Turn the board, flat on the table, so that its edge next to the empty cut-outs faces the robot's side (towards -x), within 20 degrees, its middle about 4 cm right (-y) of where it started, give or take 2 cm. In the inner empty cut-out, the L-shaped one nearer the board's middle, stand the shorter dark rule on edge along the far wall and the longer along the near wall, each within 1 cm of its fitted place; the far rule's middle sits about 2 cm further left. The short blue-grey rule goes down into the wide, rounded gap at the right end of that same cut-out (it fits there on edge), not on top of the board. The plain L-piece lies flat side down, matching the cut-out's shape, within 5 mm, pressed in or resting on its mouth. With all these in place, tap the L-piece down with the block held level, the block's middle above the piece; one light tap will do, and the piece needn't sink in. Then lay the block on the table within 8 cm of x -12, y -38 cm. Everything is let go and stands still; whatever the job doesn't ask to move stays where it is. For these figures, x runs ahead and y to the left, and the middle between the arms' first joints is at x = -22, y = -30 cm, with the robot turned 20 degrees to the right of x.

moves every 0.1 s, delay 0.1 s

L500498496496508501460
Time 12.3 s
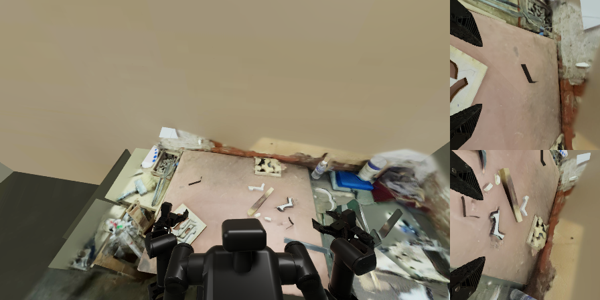C549 R626739345468559574592500540095e616750249 L433773369520558579597501475095e438761250

L501495492492516502460
L495491489488524507461
L496490487486529509476
L493489486486531512492
L494489486487533513500
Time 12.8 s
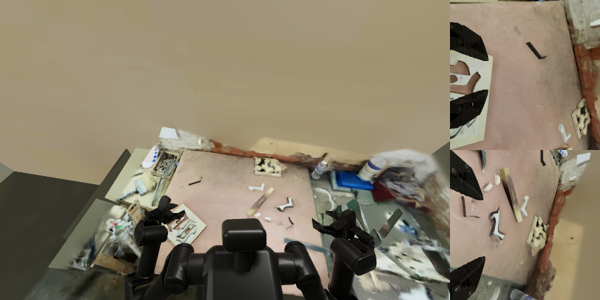C549 R626739345468559574592500540095e616750249 L435770364541573554580499440053e413748256

L494490485488533514500
L494491484489533515500
L497493486491533517500
L499496488492533517500
L504503494495534517500
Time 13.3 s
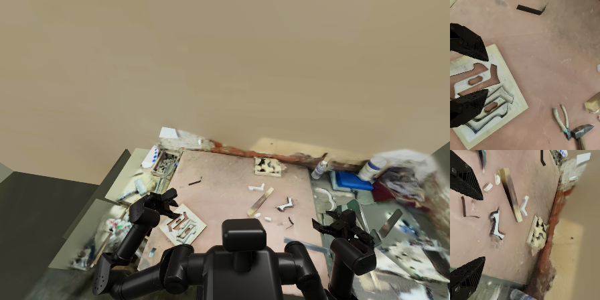C549 R626739345468559574592500540095e616750249 L433765356540591513531500405052e392720269

L507508500497534516500
L512514505499534515500e491426540
L513517510501535515500e501408549
L514521509502535515500
L510522507503533515500
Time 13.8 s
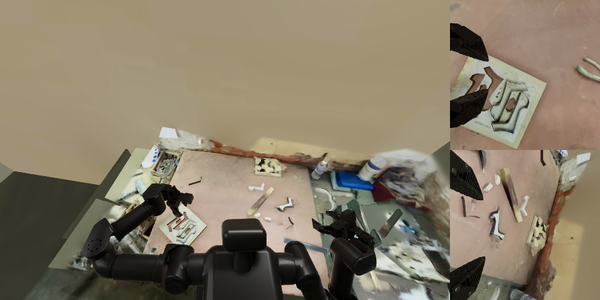C549 R626739345468559574592500540095e616750249 L440770359516599497469502405052e388688287

L511519506503527511500
L511515504503523509500
L506508502502512505500
L503503499500504501500
hold
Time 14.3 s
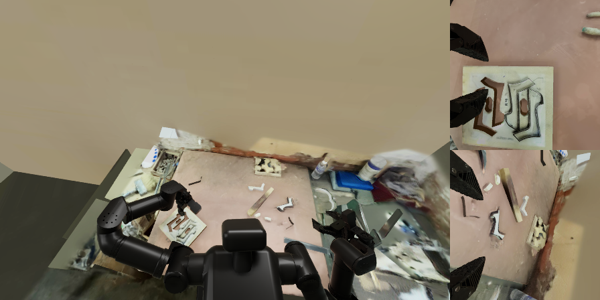C549 R626739345468559574592500540095e616750249 L444777362500600500436500423052e395673302

hold
hold
hold
L501510500
L502520500
L501528498
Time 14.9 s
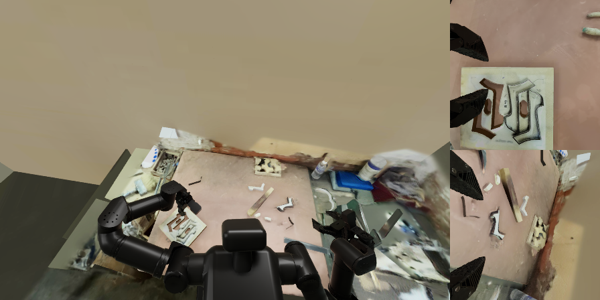C549 R626739345468559574592500540095e616750249 L445779362500600501436501423052e395674303

L501531498
L500527497
L500523497
L500516499
L499512499
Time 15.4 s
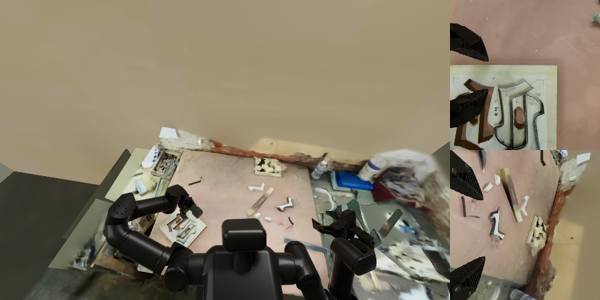C549 R626739345468559574592500540095e616750249 L445791361500600500436500423052e397676309

L499506501500501500479
L500502501500501500479
L500500500500500500484
L500500500500500501490
L500500500500500501490
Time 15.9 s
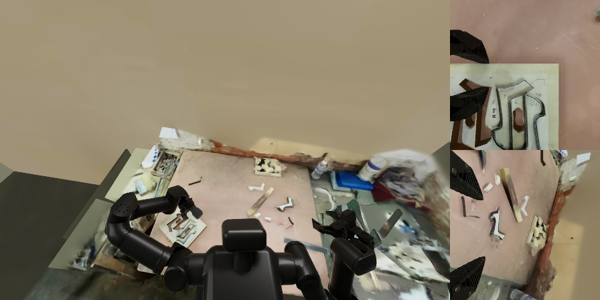C549 R626739345468559574592500540095e616750249 L445794361500600500436500423042e398677310

L500500500500500500490
hold
hold
L498499501500496500490
L497498502500493500490
L492498504500485500490
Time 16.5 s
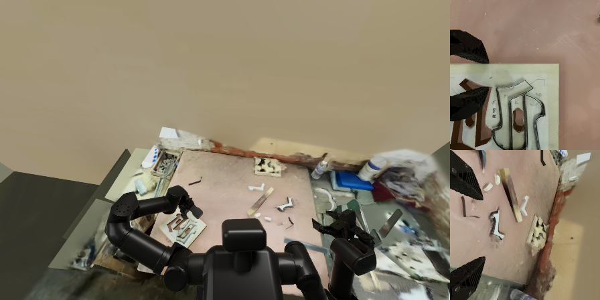C549 R626739345468559574592500540095e616750249 L445794362500600500438500421042e398677310

L489498505500478500490
L486499505500473500490
L485499505500470500490
L483499503500469500490
L483498501501469500490
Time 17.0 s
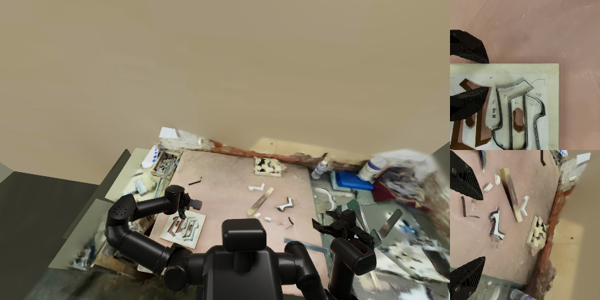C549 R626739345468559574592500540095e616750249 L437794364500600499480499402042e396680309

L483498499501469500490
L485498497500469500490
L485499494500468499490
L485498493501468500490
L487498490500468500490
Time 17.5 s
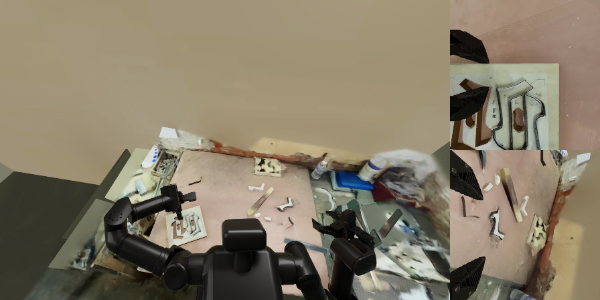C549 R626739345468559574592500540095e616750249 L429794361500600500537500407042e394685306

L488498489500469500490
L489498487501469499490
L491499485501468499490
L493499483500468500490
L494499483500468500490
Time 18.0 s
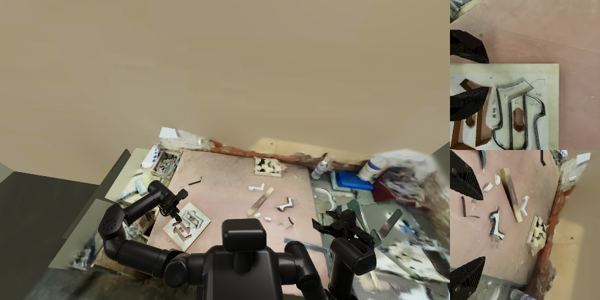C549 R626739345468559574592500540095e616750249 L423793353500600500581500442042e391690300

L497500481500467499490
L499500479500467499490
L503500479500468499490
L507500479500468499490
L511500479500469499490
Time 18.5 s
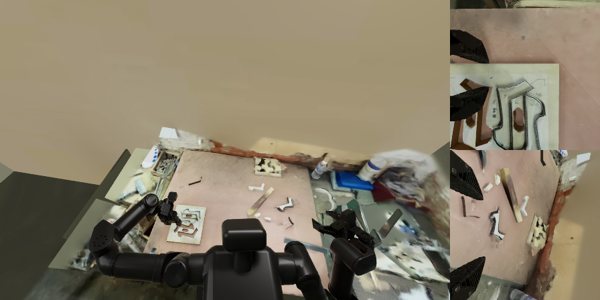C549 R626739345468559574592500540095e616750249 L423793343499600500600501497042e387696286

L513500479500470499490
L513500482500475499490
L513500485500480499490
L508500492501489500490
L504500497500497499490
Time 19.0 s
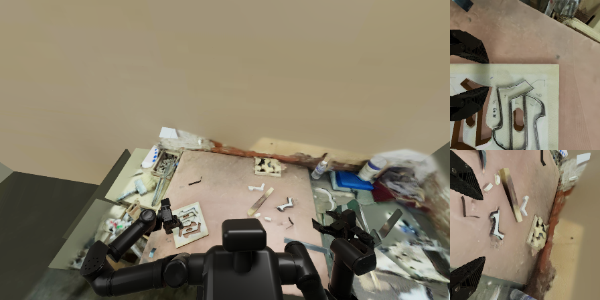C549 R626739345468559574592500540095e616750249 L427793335500600500591500540042e387702270

hold
hold
hold
hold
L500499501501500500514
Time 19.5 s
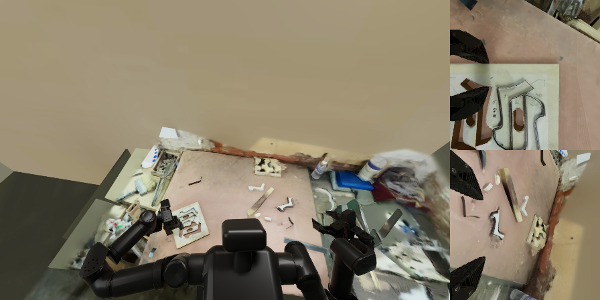C549 R626739345468559574592500540095e616750249 L428793334500600500591500542042e387703268

L500499501501500500508
L500488500500500500506
L500478499
L500472502
L500472502
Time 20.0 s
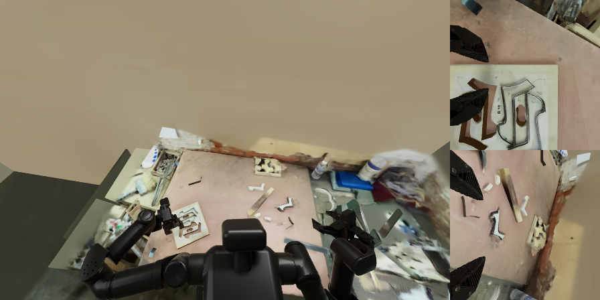C549 R626739345468559574592500540095e616750249 L428788334500600499591500542049e387703267

L499483502
L499495502
hold
hold
L503500515500507500477
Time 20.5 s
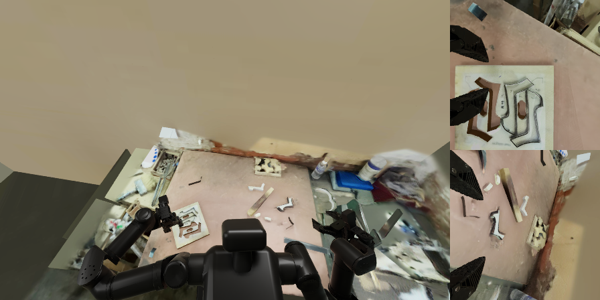C549 R626739345468559574592500540095e616750249 L428782335500600500591500541049e387702269

L507500530500515500477
L510499548500524501482
L511500557500529501493
L511500563500531502500
L511500563500531502500
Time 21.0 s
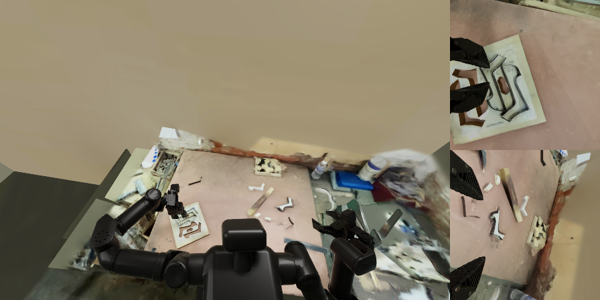C549 R626739345468559574592500540095e616750249 L434782355502600500600498505027e390692295

L513500564500531502500
L514500565500531501500
L516500565500531501500
L519499564500531500500
L521500565500532500500e555490541
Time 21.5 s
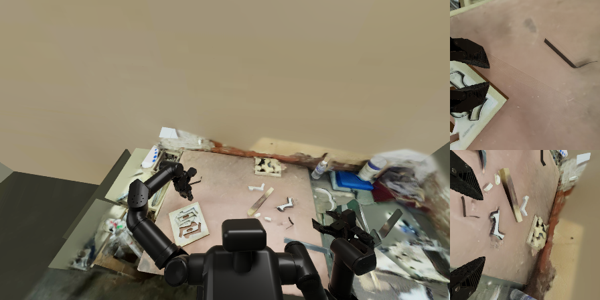C549 R626739345468559574592500540095e616750249 L440782386500600500588500452027e412684329

L522499571499536500500e560487538
L519497577499541502500e564493537
L517496579499544503500e566505534
L514496567498540504500e560516528
L508499551498532505500e552526521
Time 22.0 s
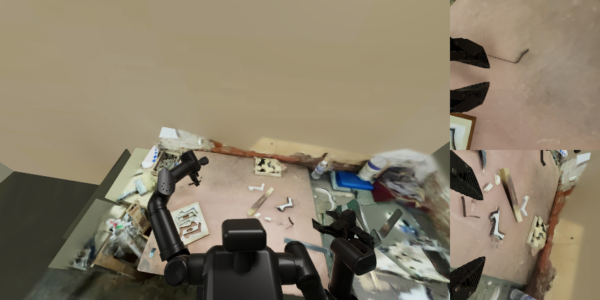C549 R626739345468559574592500540095e616750249 L451781417503600501553499415027e433683343

L501504524499513503500
L496505505
L498503499
hold
hold
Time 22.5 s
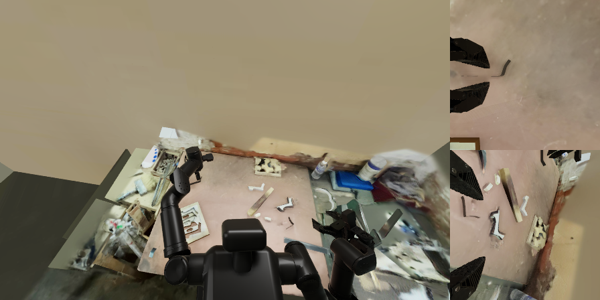C549 R626739345468559574592500540095e616750249 L453781426500600500535500406027e445689347

hold
L496508497
L492515495500499500500
L492520493
L494521495
L498518497
L499514499
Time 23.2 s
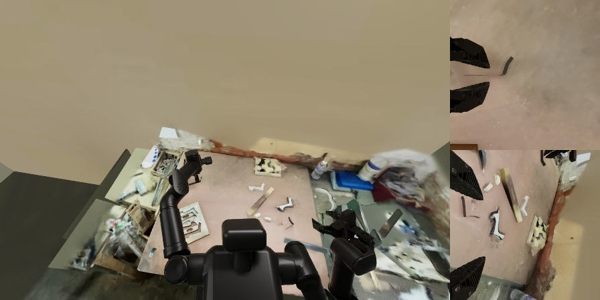C549 R626739345468559574592500540095e616750249 L450789424500600500536500407027e444692347

L501507500500499500474
L502503500500500500474
L502500500500500499482
hold
hold
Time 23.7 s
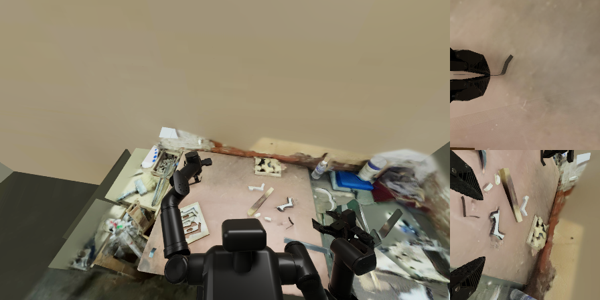C549 R626739345468559574592500540095e616750249 L450791424500600500537500407002e444693347

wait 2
L500488500
L500476500
L499467497501505501499
L498466492501511501499
L497475481501522500499
L496484473501531500499
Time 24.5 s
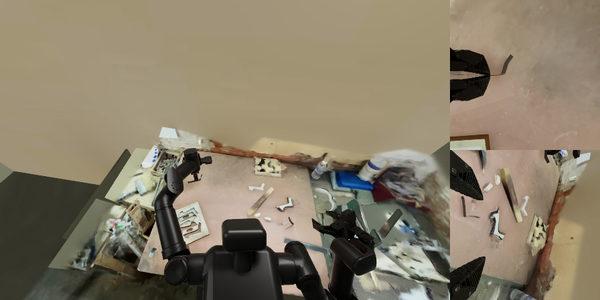C549 R626739345468559574592500540095e616750249 L450780421500600500525500403002e437684344

L495494464500536500499
L496497463500539500499
L496498461499539500499
L496498461499539500499
L496498461500540500499e472498476
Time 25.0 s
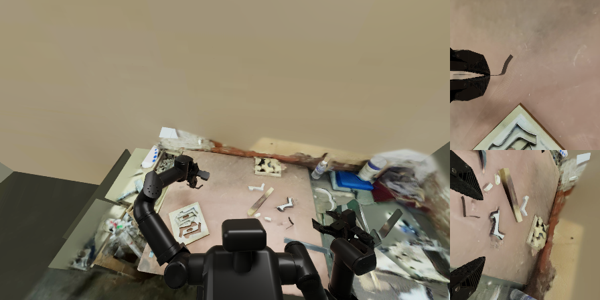C549 R626739345468559574592500540095e616750249 L449778404500600500458500409002e418675333

L496499462500540500499e475500477
L497499462500539500499
L497499463500539500499
L497499462500539500499
L497499463500539500499
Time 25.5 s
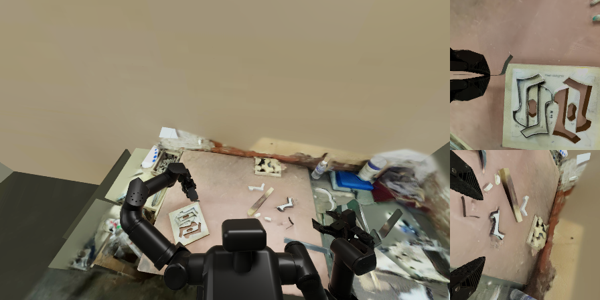C549 R626739345468559574592500540095e616750249 L446778384499600500408499462002e408674323

L498498463499539499499
L498498464500539499499
L499498465500540500499
L500498463500540500499
L501497463500540499499
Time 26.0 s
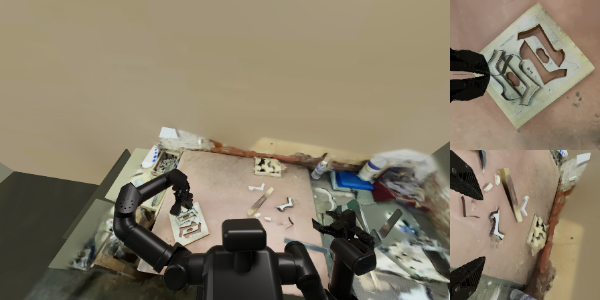C549 R626739345468559574592500540095e616750249 L444778365499600500406499533002e402675316

L501498462500540499499
L502498463500540499499
L502499462500540499499
L502504467500533499499e486508473
L502509470500529500499e488505473
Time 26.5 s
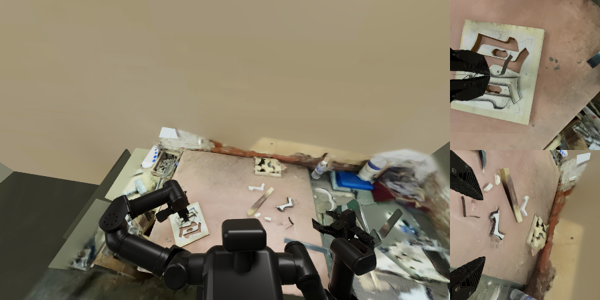C549 R626739345468559574592500540095e616750249 L442778348500600500449499586002e395681307

L502513479500518500499
L503515487499509499499
L500510496500503500499
L500504496
hold
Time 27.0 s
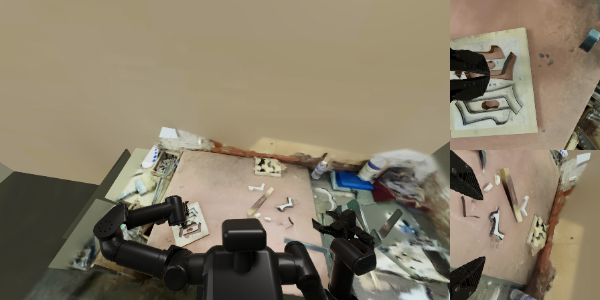C549 R626739345468559574592500540095e616750249 L442783341500600501470499595002e392683300

hold
hold
L500503500
L500506500
L500509499
L500511499
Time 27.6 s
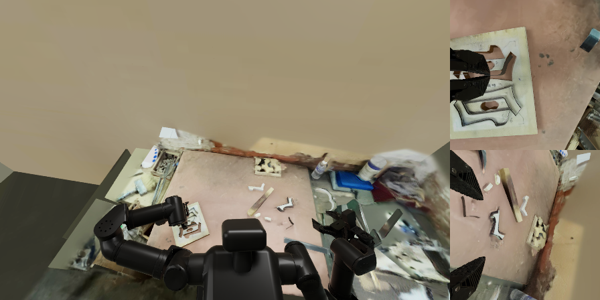C549 R626739345468559574592500540095e616750249 L442785341500600501470499595002e392684301

L501511498
L501510497e503495506
L502509497499499500499e503494506
L500507499
L501504499
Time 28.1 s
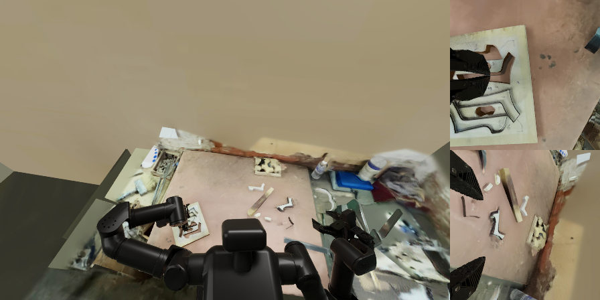C549 R626739345468559574592500540095e616750249 L443789340500600501469499595002e392684302

hold
hold
hold
L501500500500500500514
L501500500500500500507
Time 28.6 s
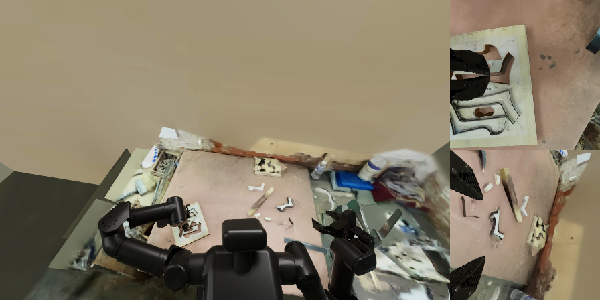C549 R626739345468559574592500540095e616750249 L443790339499600501469499595003e393684303

L500491500500500500509
L500481501
L500476503
L500475503
L499485502e500488494
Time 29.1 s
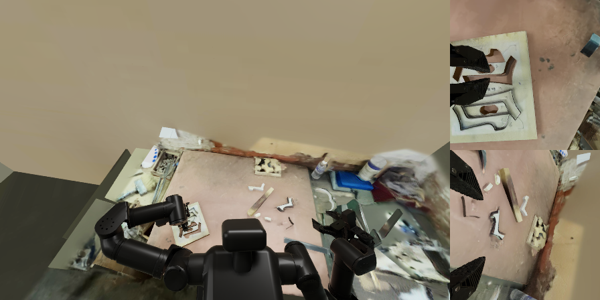C549 R626739345468559574592500540095e616750249 L443783339499600499469500595012e392682301

L500494503e501491497
L498499501
L499499501
hold
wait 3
R499503510501490501460
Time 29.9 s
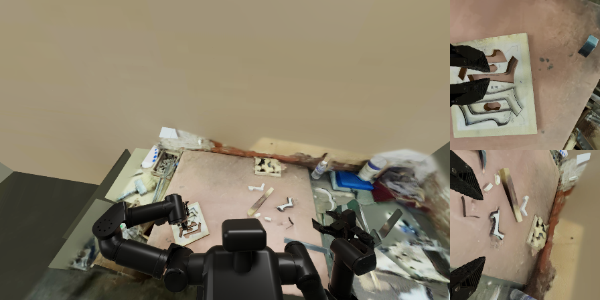C549 R626739345468559574592500540095e617749250 L443781339499600500469499595012e392679300

R498506519501480501460
R497510530501471503460
R497511537501464504460e541474530
R498513541501461504465e549461540
R501514541499461503475
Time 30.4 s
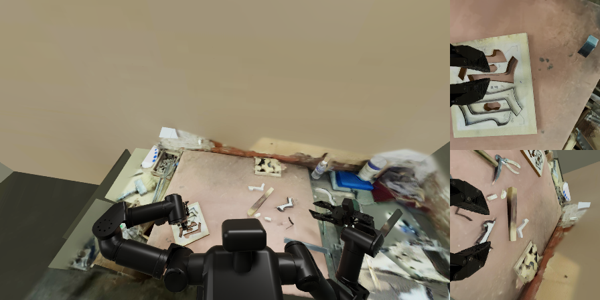C549 R624743358435555552563500578045e627743261 L443781339499600500469499595012e392679300

R500515538498462502486
R501514536499463501495
R505521518498467494500e526421566
R511530502498468488500e514421562
R519541479501469479500e510438538
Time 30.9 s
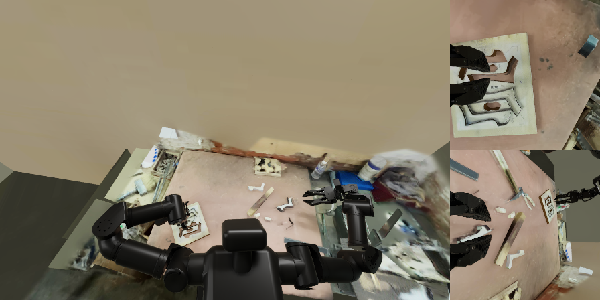C549 R620751372415553505507502600027e644720287 L443781339499600500469499595012e392679300

R527553459504468471500e511447515
R534560444508469467500e514449492
R532561436509470468500e514451478
R520544447505480478500
R507528465506486486500
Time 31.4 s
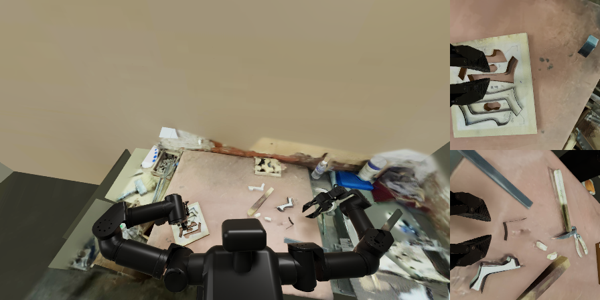C549 R627775354448583480463499593027e648701290 L443781339499600500469499595012e392679300

R505514479503492492500
R502505489499497497500
R501501498
hold
hold
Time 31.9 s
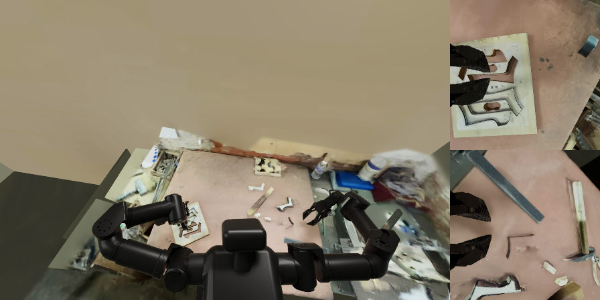C549 R628780347458588478454500589027e649694286 L443781339499600500469499595012e392679300

hold
R491502498
R482503496
R473505493
R469506492
R468507491
R470508492500498500500
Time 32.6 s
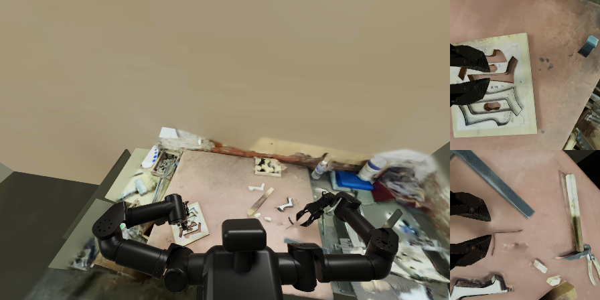C549 R616783346458588479454500589027e649691285 L443781339499600500469499595012e392679300

R477510494
R483512496
R491514497
R496515498
R499513499
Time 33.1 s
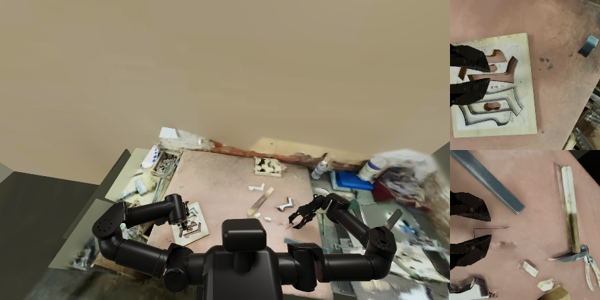C549 R608788344459589478453500588027e649692285 L443781339499600500469499595012e392679300

R499511500
R499506500500500501473
R499503500500500501473
R500501500500501500481
hold
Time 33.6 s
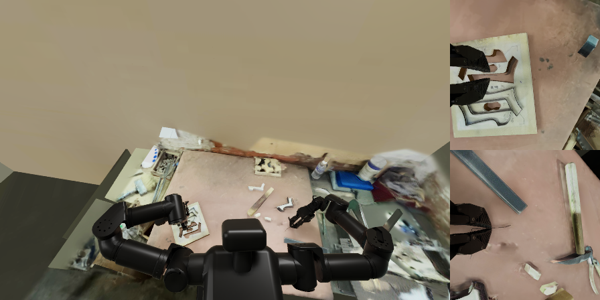C549 R608791344459588478452500588002e649695286 L443781339499600500469499595012e392679300

hold
hold
hold
R500489500
R500478500
R494468504501504500498
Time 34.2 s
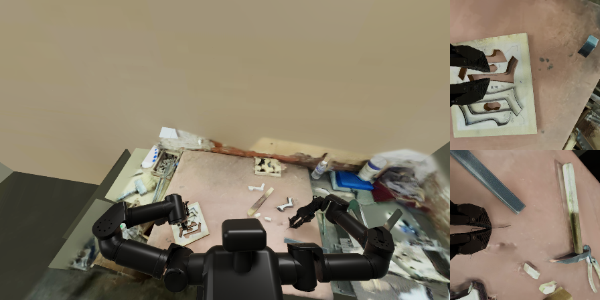C549 R607789343458588477453501588002e649693285 L443781339499600500469499595012e392679300

R486465508501508500498
R469473511501517499498
R455483515501525499498
R442490513501529500498
R436494515501532500498
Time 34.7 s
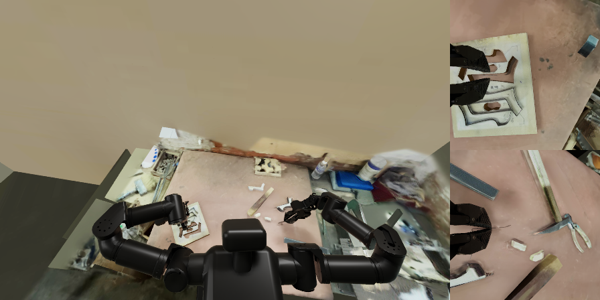C549 R593779349454588492484501599002e649684282 L443781339499600500469499595012e392679300

R435495514501530500498
R455494508501517501498
R454492510502517502498
R469495511502515500498
R455493511502514503498
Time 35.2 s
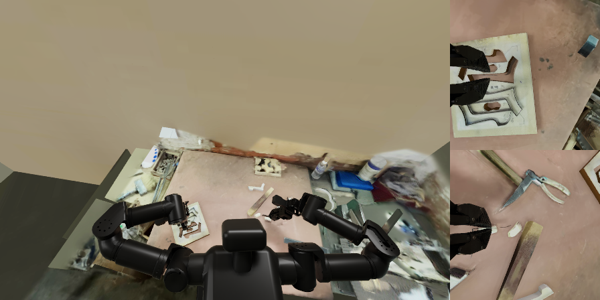C549 R571779355456589513531501595002e649694288 L443781339499600500469499595012e392679300

R468495512502515501498
R450493512501520502498e468570547
R440493519502530501498e455567558
R421494520501537502498e444563565
R412494520499545500498e431559569
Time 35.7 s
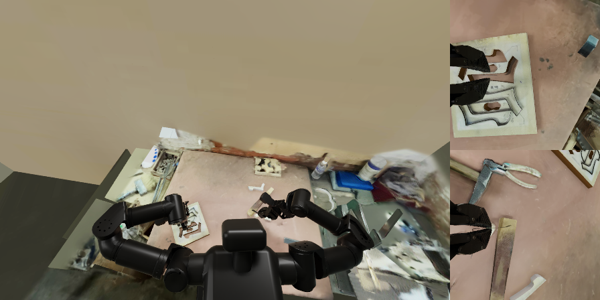C549 R555779361461588528558500581002e641714303 L443781339499600500469499595012e392679300

R405495520497552498498e414561573
R403499518494557496498e402542583
R403504512491561494498e391495603
R415513502489554492498e388459604
R432519502491549488498e384437594
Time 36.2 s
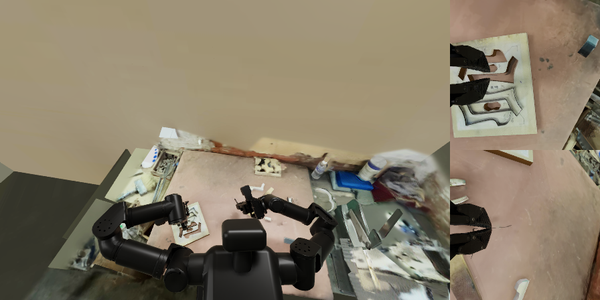C549 R521775373471584546591509540002e620726324 L443781339499600500469499595012e392679300

R458529503495538486498e401445570
R478536506500528486498e421459546
R493533506503515490498e449473525
R497523503503502496498
R499512504
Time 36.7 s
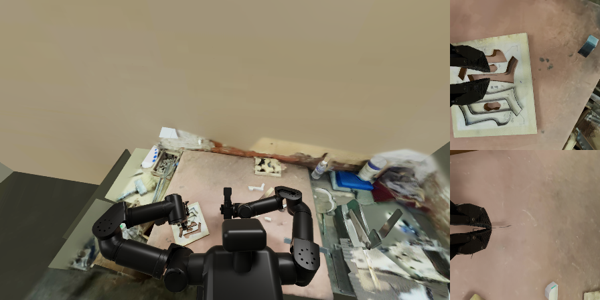C549 R506788373500589546600500500002e591714347 L443781339499600500469499595012e392679300

R499508502
R498503500e495490504
R498500500e495488504
R498498501
R498498501
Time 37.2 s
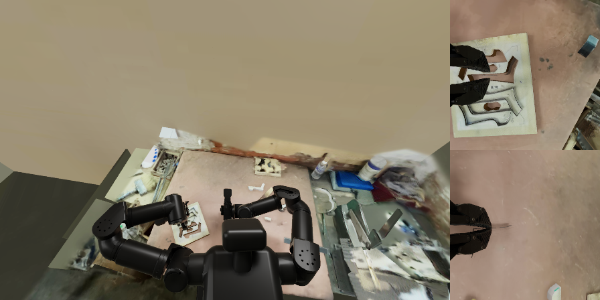C549 R507791374500588547600500500002e590712347 L443781339499600500469499595012e392679300

R498498501
R498498501
R498498501
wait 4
R500500500500500500514
R500500500500500500506
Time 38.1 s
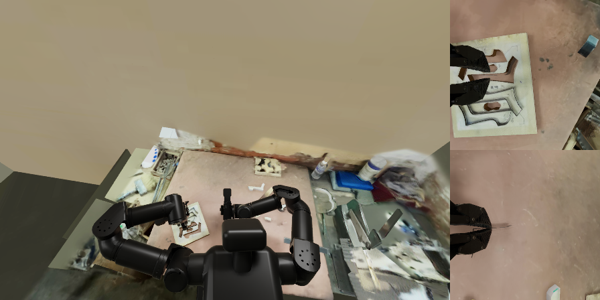C549 R506791374500588547600500500002e589711348 L443781339499600500469499595012e392679300

R500490500500500500508e497483505
R500480500e497475506
R500473503
R501474502
R501484501
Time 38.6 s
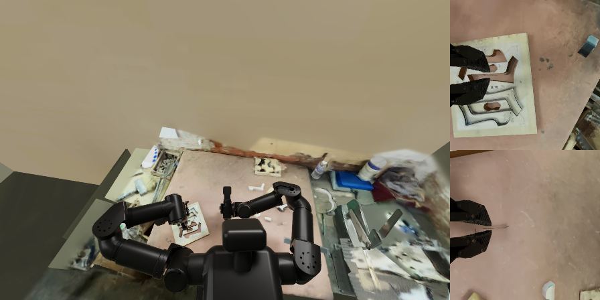C549 R506784373499588547600500500010e589704349 L443781339499600500469499595012e392679300

R501494501e499489502
R502500500e498492501
hold
hold
R501501499
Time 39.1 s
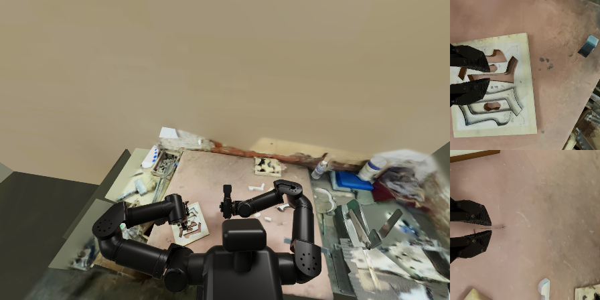C549 R506781374499588547600501500010e590700349 L443781339499600500469499595012e393679302

R501501499
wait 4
R515499503 L514500509500491500514
R530498506 L529500517500483499514
R548496513 L546500531500475500511e540474559
R557494516e553478483 L554502535500469500505e549472560
R565493518e558477476 L557502539500465502500e555475555
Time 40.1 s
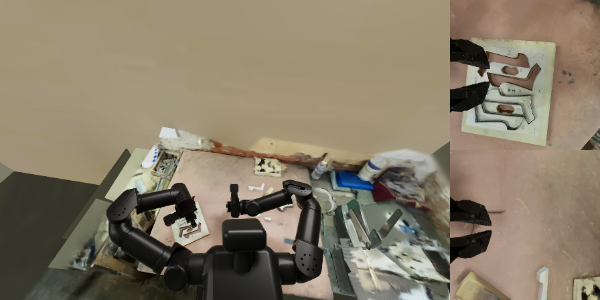C549 R518781375499589546600501502010e601698346 L457780345502600500445501584025e403673315

R567492518 L556503540500464503500e555483548
R566493518 L555504538500466502500
R564493518 L555505534500468501500
R554493515 L555504534500468501500
R545493513 L556503533500469501500
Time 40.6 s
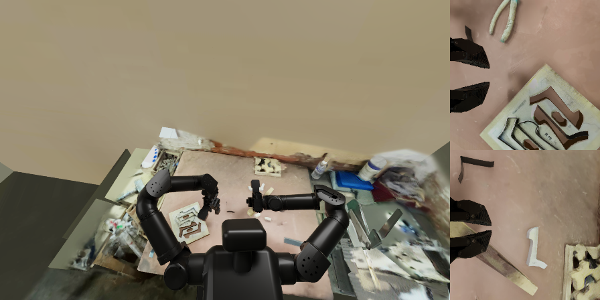C549 R549778381499589546600500502010e626690331 L487781363500600500406501534026e427667335

R525496509e517504482 L548503528500474500500
R511497506e507506492 L540503522500479500500
R502500502 L521502512500489500500
L508501504
R501499502
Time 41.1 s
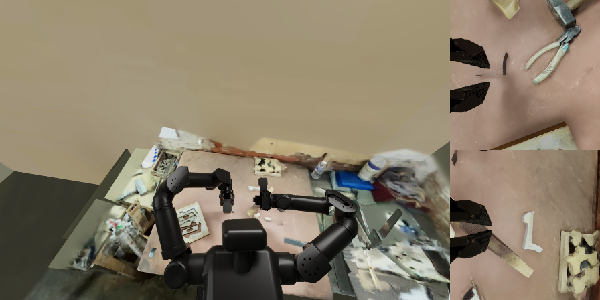C549 R557777384499588547600500501010e633690324 L506781373500600500400500499026e442669342

R501499502
hold
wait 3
L501508500
L501515501
L500521500500499501500
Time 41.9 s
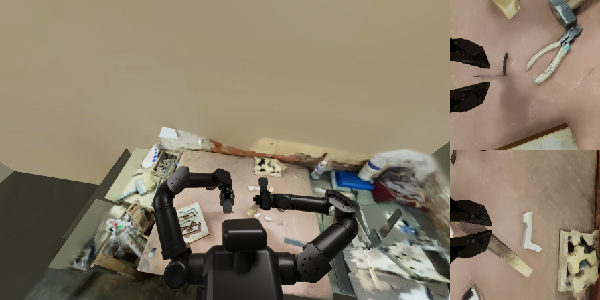C549 R558777384499588547600500500010e633690324 L507783373501600500400501499026e443670343

L499521501
L499518499e497517504
L499514500e494517503
L501507499499499499474
L500502500500499499474
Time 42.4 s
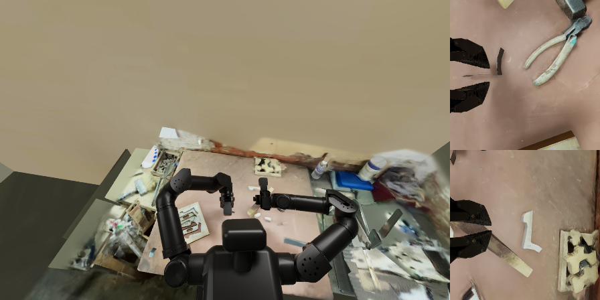C549 R558777384500588547600500500010e633690324 L506791373500600500400500499023e443677345

L499500501500499500482
hold
hold
hold
hold
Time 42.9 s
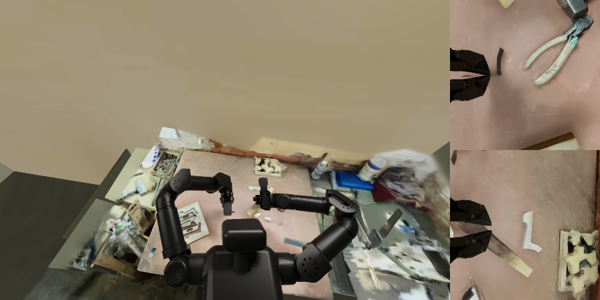C549 R558777384500588547600500500010e633690324 L506791374500600500400500498002e443677345

L500488500
L500475500
L492467498501505500499
L483466495501510501499
L465476487501519502499
L452486482502527503499
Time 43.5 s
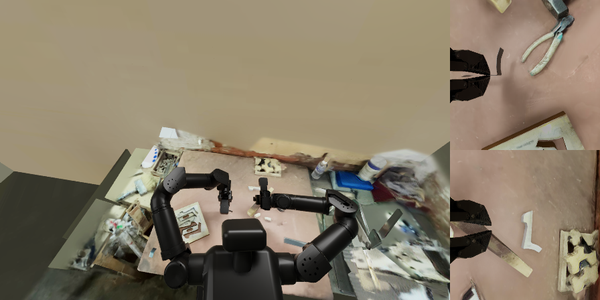C549 R558777384500588547600500500010e633690324 L501780371498600500401498510002e437671341

L440495474501531505499
L438497472501533505499
L437498471502534504499e453504471
L438498471503534504499e449510464
L441498469503534503499
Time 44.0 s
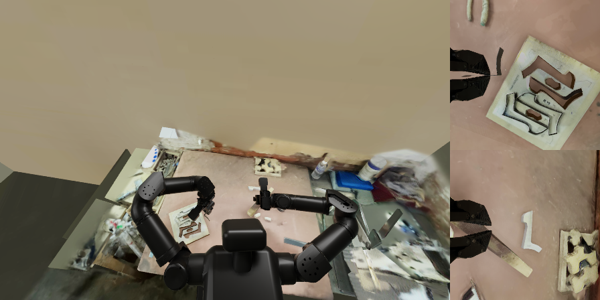C549 R558777384500588547600500500010e633690324 L470778359491599507424489564002e418669329

L441498469503534502499
L446500472503531501499
L453502474503528500499
L467507480503520500499e466530434
L473510482503516501499e474528438
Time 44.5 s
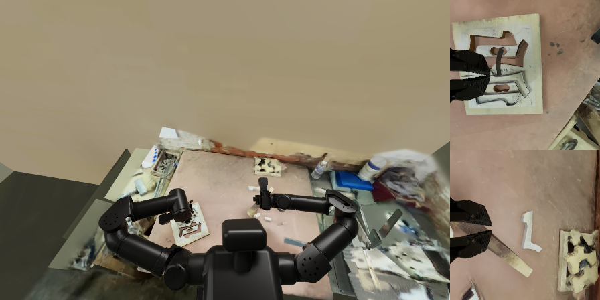C549 R558777384500588547600500500010e633690324 L444779349494598517466482593002e395681306

L485507486501510500499e484520458
L496504489500505499499e492513477
L502502494
hold
hold
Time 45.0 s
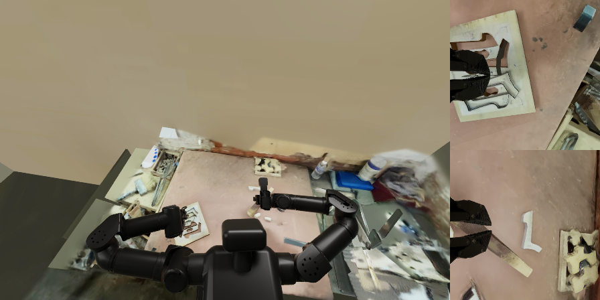C549 R558777384500588547600500500010e633690324 L438781345495598519477481595002e389687292

hold
L501503500
L501505500
L500508499
L500509499
L500507495
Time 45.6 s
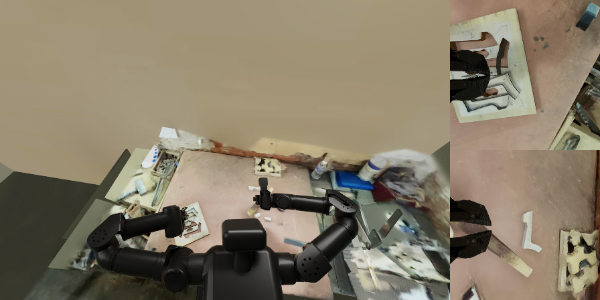C549 R558777384500588547600500500010e633690324 L439783345496598519477480595002e389687292

L499505492e500495500
L499503490e500495498
L499501492
L500502495495500499499
L500505496491499498499
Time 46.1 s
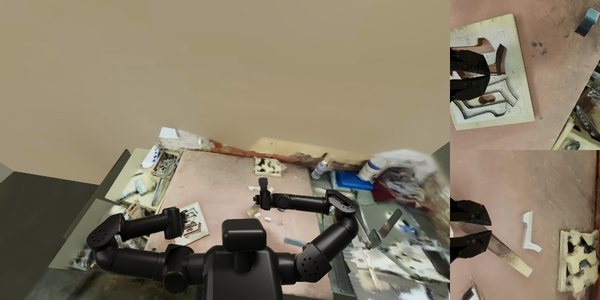C549 R558777384500588547600500500010e633690324 L439786341496598517477482596002e389686292

L497506503489499498499
L497508502487500497499
L496508503492500498499
L496508501497500500499
L498505499e503495505
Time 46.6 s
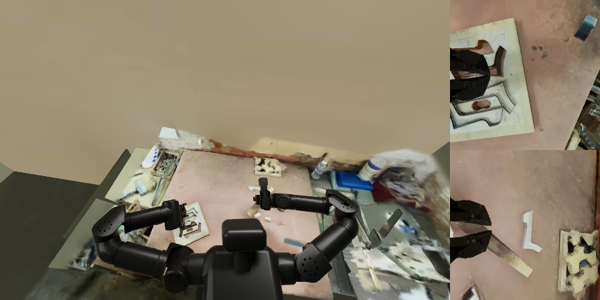C549 R558777384500588547600500500010e633690324 L439789341500600501476499597002e391681297

L499502500e502495504
hold
hold
hold
L499500499499500500514
L499500500500500500507
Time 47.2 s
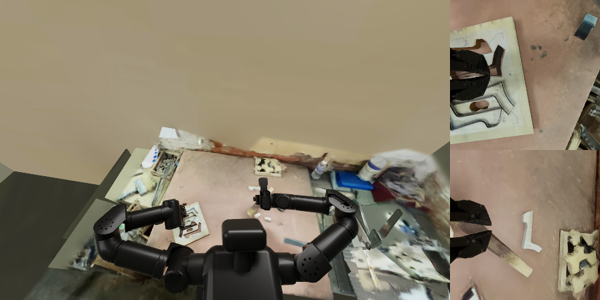C549 R558777384500588547600500500010e633690324 L438789341500600500476500597002e392679298

L500491500500500500509
L501483498499500500505
L500478501
L499477503
L499485504
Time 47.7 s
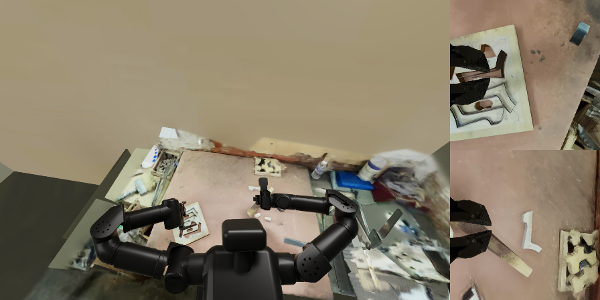C549 R558777384500588547600500500010e633690324 L438783340500600499476501597012e391678296

L500494504
hold
hold
hold
L489500491500490502532
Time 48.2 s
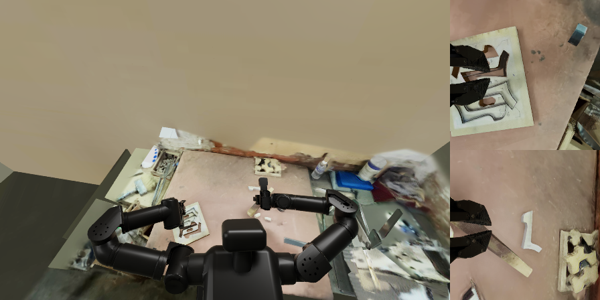C549 R558777384500588547600500500010e633690324 L438781341500600499476500597012e391678294

L479500481500481503532
L470500472498473504525
L465499468498467504510e492525474
L460499466497463505500
L457498466497461505500
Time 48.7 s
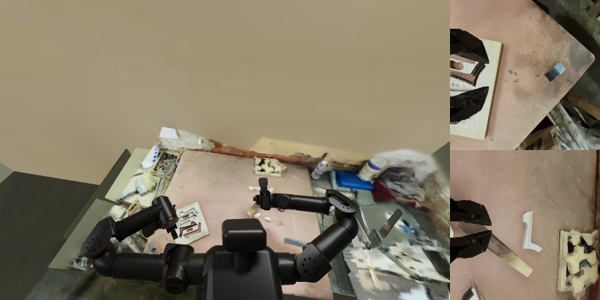C549 R558777384500588547600500500010e633690324 L425782328494600494440501580044e388685286

L450498461495456505500e511432468
L442498452494449506500e518419466
L438497453494451507500e519431468
L447497461495461506500e516458477
L473499480497482503500
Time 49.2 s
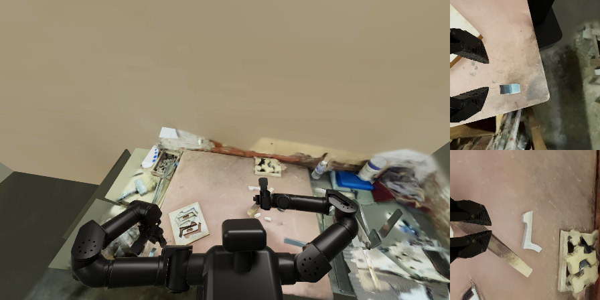C549 R558777384500588547600500500010e633690324 L406781311495598482405501530044e391666275

L492500495499495501500
hold
hold
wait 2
L494507498500501500500
L490514495500502500500
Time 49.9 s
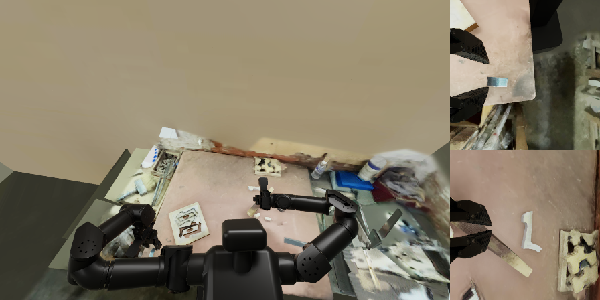C549 R558777384500588547600500500010e633690324 L401782308495598480402499521044e393662273

L491520492
L492521492500502499500
L496520494
L500518497
L500515499
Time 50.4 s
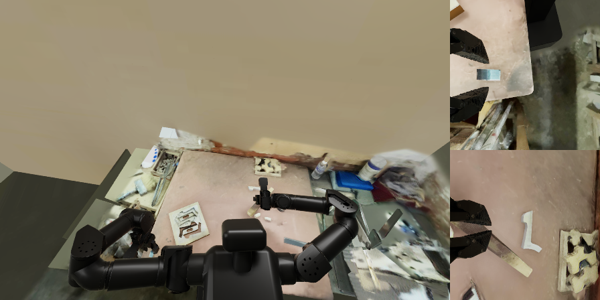C549 R558777384500588547600500500010e633690324 L397790306495598480403500524044e391667273

L501512498
L501507498500500500472
L501503499500500500472
L500501499500500500478
L501501499499500500491
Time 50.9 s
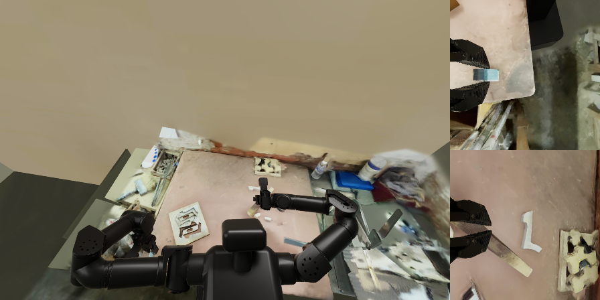C549 R558777384500588547600500500010e633690324 L397794306495598480403499524024e390669274

L501501499499500500494
L501501499500500500494
L501501499500500499494
L501501499500500499504
hold
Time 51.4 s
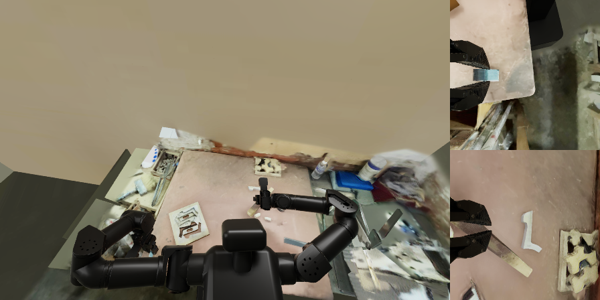C549 R558777384500588547600500500010e633690324 L397794306495598480403500524023e390669274

hold
L501489499
L501477499
L500469509500497501500
L503467518500494501500
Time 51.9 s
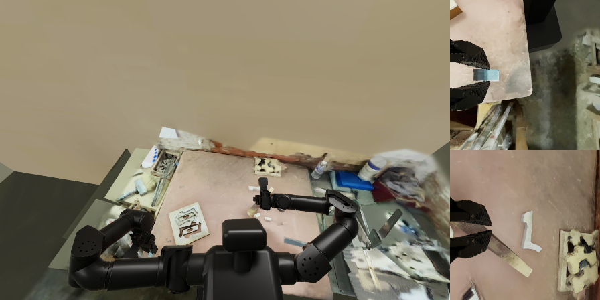C549 R558777384500588547600500500010e633690324 L398789305496598479403501523023e391666274

L506476536501489501500
L510485548501484501500
L515495558500480501500e502505549
L516500562499477501500e509499558
L515503562499477501500
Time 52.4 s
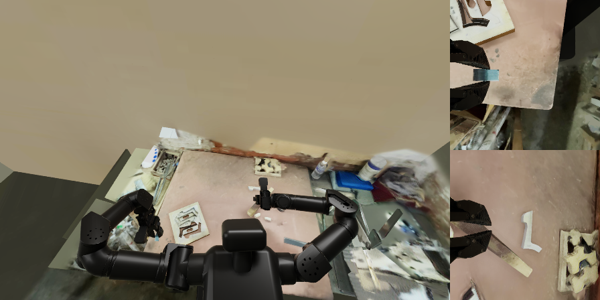C549 R558777384500588547600500500010e633690324 L405779327502598480400501495023e393666286

L515504561499478501500
L512508551498482501500
L509512541498485502500
L505516524499491501500
L502517512499496501500
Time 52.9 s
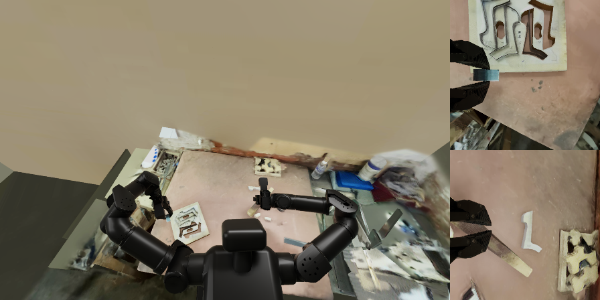C549 R558777384500588547600500500010e633690324 L413782353508598481408500461023e402665310

L502511503
L502503501
L501499501
L501499502
L501499502
L502499501
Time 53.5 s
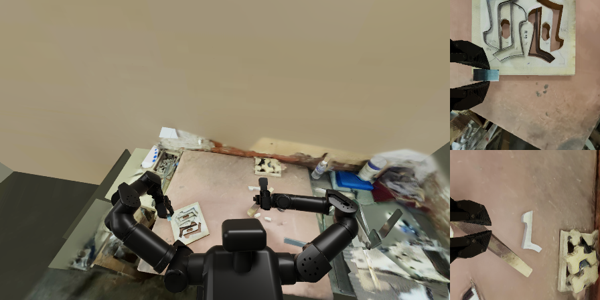C549 R558777384500588547600500500010e633690324 L413786355508598481409499459023e404667314

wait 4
L501502500
L501504500
L501506500
L500508499
L500507499
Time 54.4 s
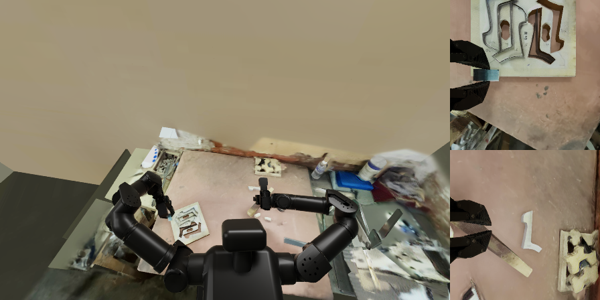C549 R558777384500588547600500500010e633690324 L414787355508598481409499459023e404668315

L500506499
L500504500
L500502500
hold
hold
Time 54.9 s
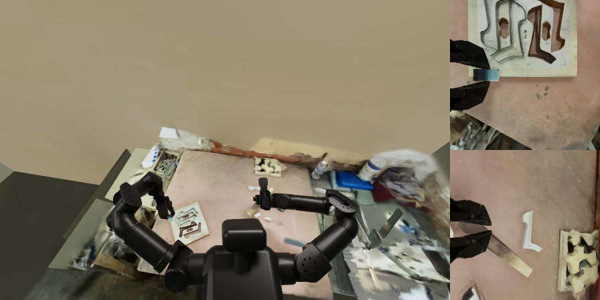C549 R558777384500588547600500500010e633690324 L414789355508598480409499459023e404668315

L499501500501499500514
hold
L499496499500500499512
L499492500500500499505
L498490501505498495500
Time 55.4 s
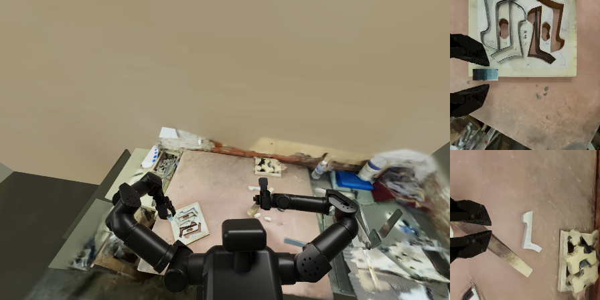C549 R558777384500588547600500500010e633690324 L414788355509598481409500459035e402669313

L497491499509497490500
L495495497516495481489
L495497498521495475489
L495500498524494472491
L497499504522495475500e485542451
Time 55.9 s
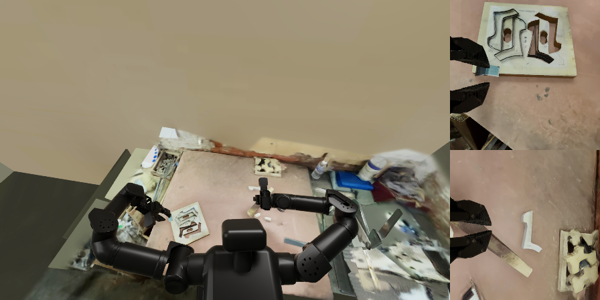C549 R558777384500588547600500500010e633690324 L410786353536593503416534458027e390679293

L501497506518497480500e495517476
L497497502515499483500
L494499500515499484500
L496502499508499491500
L498504496
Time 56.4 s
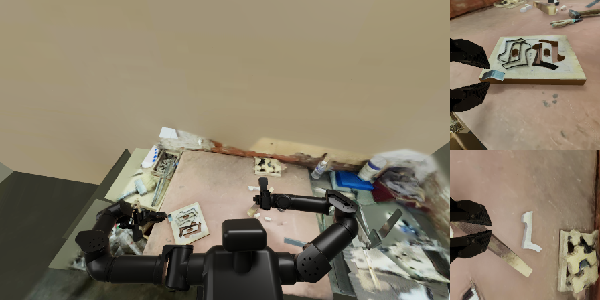C549 R558777384500588547600500500010e633690324 L409785354564571529435570470025e387688281

hold
hold
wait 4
L503503501
L506505503
L509506505
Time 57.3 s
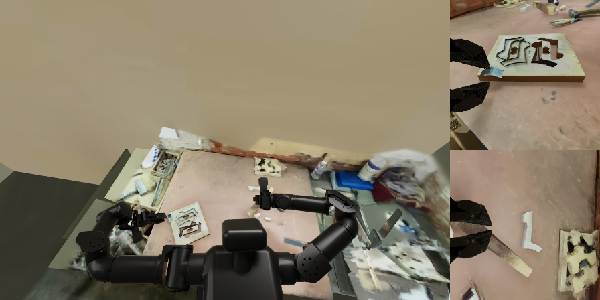C549 R558777384500588547600500500010e633690324 L410786353564571529435570470025e387689281

L510506506
L508505504
L506504503
L503502501500500500484
L502501501500500500484
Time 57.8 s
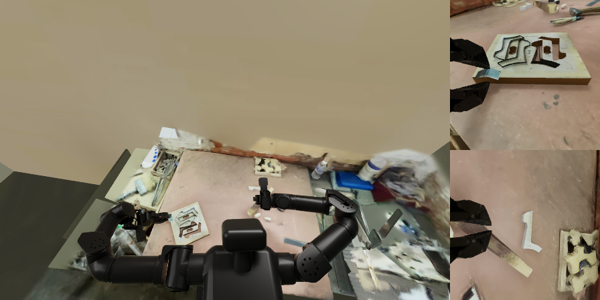C549 R558777384500588547600500500010e633690324 L413789355564571529435570471024e386692281

L500499500500500500488
L498501499500500500495
L498499499500500500487
L498497498500500501488
L498495498500500501489
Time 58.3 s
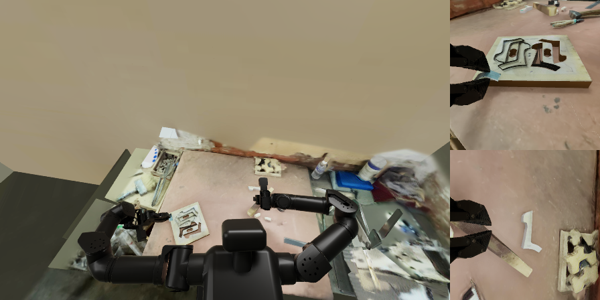C549 R558777384500588547600500500010e633690324 L414788356565570530436572471011e386692281

L497495498499500501492
L498494498499500501494
L498492498
L499494499
L499497500
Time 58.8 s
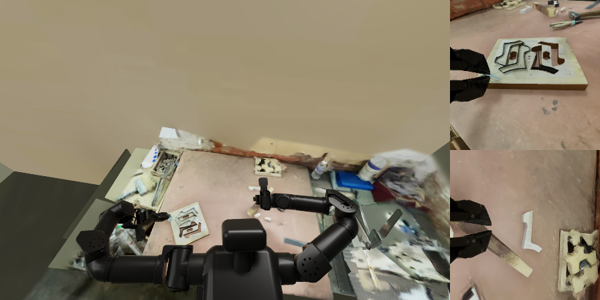C549 R558777384500588547600500500010e633690324 L413785355564571529435570471004e387688281

hold
hold
L505494500497496501498
L510489500495491503498
L519490496489483506498
L528494492483476507498
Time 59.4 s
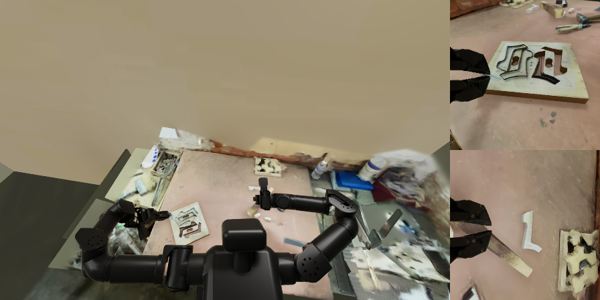C549 R558777384500588547600500500010e633690324 L416782357558574532437567460004e388680280

L537496487478473505498
L541498487476472503498
L543498488476472500498
L545497490477473498498
L544497492478474495498
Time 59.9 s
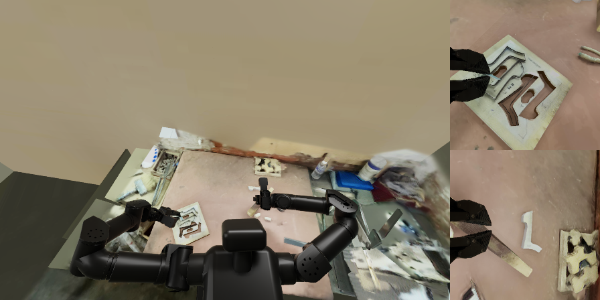C549 R558777384500588547600500500010e633690324 L433780353537590524469537412004e393662280

L545496494479475492498
L541498496482478491498
L538499497485481490498
L527504498491487492498
L517507500495492495498
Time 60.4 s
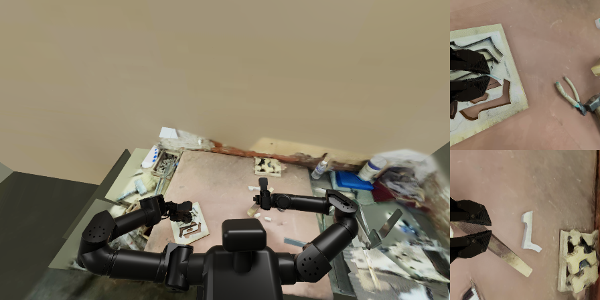C549 R558777384500588547600500500010e633690324 L452780350542590510511505401004e392666285

L508505500498496497498
L503501501
hold
hold
hold
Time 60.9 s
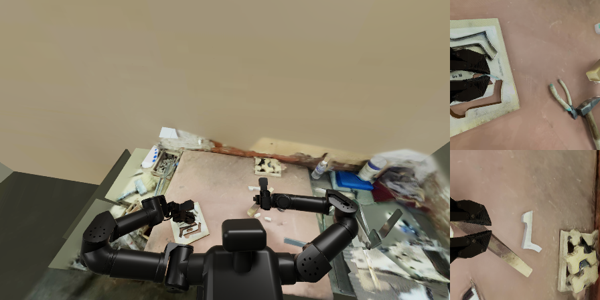C549 R558777384500588547600500500010e633690324 L455781349545589509517501401004e391670286

L499503502
L499506502
L500508501
L500510501
L500508498499496501498
L501506495499492501498
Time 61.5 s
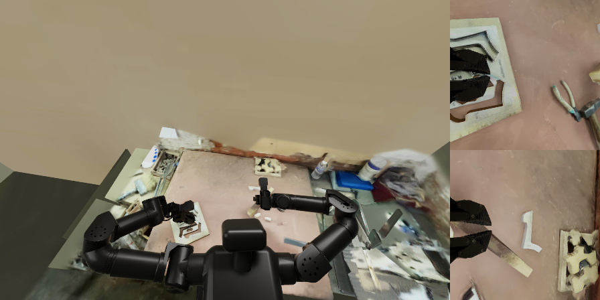C549 R558777384500588547600500500010e633690324 L455785350545589510518502402004e390672286

L503502492500490501498
L501501491499489502498
L497501492498493505498
L494501493497497507498
L492501495497500509498
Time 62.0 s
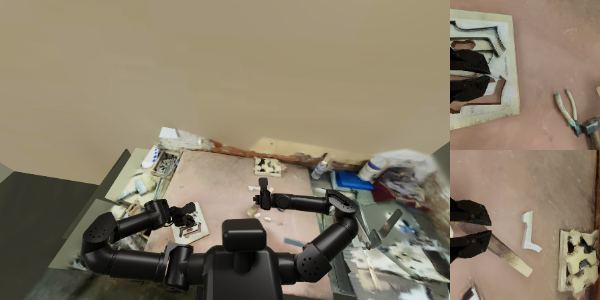C549 R558777384500588547600500500010e633690324 L454786347538591515533501406004e391671286

L491501496496501510498
L494502497496502510498e502504517
L496502497496502510498e505501523
L501503498495501511498
L502503500495501512498
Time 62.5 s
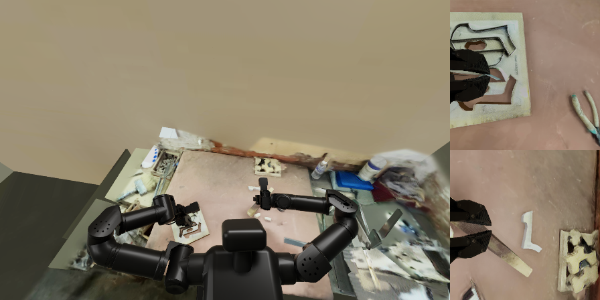C549 R558777384500588547600500500010e633690324 L450787345521597508533501405004e393670295

L504504501495502512498
L504505501495502512498
L505505501496504509498
L506505501498506505498
L503503500499503502498
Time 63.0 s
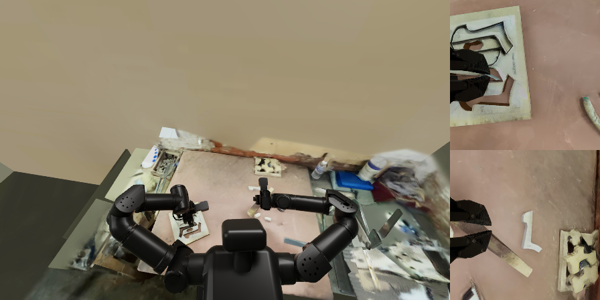C549 R558777384500588547600500500010e633690324 L452788346503600501529500404004e406662314

hold
hold
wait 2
L501500500500500500514
L500499500500500500506
L500491500500500500511
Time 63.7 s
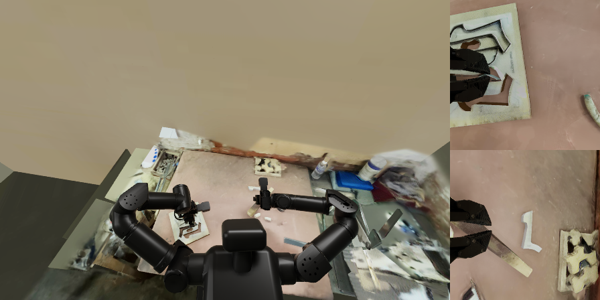C549 R558777384500588547600500500010e633690324 L452789346502600501528500404007e408662316

L500483500500500500507
L500479501500500500506
L500478502
L501486502
L501495501
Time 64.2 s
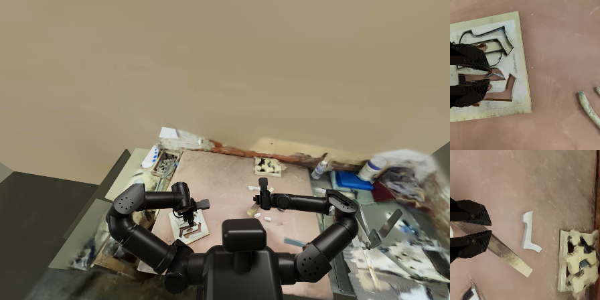C549 R558777384500588547600500500010e633690324 L452781346502600500528499404016e408658313

hold
hold
hold
R504501505498490499529
R508502511497481499529
R517499523497474499523
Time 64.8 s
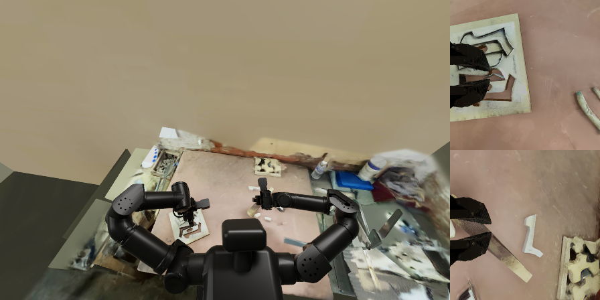C549 R557778384495590544599500512024e633689323 L452781346502600500528500404016e407658312

R520499527496469498509
R524499531496467497500
R520499529497466496500e488496514
R513497519499480497500e492501509
R507500515498482498500
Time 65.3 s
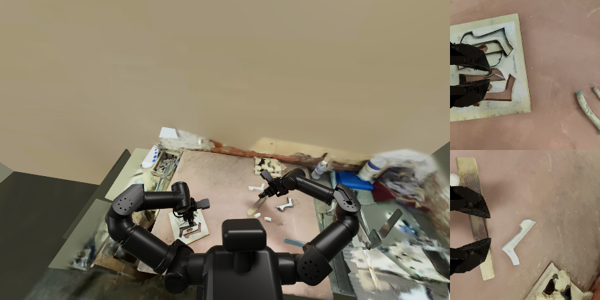C549 R567779395477593529578500563039e631684325 L452781346502600500528500404016e407658312

R506503509498483498500
R510501515498480497500
R508501510498483498500
R512501516499478496500
R514503519498469495500
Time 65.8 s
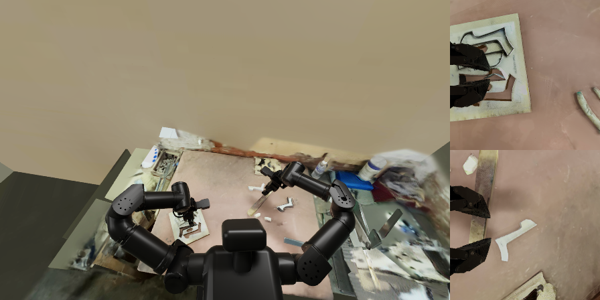C549 R571780401472595517552501585039e627683329 L452781346502600500528500404016e407658312

R516503519499471494500
R514503516499477495500e490508510
R508502509500488497500e496508505
R501503502
R498501499
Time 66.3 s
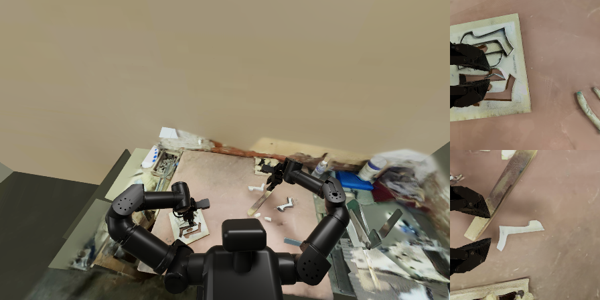C549 R577781408475597505517500599039e623684333 L452781346502600500528500404016e407658312

hold
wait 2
R490503502
R480506505
R470510507
R466512509
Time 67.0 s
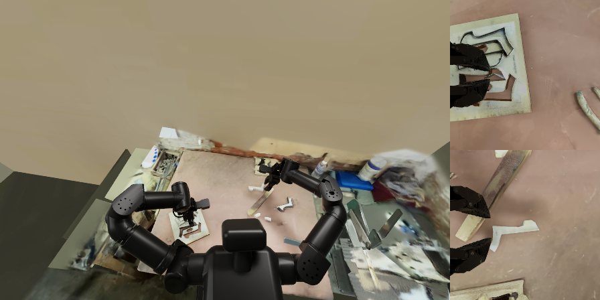C549 R572782409474597505517499599039e620685336 L452781346502600500528500404016e407658312

R471514507
R478515505
R489517502
R495518500
R499515499e499515501
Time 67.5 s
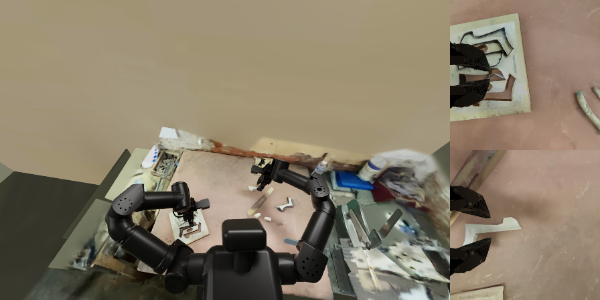C549 R562789412474597505516499599039e612689341 L452781346502600500528500404016e407658312

R500512500e499513501
R500507499499500501470
R501503500499500500470
R500501500500500500476
R500501500500500500491
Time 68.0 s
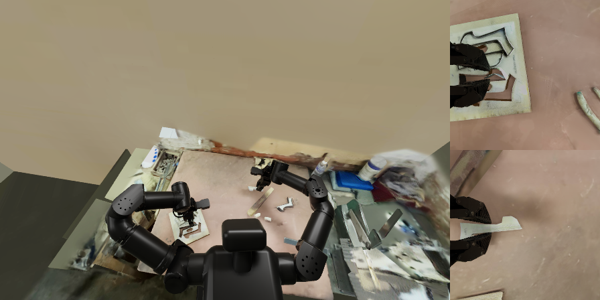C549 R562793412474596504516500599017e612692342 L452781346502600500528500404016e407658312

R500501500500500500493
R500501500500500500493
R500489500500500500493
R500478500
R494467498500503500490
R487463496501507500490
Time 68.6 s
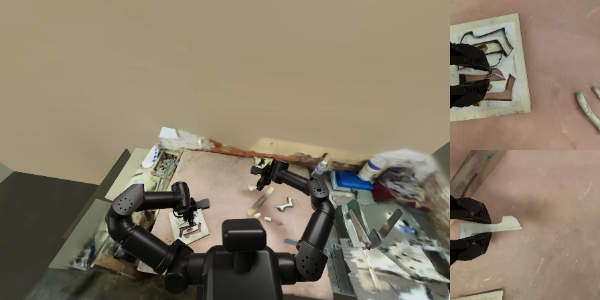C549 R562789411475597503517501599016e612691342 L452781346502600500528500404016e407658312

R469471488502513500490
R457480481501519501490
R444489471500522501490e483525510
R439495468500525501490e475541512
R432501461499525503490
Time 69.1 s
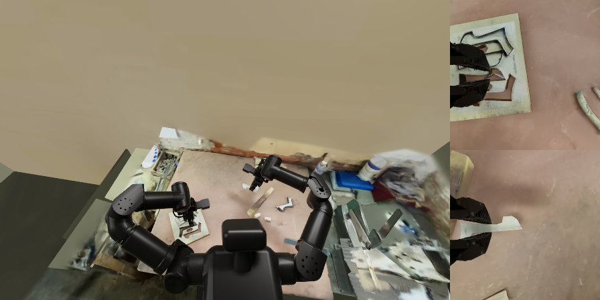C549 R546779404479597514548498588016e608690343 L452781346502600500528500404016e407658312

R433501461499529502490e470528510
R427499456498534501490e470524509
R423498452498539499490e467525508
R432505451496538497490e466527507
R443514449494535495490e465528505
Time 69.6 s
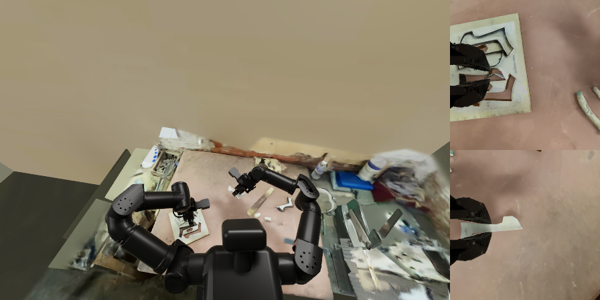C549 R518778394479594525576500564016e599701347 L452781346502600500528500404016e407658312

R464526457494523495490e472525502
R481531472496507498490
R496526494
R499522498
R500516499
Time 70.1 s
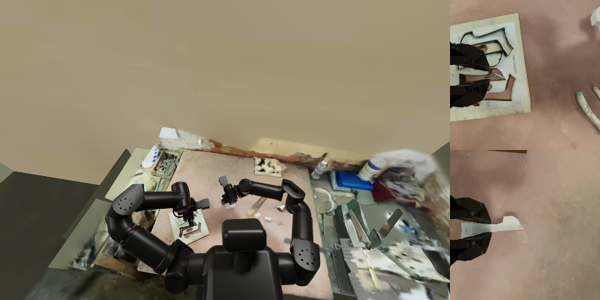C549 R505789382489596524591500542016e590711348 L452781346502600500528500404016e407658312

R500511499
R499504500
hold
hold
hold
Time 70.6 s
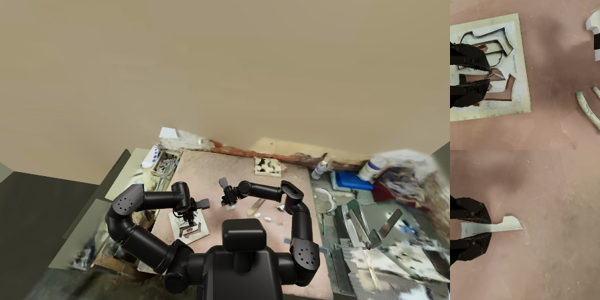C549 R505793382490597524591500541016e589712347 L452781346502600500528500404016e407658312

R500500501500500500514
R500499500
R500492500500500500512
R500485500500500500506
R500478502
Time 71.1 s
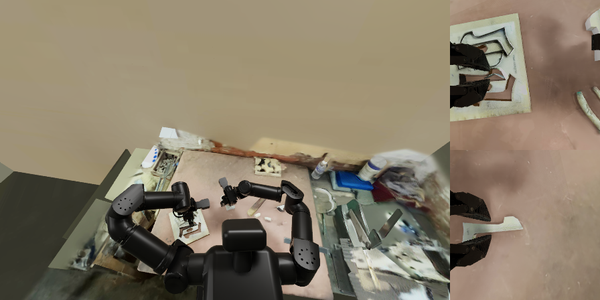C549 R505791381490597523591500541028e589711348 L452781346502600500528500404016e407658312

R501474503
R501475503e503480504
R500478503e503479504
R502487503
R502495502
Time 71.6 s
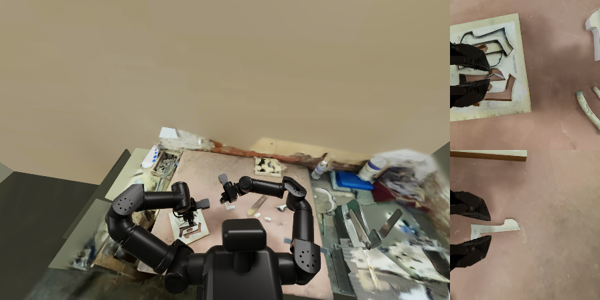C549 R504781381489597523591500542029e590705349 L452781346502600500528500404016e407658312

R502500501
hold
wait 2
R516499504 L512500509500510500525
R531498507 L524500517500519500525
R547497512 L538501526500529500519
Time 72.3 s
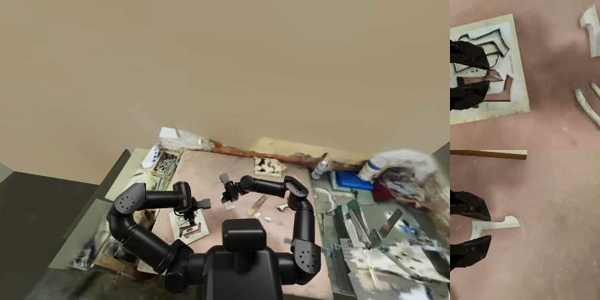C549 R508780382490597524591500542029e594704348 L455780348502600500519500402028e410657315

R555495514 L545502531500535501507
R562494516 L550502533500538501500
R564494516 L551502534500538501500e537505532
R563494516 L551503534500538501500e534511529
R561494516 L552503534500538500500
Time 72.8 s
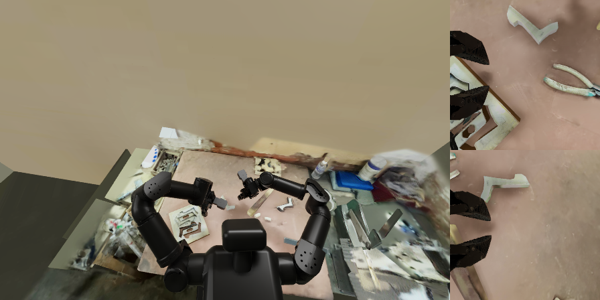C549 R537779387489597523591500542029e613700340 L478780364501600500456500410040e429656330

R552494514 L551503533500537500500
R543495512e521501484 L549503534500536501500
R523497507e510504491 L541503528500530501500
R507500502 L534503524500524500500e518526517
L519502513500513500500e505520510
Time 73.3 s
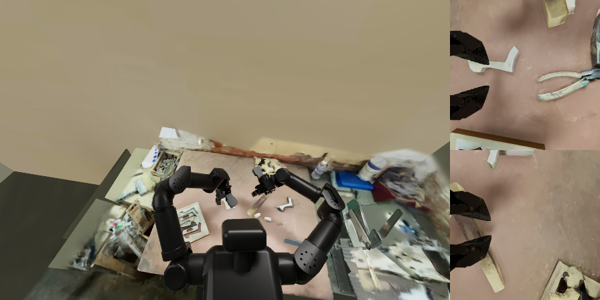C549 R557777392490597524591499541029e624699333 L501781380499600500412499453040e445663340

L510502503500503499500
L503501499
hold
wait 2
L501507500
L501514501500501500500
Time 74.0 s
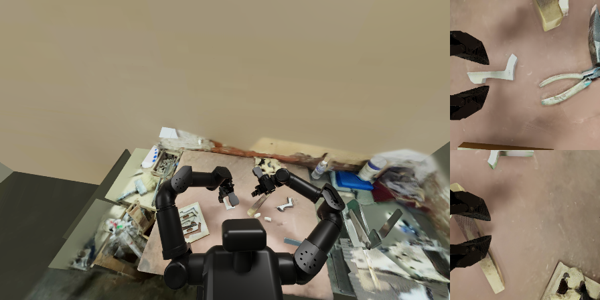C549 R556777392490597524591500541029e624699333 L505782382500600500409500459040e446668343

L500519500
L500521499e496521506
L500520498e494522505
L501518497
L500513499
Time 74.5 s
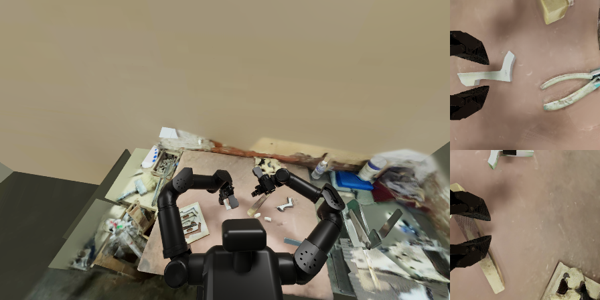C549 R556777392489597524591500541029e624699333 L505790382499600501409500460040e446675345

L500510500
L500506500500501500469
L500503499500501500469e494510501
L499501500499500500476e493508500
L501501498499499499492
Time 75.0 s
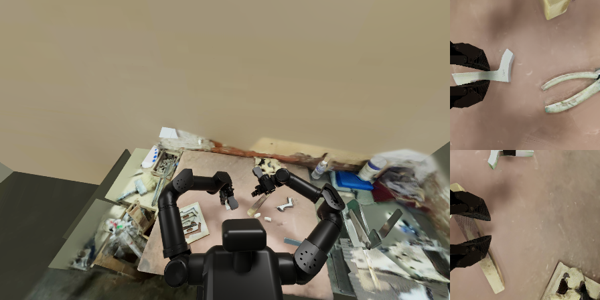C549 R556777392490597524591500541029e624699333 L505793382499600501408500460016e445678346

L501501498500500500494
L500501498500500500495
L500501498499500500495
hold
hold
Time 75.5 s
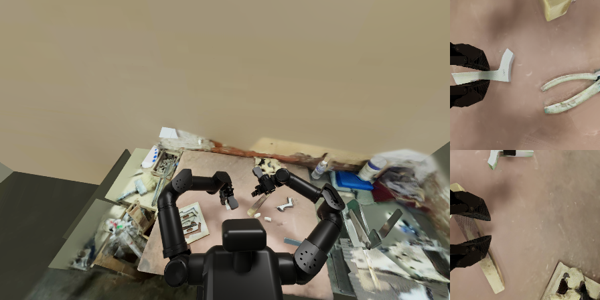C549 R556777392490597524591500541029e624699333 L505793382500600500409500460016e444678345

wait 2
L500489499
L500478499
L495467501502505499490
L489463499502509499490
L475472489501519500504
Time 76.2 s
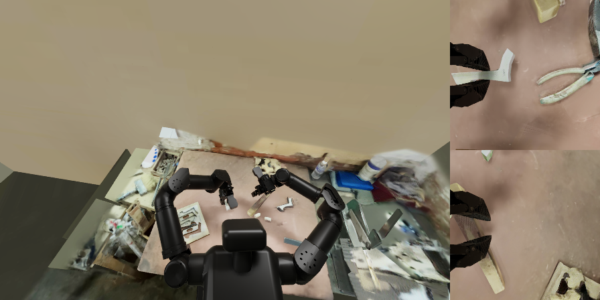C549 R556777392490597524591500541029e624699333 L504786379500600499407499464016e440675343

L464481482502527500500e464489481
L453491473501533500500e459494478
L451495470501536499500
L449497469500537499500
L449497468500537500500
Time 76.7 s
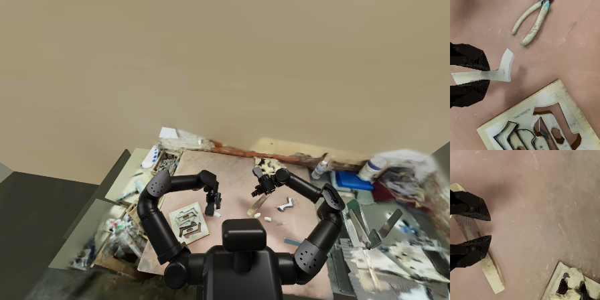C549 R556777392490597524591500541029e624699333 L484780366500600500402500521016e423670334

L449496469501537500500
L451496468501538499500
L453495469501537499500
L454496468501537499500
L461500472501532499500
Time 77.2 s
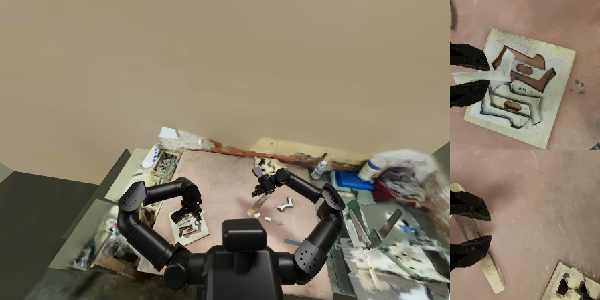C549 R556777392490597524591500541029e624699333 L457780350499600499439500579016e405674319

L465504474500529499500
L477508482500520499500e478511461
L484511487501514499500e486505471
L494507492500505499500
L499501499500500500490
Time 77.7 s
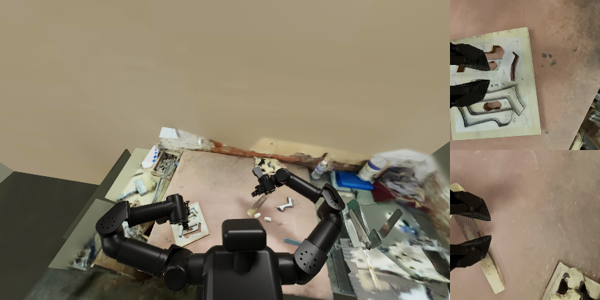C549 R556777392490597524591500541029e624699333 L444784340500600499471501596016e393682302

L500498504501500500504
L500498505
L500498504
L500498503501500500490
L500499503
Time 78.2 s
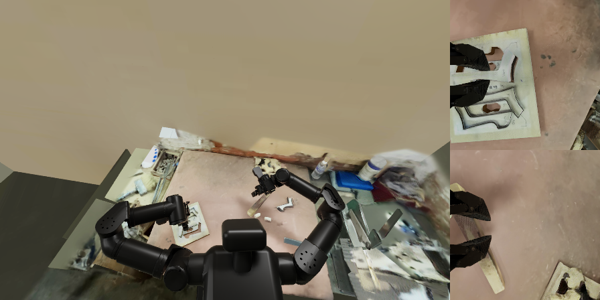C549 R556777392490597524591500541029e624699333 L444784340500600499471501596016e393681302

L500499502501500500504
hold
hold
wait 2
L499502500
L498504499
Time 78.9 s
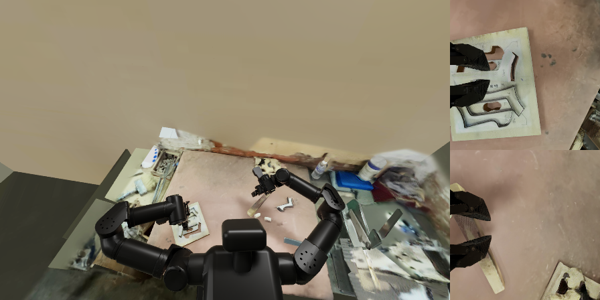C549 R556777392490597524591500541029e624699333 L444784341500600500471500596016e393681302

L499506497
L500508496
L500508498
L499507498e502495503
L499504499e502494503
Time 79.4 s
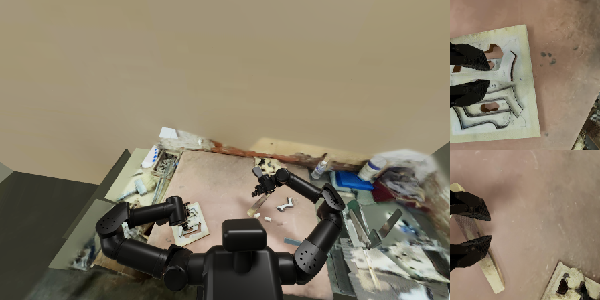C549 R556777392490597524591500541029e624699333 L443787341501600500471500596016e392682302

L498501499
L499501499500500500490
L500501499
L500500499500500500504
hold
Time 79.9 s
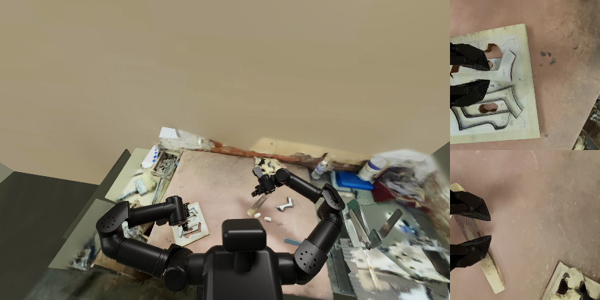C549 R556777392490597524591500541029e624699333 L443787341500600501471500596016e393681302

hold
L500500499499500500514
hold
L500491500500500500513
L500482500500500500506
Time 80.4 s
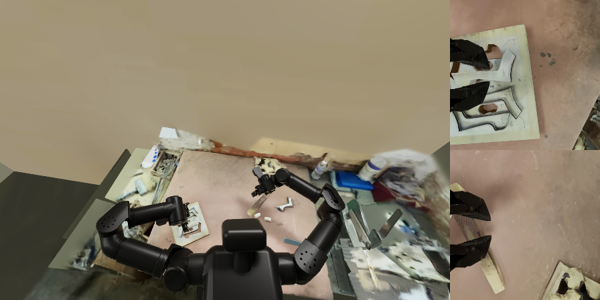C549 R556777392489597524591500541029e624699333 L443787340500600500471500596026e393681302

L500476502
L501475503e501484494
L501484503e502487497
L499494504
hold
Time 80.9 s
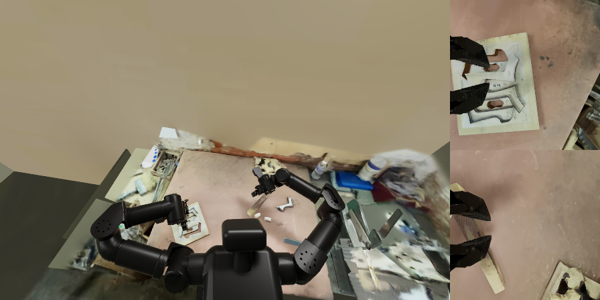C549 R556777392489597524591500541029e624699333 L443778340501600500471500596030e393676300

hold
hold
R511500510 L510500504499491502539
R522500521 L521500508498481504539
R536498535 L533498517497471507530e549464565
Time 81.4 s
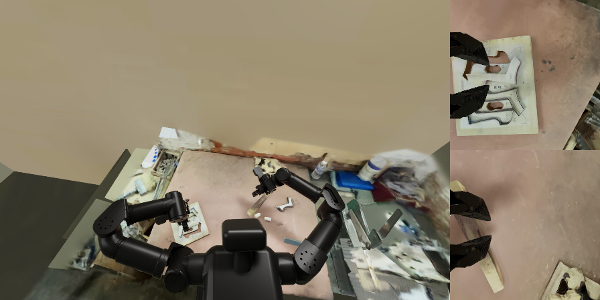C549 R559778394489597523591500542029e623699333 L445778340499600499464501593047e396674304

R542497541 L542499520495463508512e562461566
R546496545 L546499523493456510500e573462563
R546496545 L548500526492452512500e577469557
R544496545 L549501529491451511500e575479548
R543496543 L549502529491451510500e568489538
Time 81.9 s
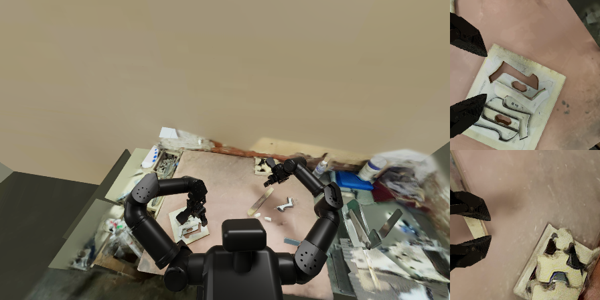C549 R582778413489597523591500542029e620696336 L466777345494599486420504559068e420661327

R536496535 L547503527491454507500e554499529
R530496529 L544503523491458505500e538507521
R516497517 L540504521491462502500
R506498507 L540503518491463500500
R500499502 L540503517491463499500
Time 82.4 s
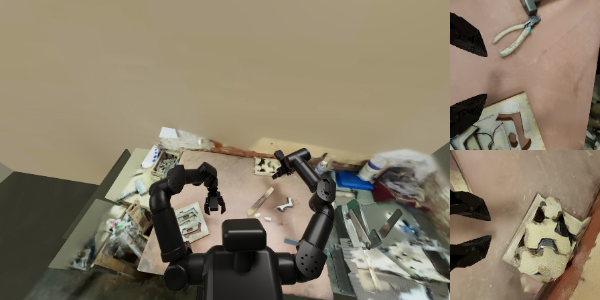C549 R596777426489597524591500541029e613692341 L491777356506594467401501485068e441661339

L541503516492463498500e495515505
R501499501 L542503516492463496500e488515503
R501499501 L547500513492463493500
L546499514494463492500
L544499514495463492500
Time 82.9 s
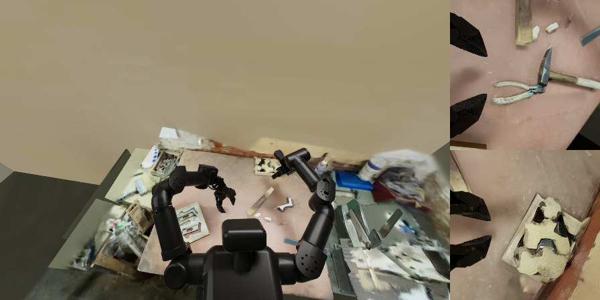C549 R596777426489597524591500542029e613692341 L513778365537588469434500424068e441667341

L544499514495463492500e490510501
Re500493500 L544500514496464491500e490514502
Re500493500 L547498512498464490500
R504498501 L546499512499464491500
L546499511500464490500
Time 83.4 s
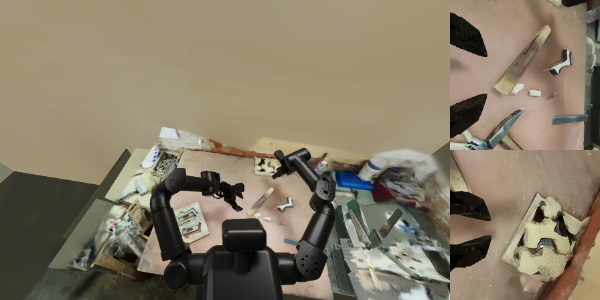C549 R596777427490597524591499541029e613691341 L536778375562578501499501400068e439671342

R497501499 L546501510501464490500e506533511
R498501499 L546501508501466491500e514540513
L548500507502467491500
L542500505503472492500
L535502501502477494500
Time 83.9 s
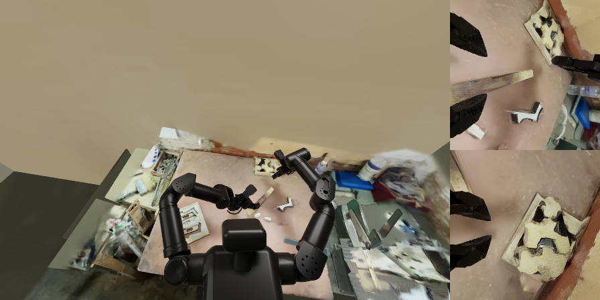C549 R596777427490597524591500541029e613690341 L557777384558567546561502421068e446685347

L519502501500488496500
L509501497499498498500e503514501
Le496508499
hold
hold
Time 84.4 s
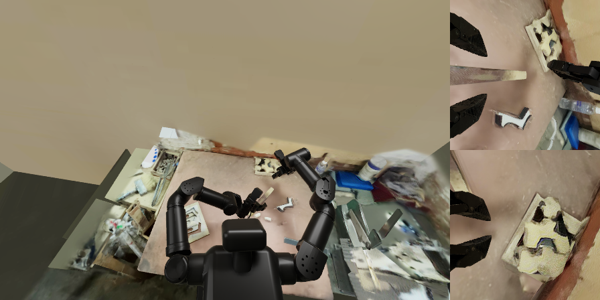C549 R596777427489597524591500541029e613690341 L564778384553565555572500430068e453694349

hold
hold
hold
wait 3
L503505503
L506511505500502500500
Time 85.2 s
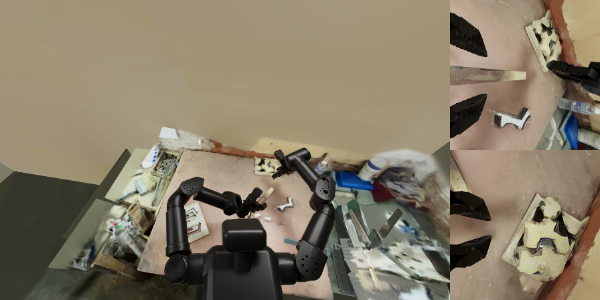C549 R596777427489597524591500541029e613690341 L564777385553564555572500431068e453695349

L507516504
L505519503500502501500e502520499
L503519500e500524498
L502519498
L500517498
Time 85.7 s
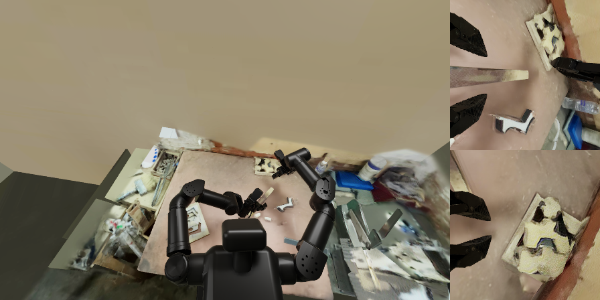C549 R596777427489597524591500541029e613690341 L566785387554564554570501429068e454702348

L500517498
L501514497e499517497
L501512497e498518497
L501507498499500499460
L501503499499500499460
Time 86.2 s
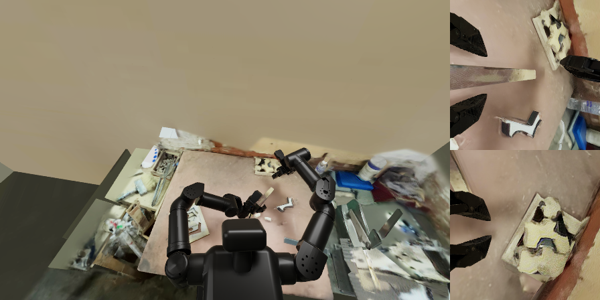C549 R596777427489597524591500541029e613690341 L566791386555564554570500429065e454709347

L500501500500500500468
L500500500500500500486
L500500500500500500493
L500500500500500500493
L500500500500500500493
L500488500
L500476500
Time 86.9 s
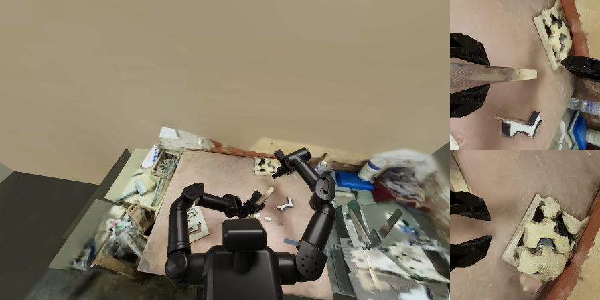C549 R596777427489597524591500541029e613690341 L566791386555565554570500429036e453709347

L498462499
L494456499
L477464492501498499490e469489495
L463474487501496499490e459496490
L449489478500495500490
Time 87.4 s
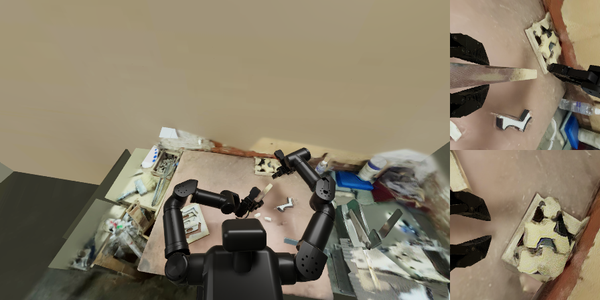C549 R596777427489597524591500541029e613690341 L558776384553564555572500431036e444702346

L442495473500495500490
L436498472500495499490
L436499472500495499490
L436499473499494500490
L436499472499494500490
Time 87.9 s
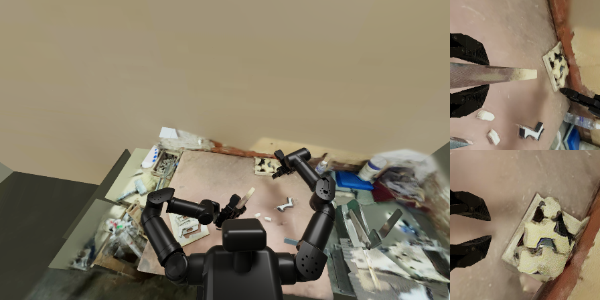C549 R596777427489597524591500541029e613690341 L528775372548564560578500438036e416702332

L435499473500494500490
L435500472500494500490
L436499472500494500490
L435499473499494500490
L435498474499493499490
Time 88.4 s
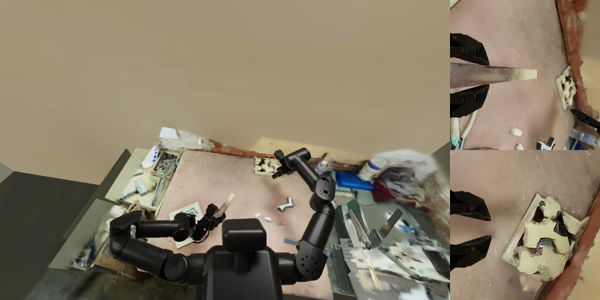C549 R596777427489597524591500541029e613690341 L495775360542564564583500445036e392700297

L434497476500493499490
L434497475501493500490
L432497476501492500490
L434499475500492500490
L435501476500492501490
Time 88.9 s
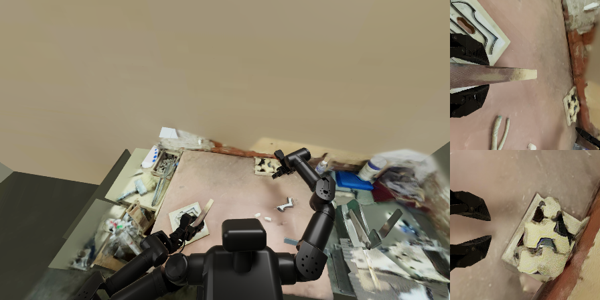C549 R596777427489597524591500541029e613690341 L462774347537564568588499453036e394699240

L447503480500493501490e537485453
L459505484499495501490e528492470
L480501493
L493499499
L501498501
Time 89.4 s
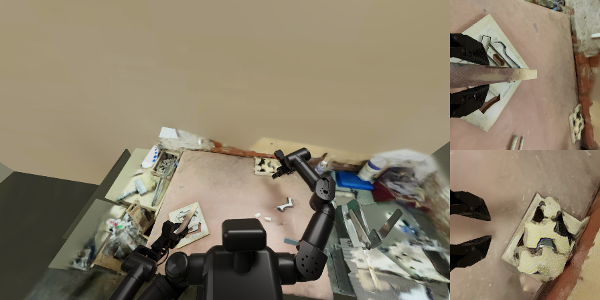C549 R596777427489597524591500541029e613690341 L442776340531565570592500460036e408692220

L501498501
L501498501
L501498501
L501498501
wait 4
L500507501500500500506
L501513501
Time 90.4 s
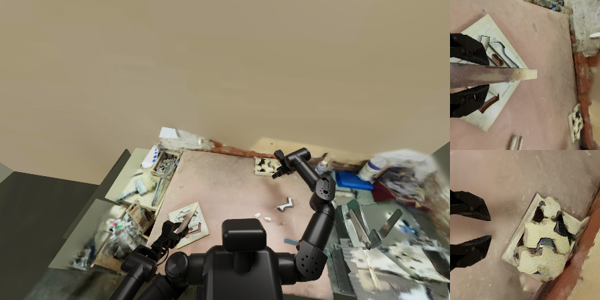C549 R596777427489597524591500541029e613690341 L443776340531564570591500460036e408692220

L500517499
L500517498
L499511499
L501505500
L500488499
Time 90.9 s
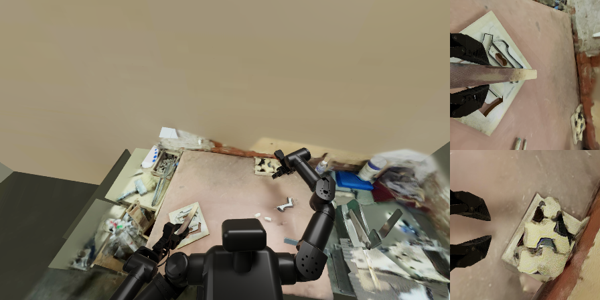C549 R596777427489597524591500541029e613690341 L443781341531564571592501460036e406694222

L500472499
L499476501
L499492501
hold
hold
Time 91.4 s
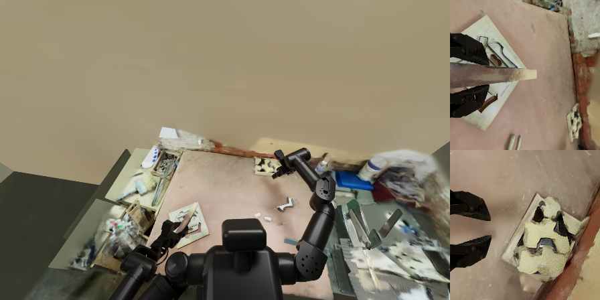C549 R596777427489597524591500541029e613690341 L443774340531564570591500460036e408691220

hold
L515501494500509500500
L531501489500517500500
L547501483500526499500
L557501479500532499500
L561502477499534500500
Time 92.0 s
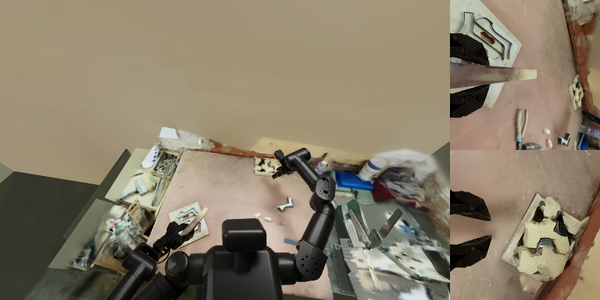C549 R596777427489597524591500541029e613690341 L457774335550564559576501435036e404690225

L563502476499535500500
L565500476500536500500
L563500476500536500500
L564499477500537499500
L564499478501537499500
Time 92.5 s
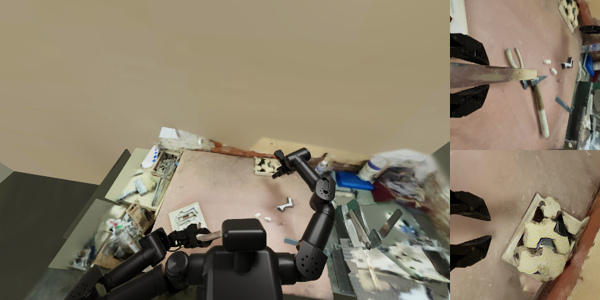C549 R596777427489597524591500541029e613690341 L488774322574564518524499403036e391695252

L562500478501537500500
L562500477501537500500
L557503479501534500500
L552506481501531500500
L537514487501523501500e542505575
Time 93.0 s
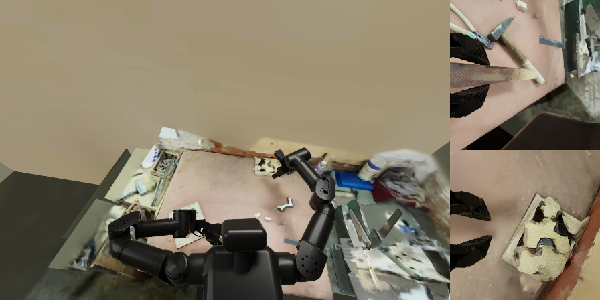C549 R596777427489597524591500541029e613690341 L518775309571564471462500407036e393703304

L526519491500515500500e535507549
L510527496500507501500
L503530498
L499526498
L500521497
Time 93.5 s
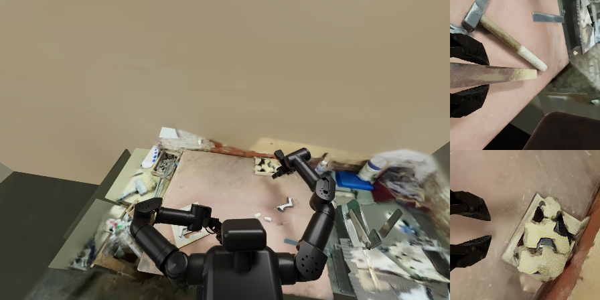C549 R596777427489597524591500541029e613690341 L527785307564565459446501416036e407707324

L500514498
L500510498
L500505499
L500503499
hold
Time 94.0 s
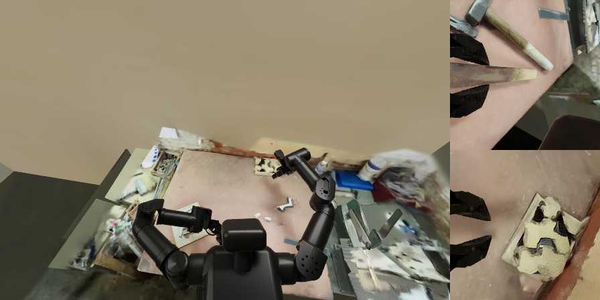C549 R596777427489597524591500541029e613690341 L527791306564564459446500416036e408710324

hold
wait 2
L500500500500500500514
hold
L500490500500500500519
L500481500500500500512
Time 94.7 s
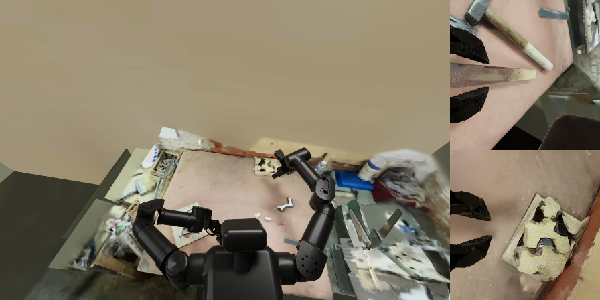C549 R596777427489597524591500541029e613690341 L527790306564564458446500416047e408709324

L499470502501500500507
L499465503
L500467504
L499472504
L499485503
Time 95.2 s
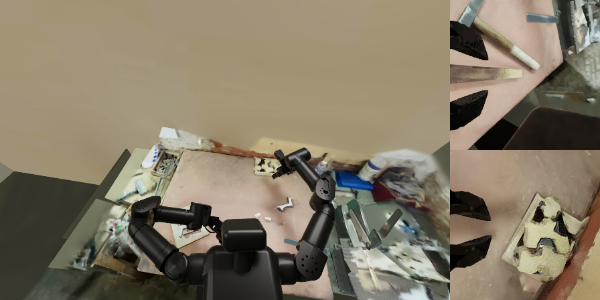C549 R596777427489597524591500541029e613690341 L527776305564564458445500416056e406703324

L499495503
L499500502
hold
hold
hold
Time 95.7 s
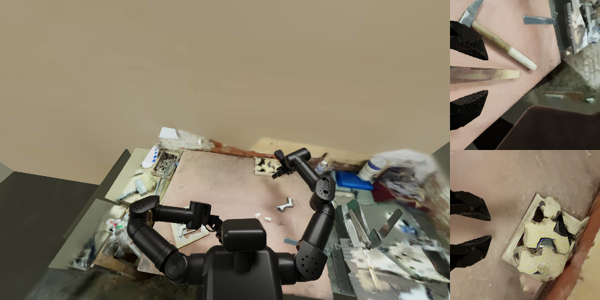C549 R596777427489597524591500541029e613690341 L527773306564564458445500416056e405701323

hold
hold
hold
hold
hold
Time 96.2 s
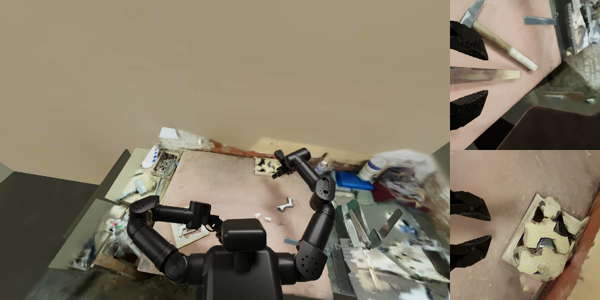C549 R596777427489597524591500541029e613690341 L527773306564564459446500416056e405701323

hold
hold
hold
hold
hold
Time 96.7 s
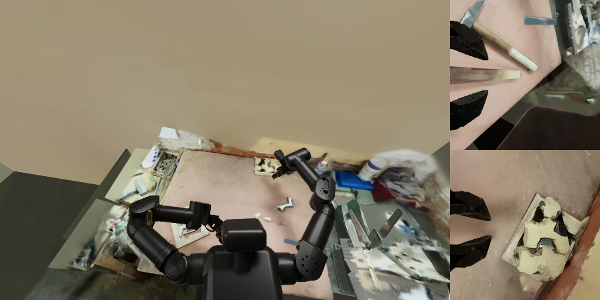C549 R596777427489597524591500541029e613690341 L527773306564564459446500416056e405701323

done
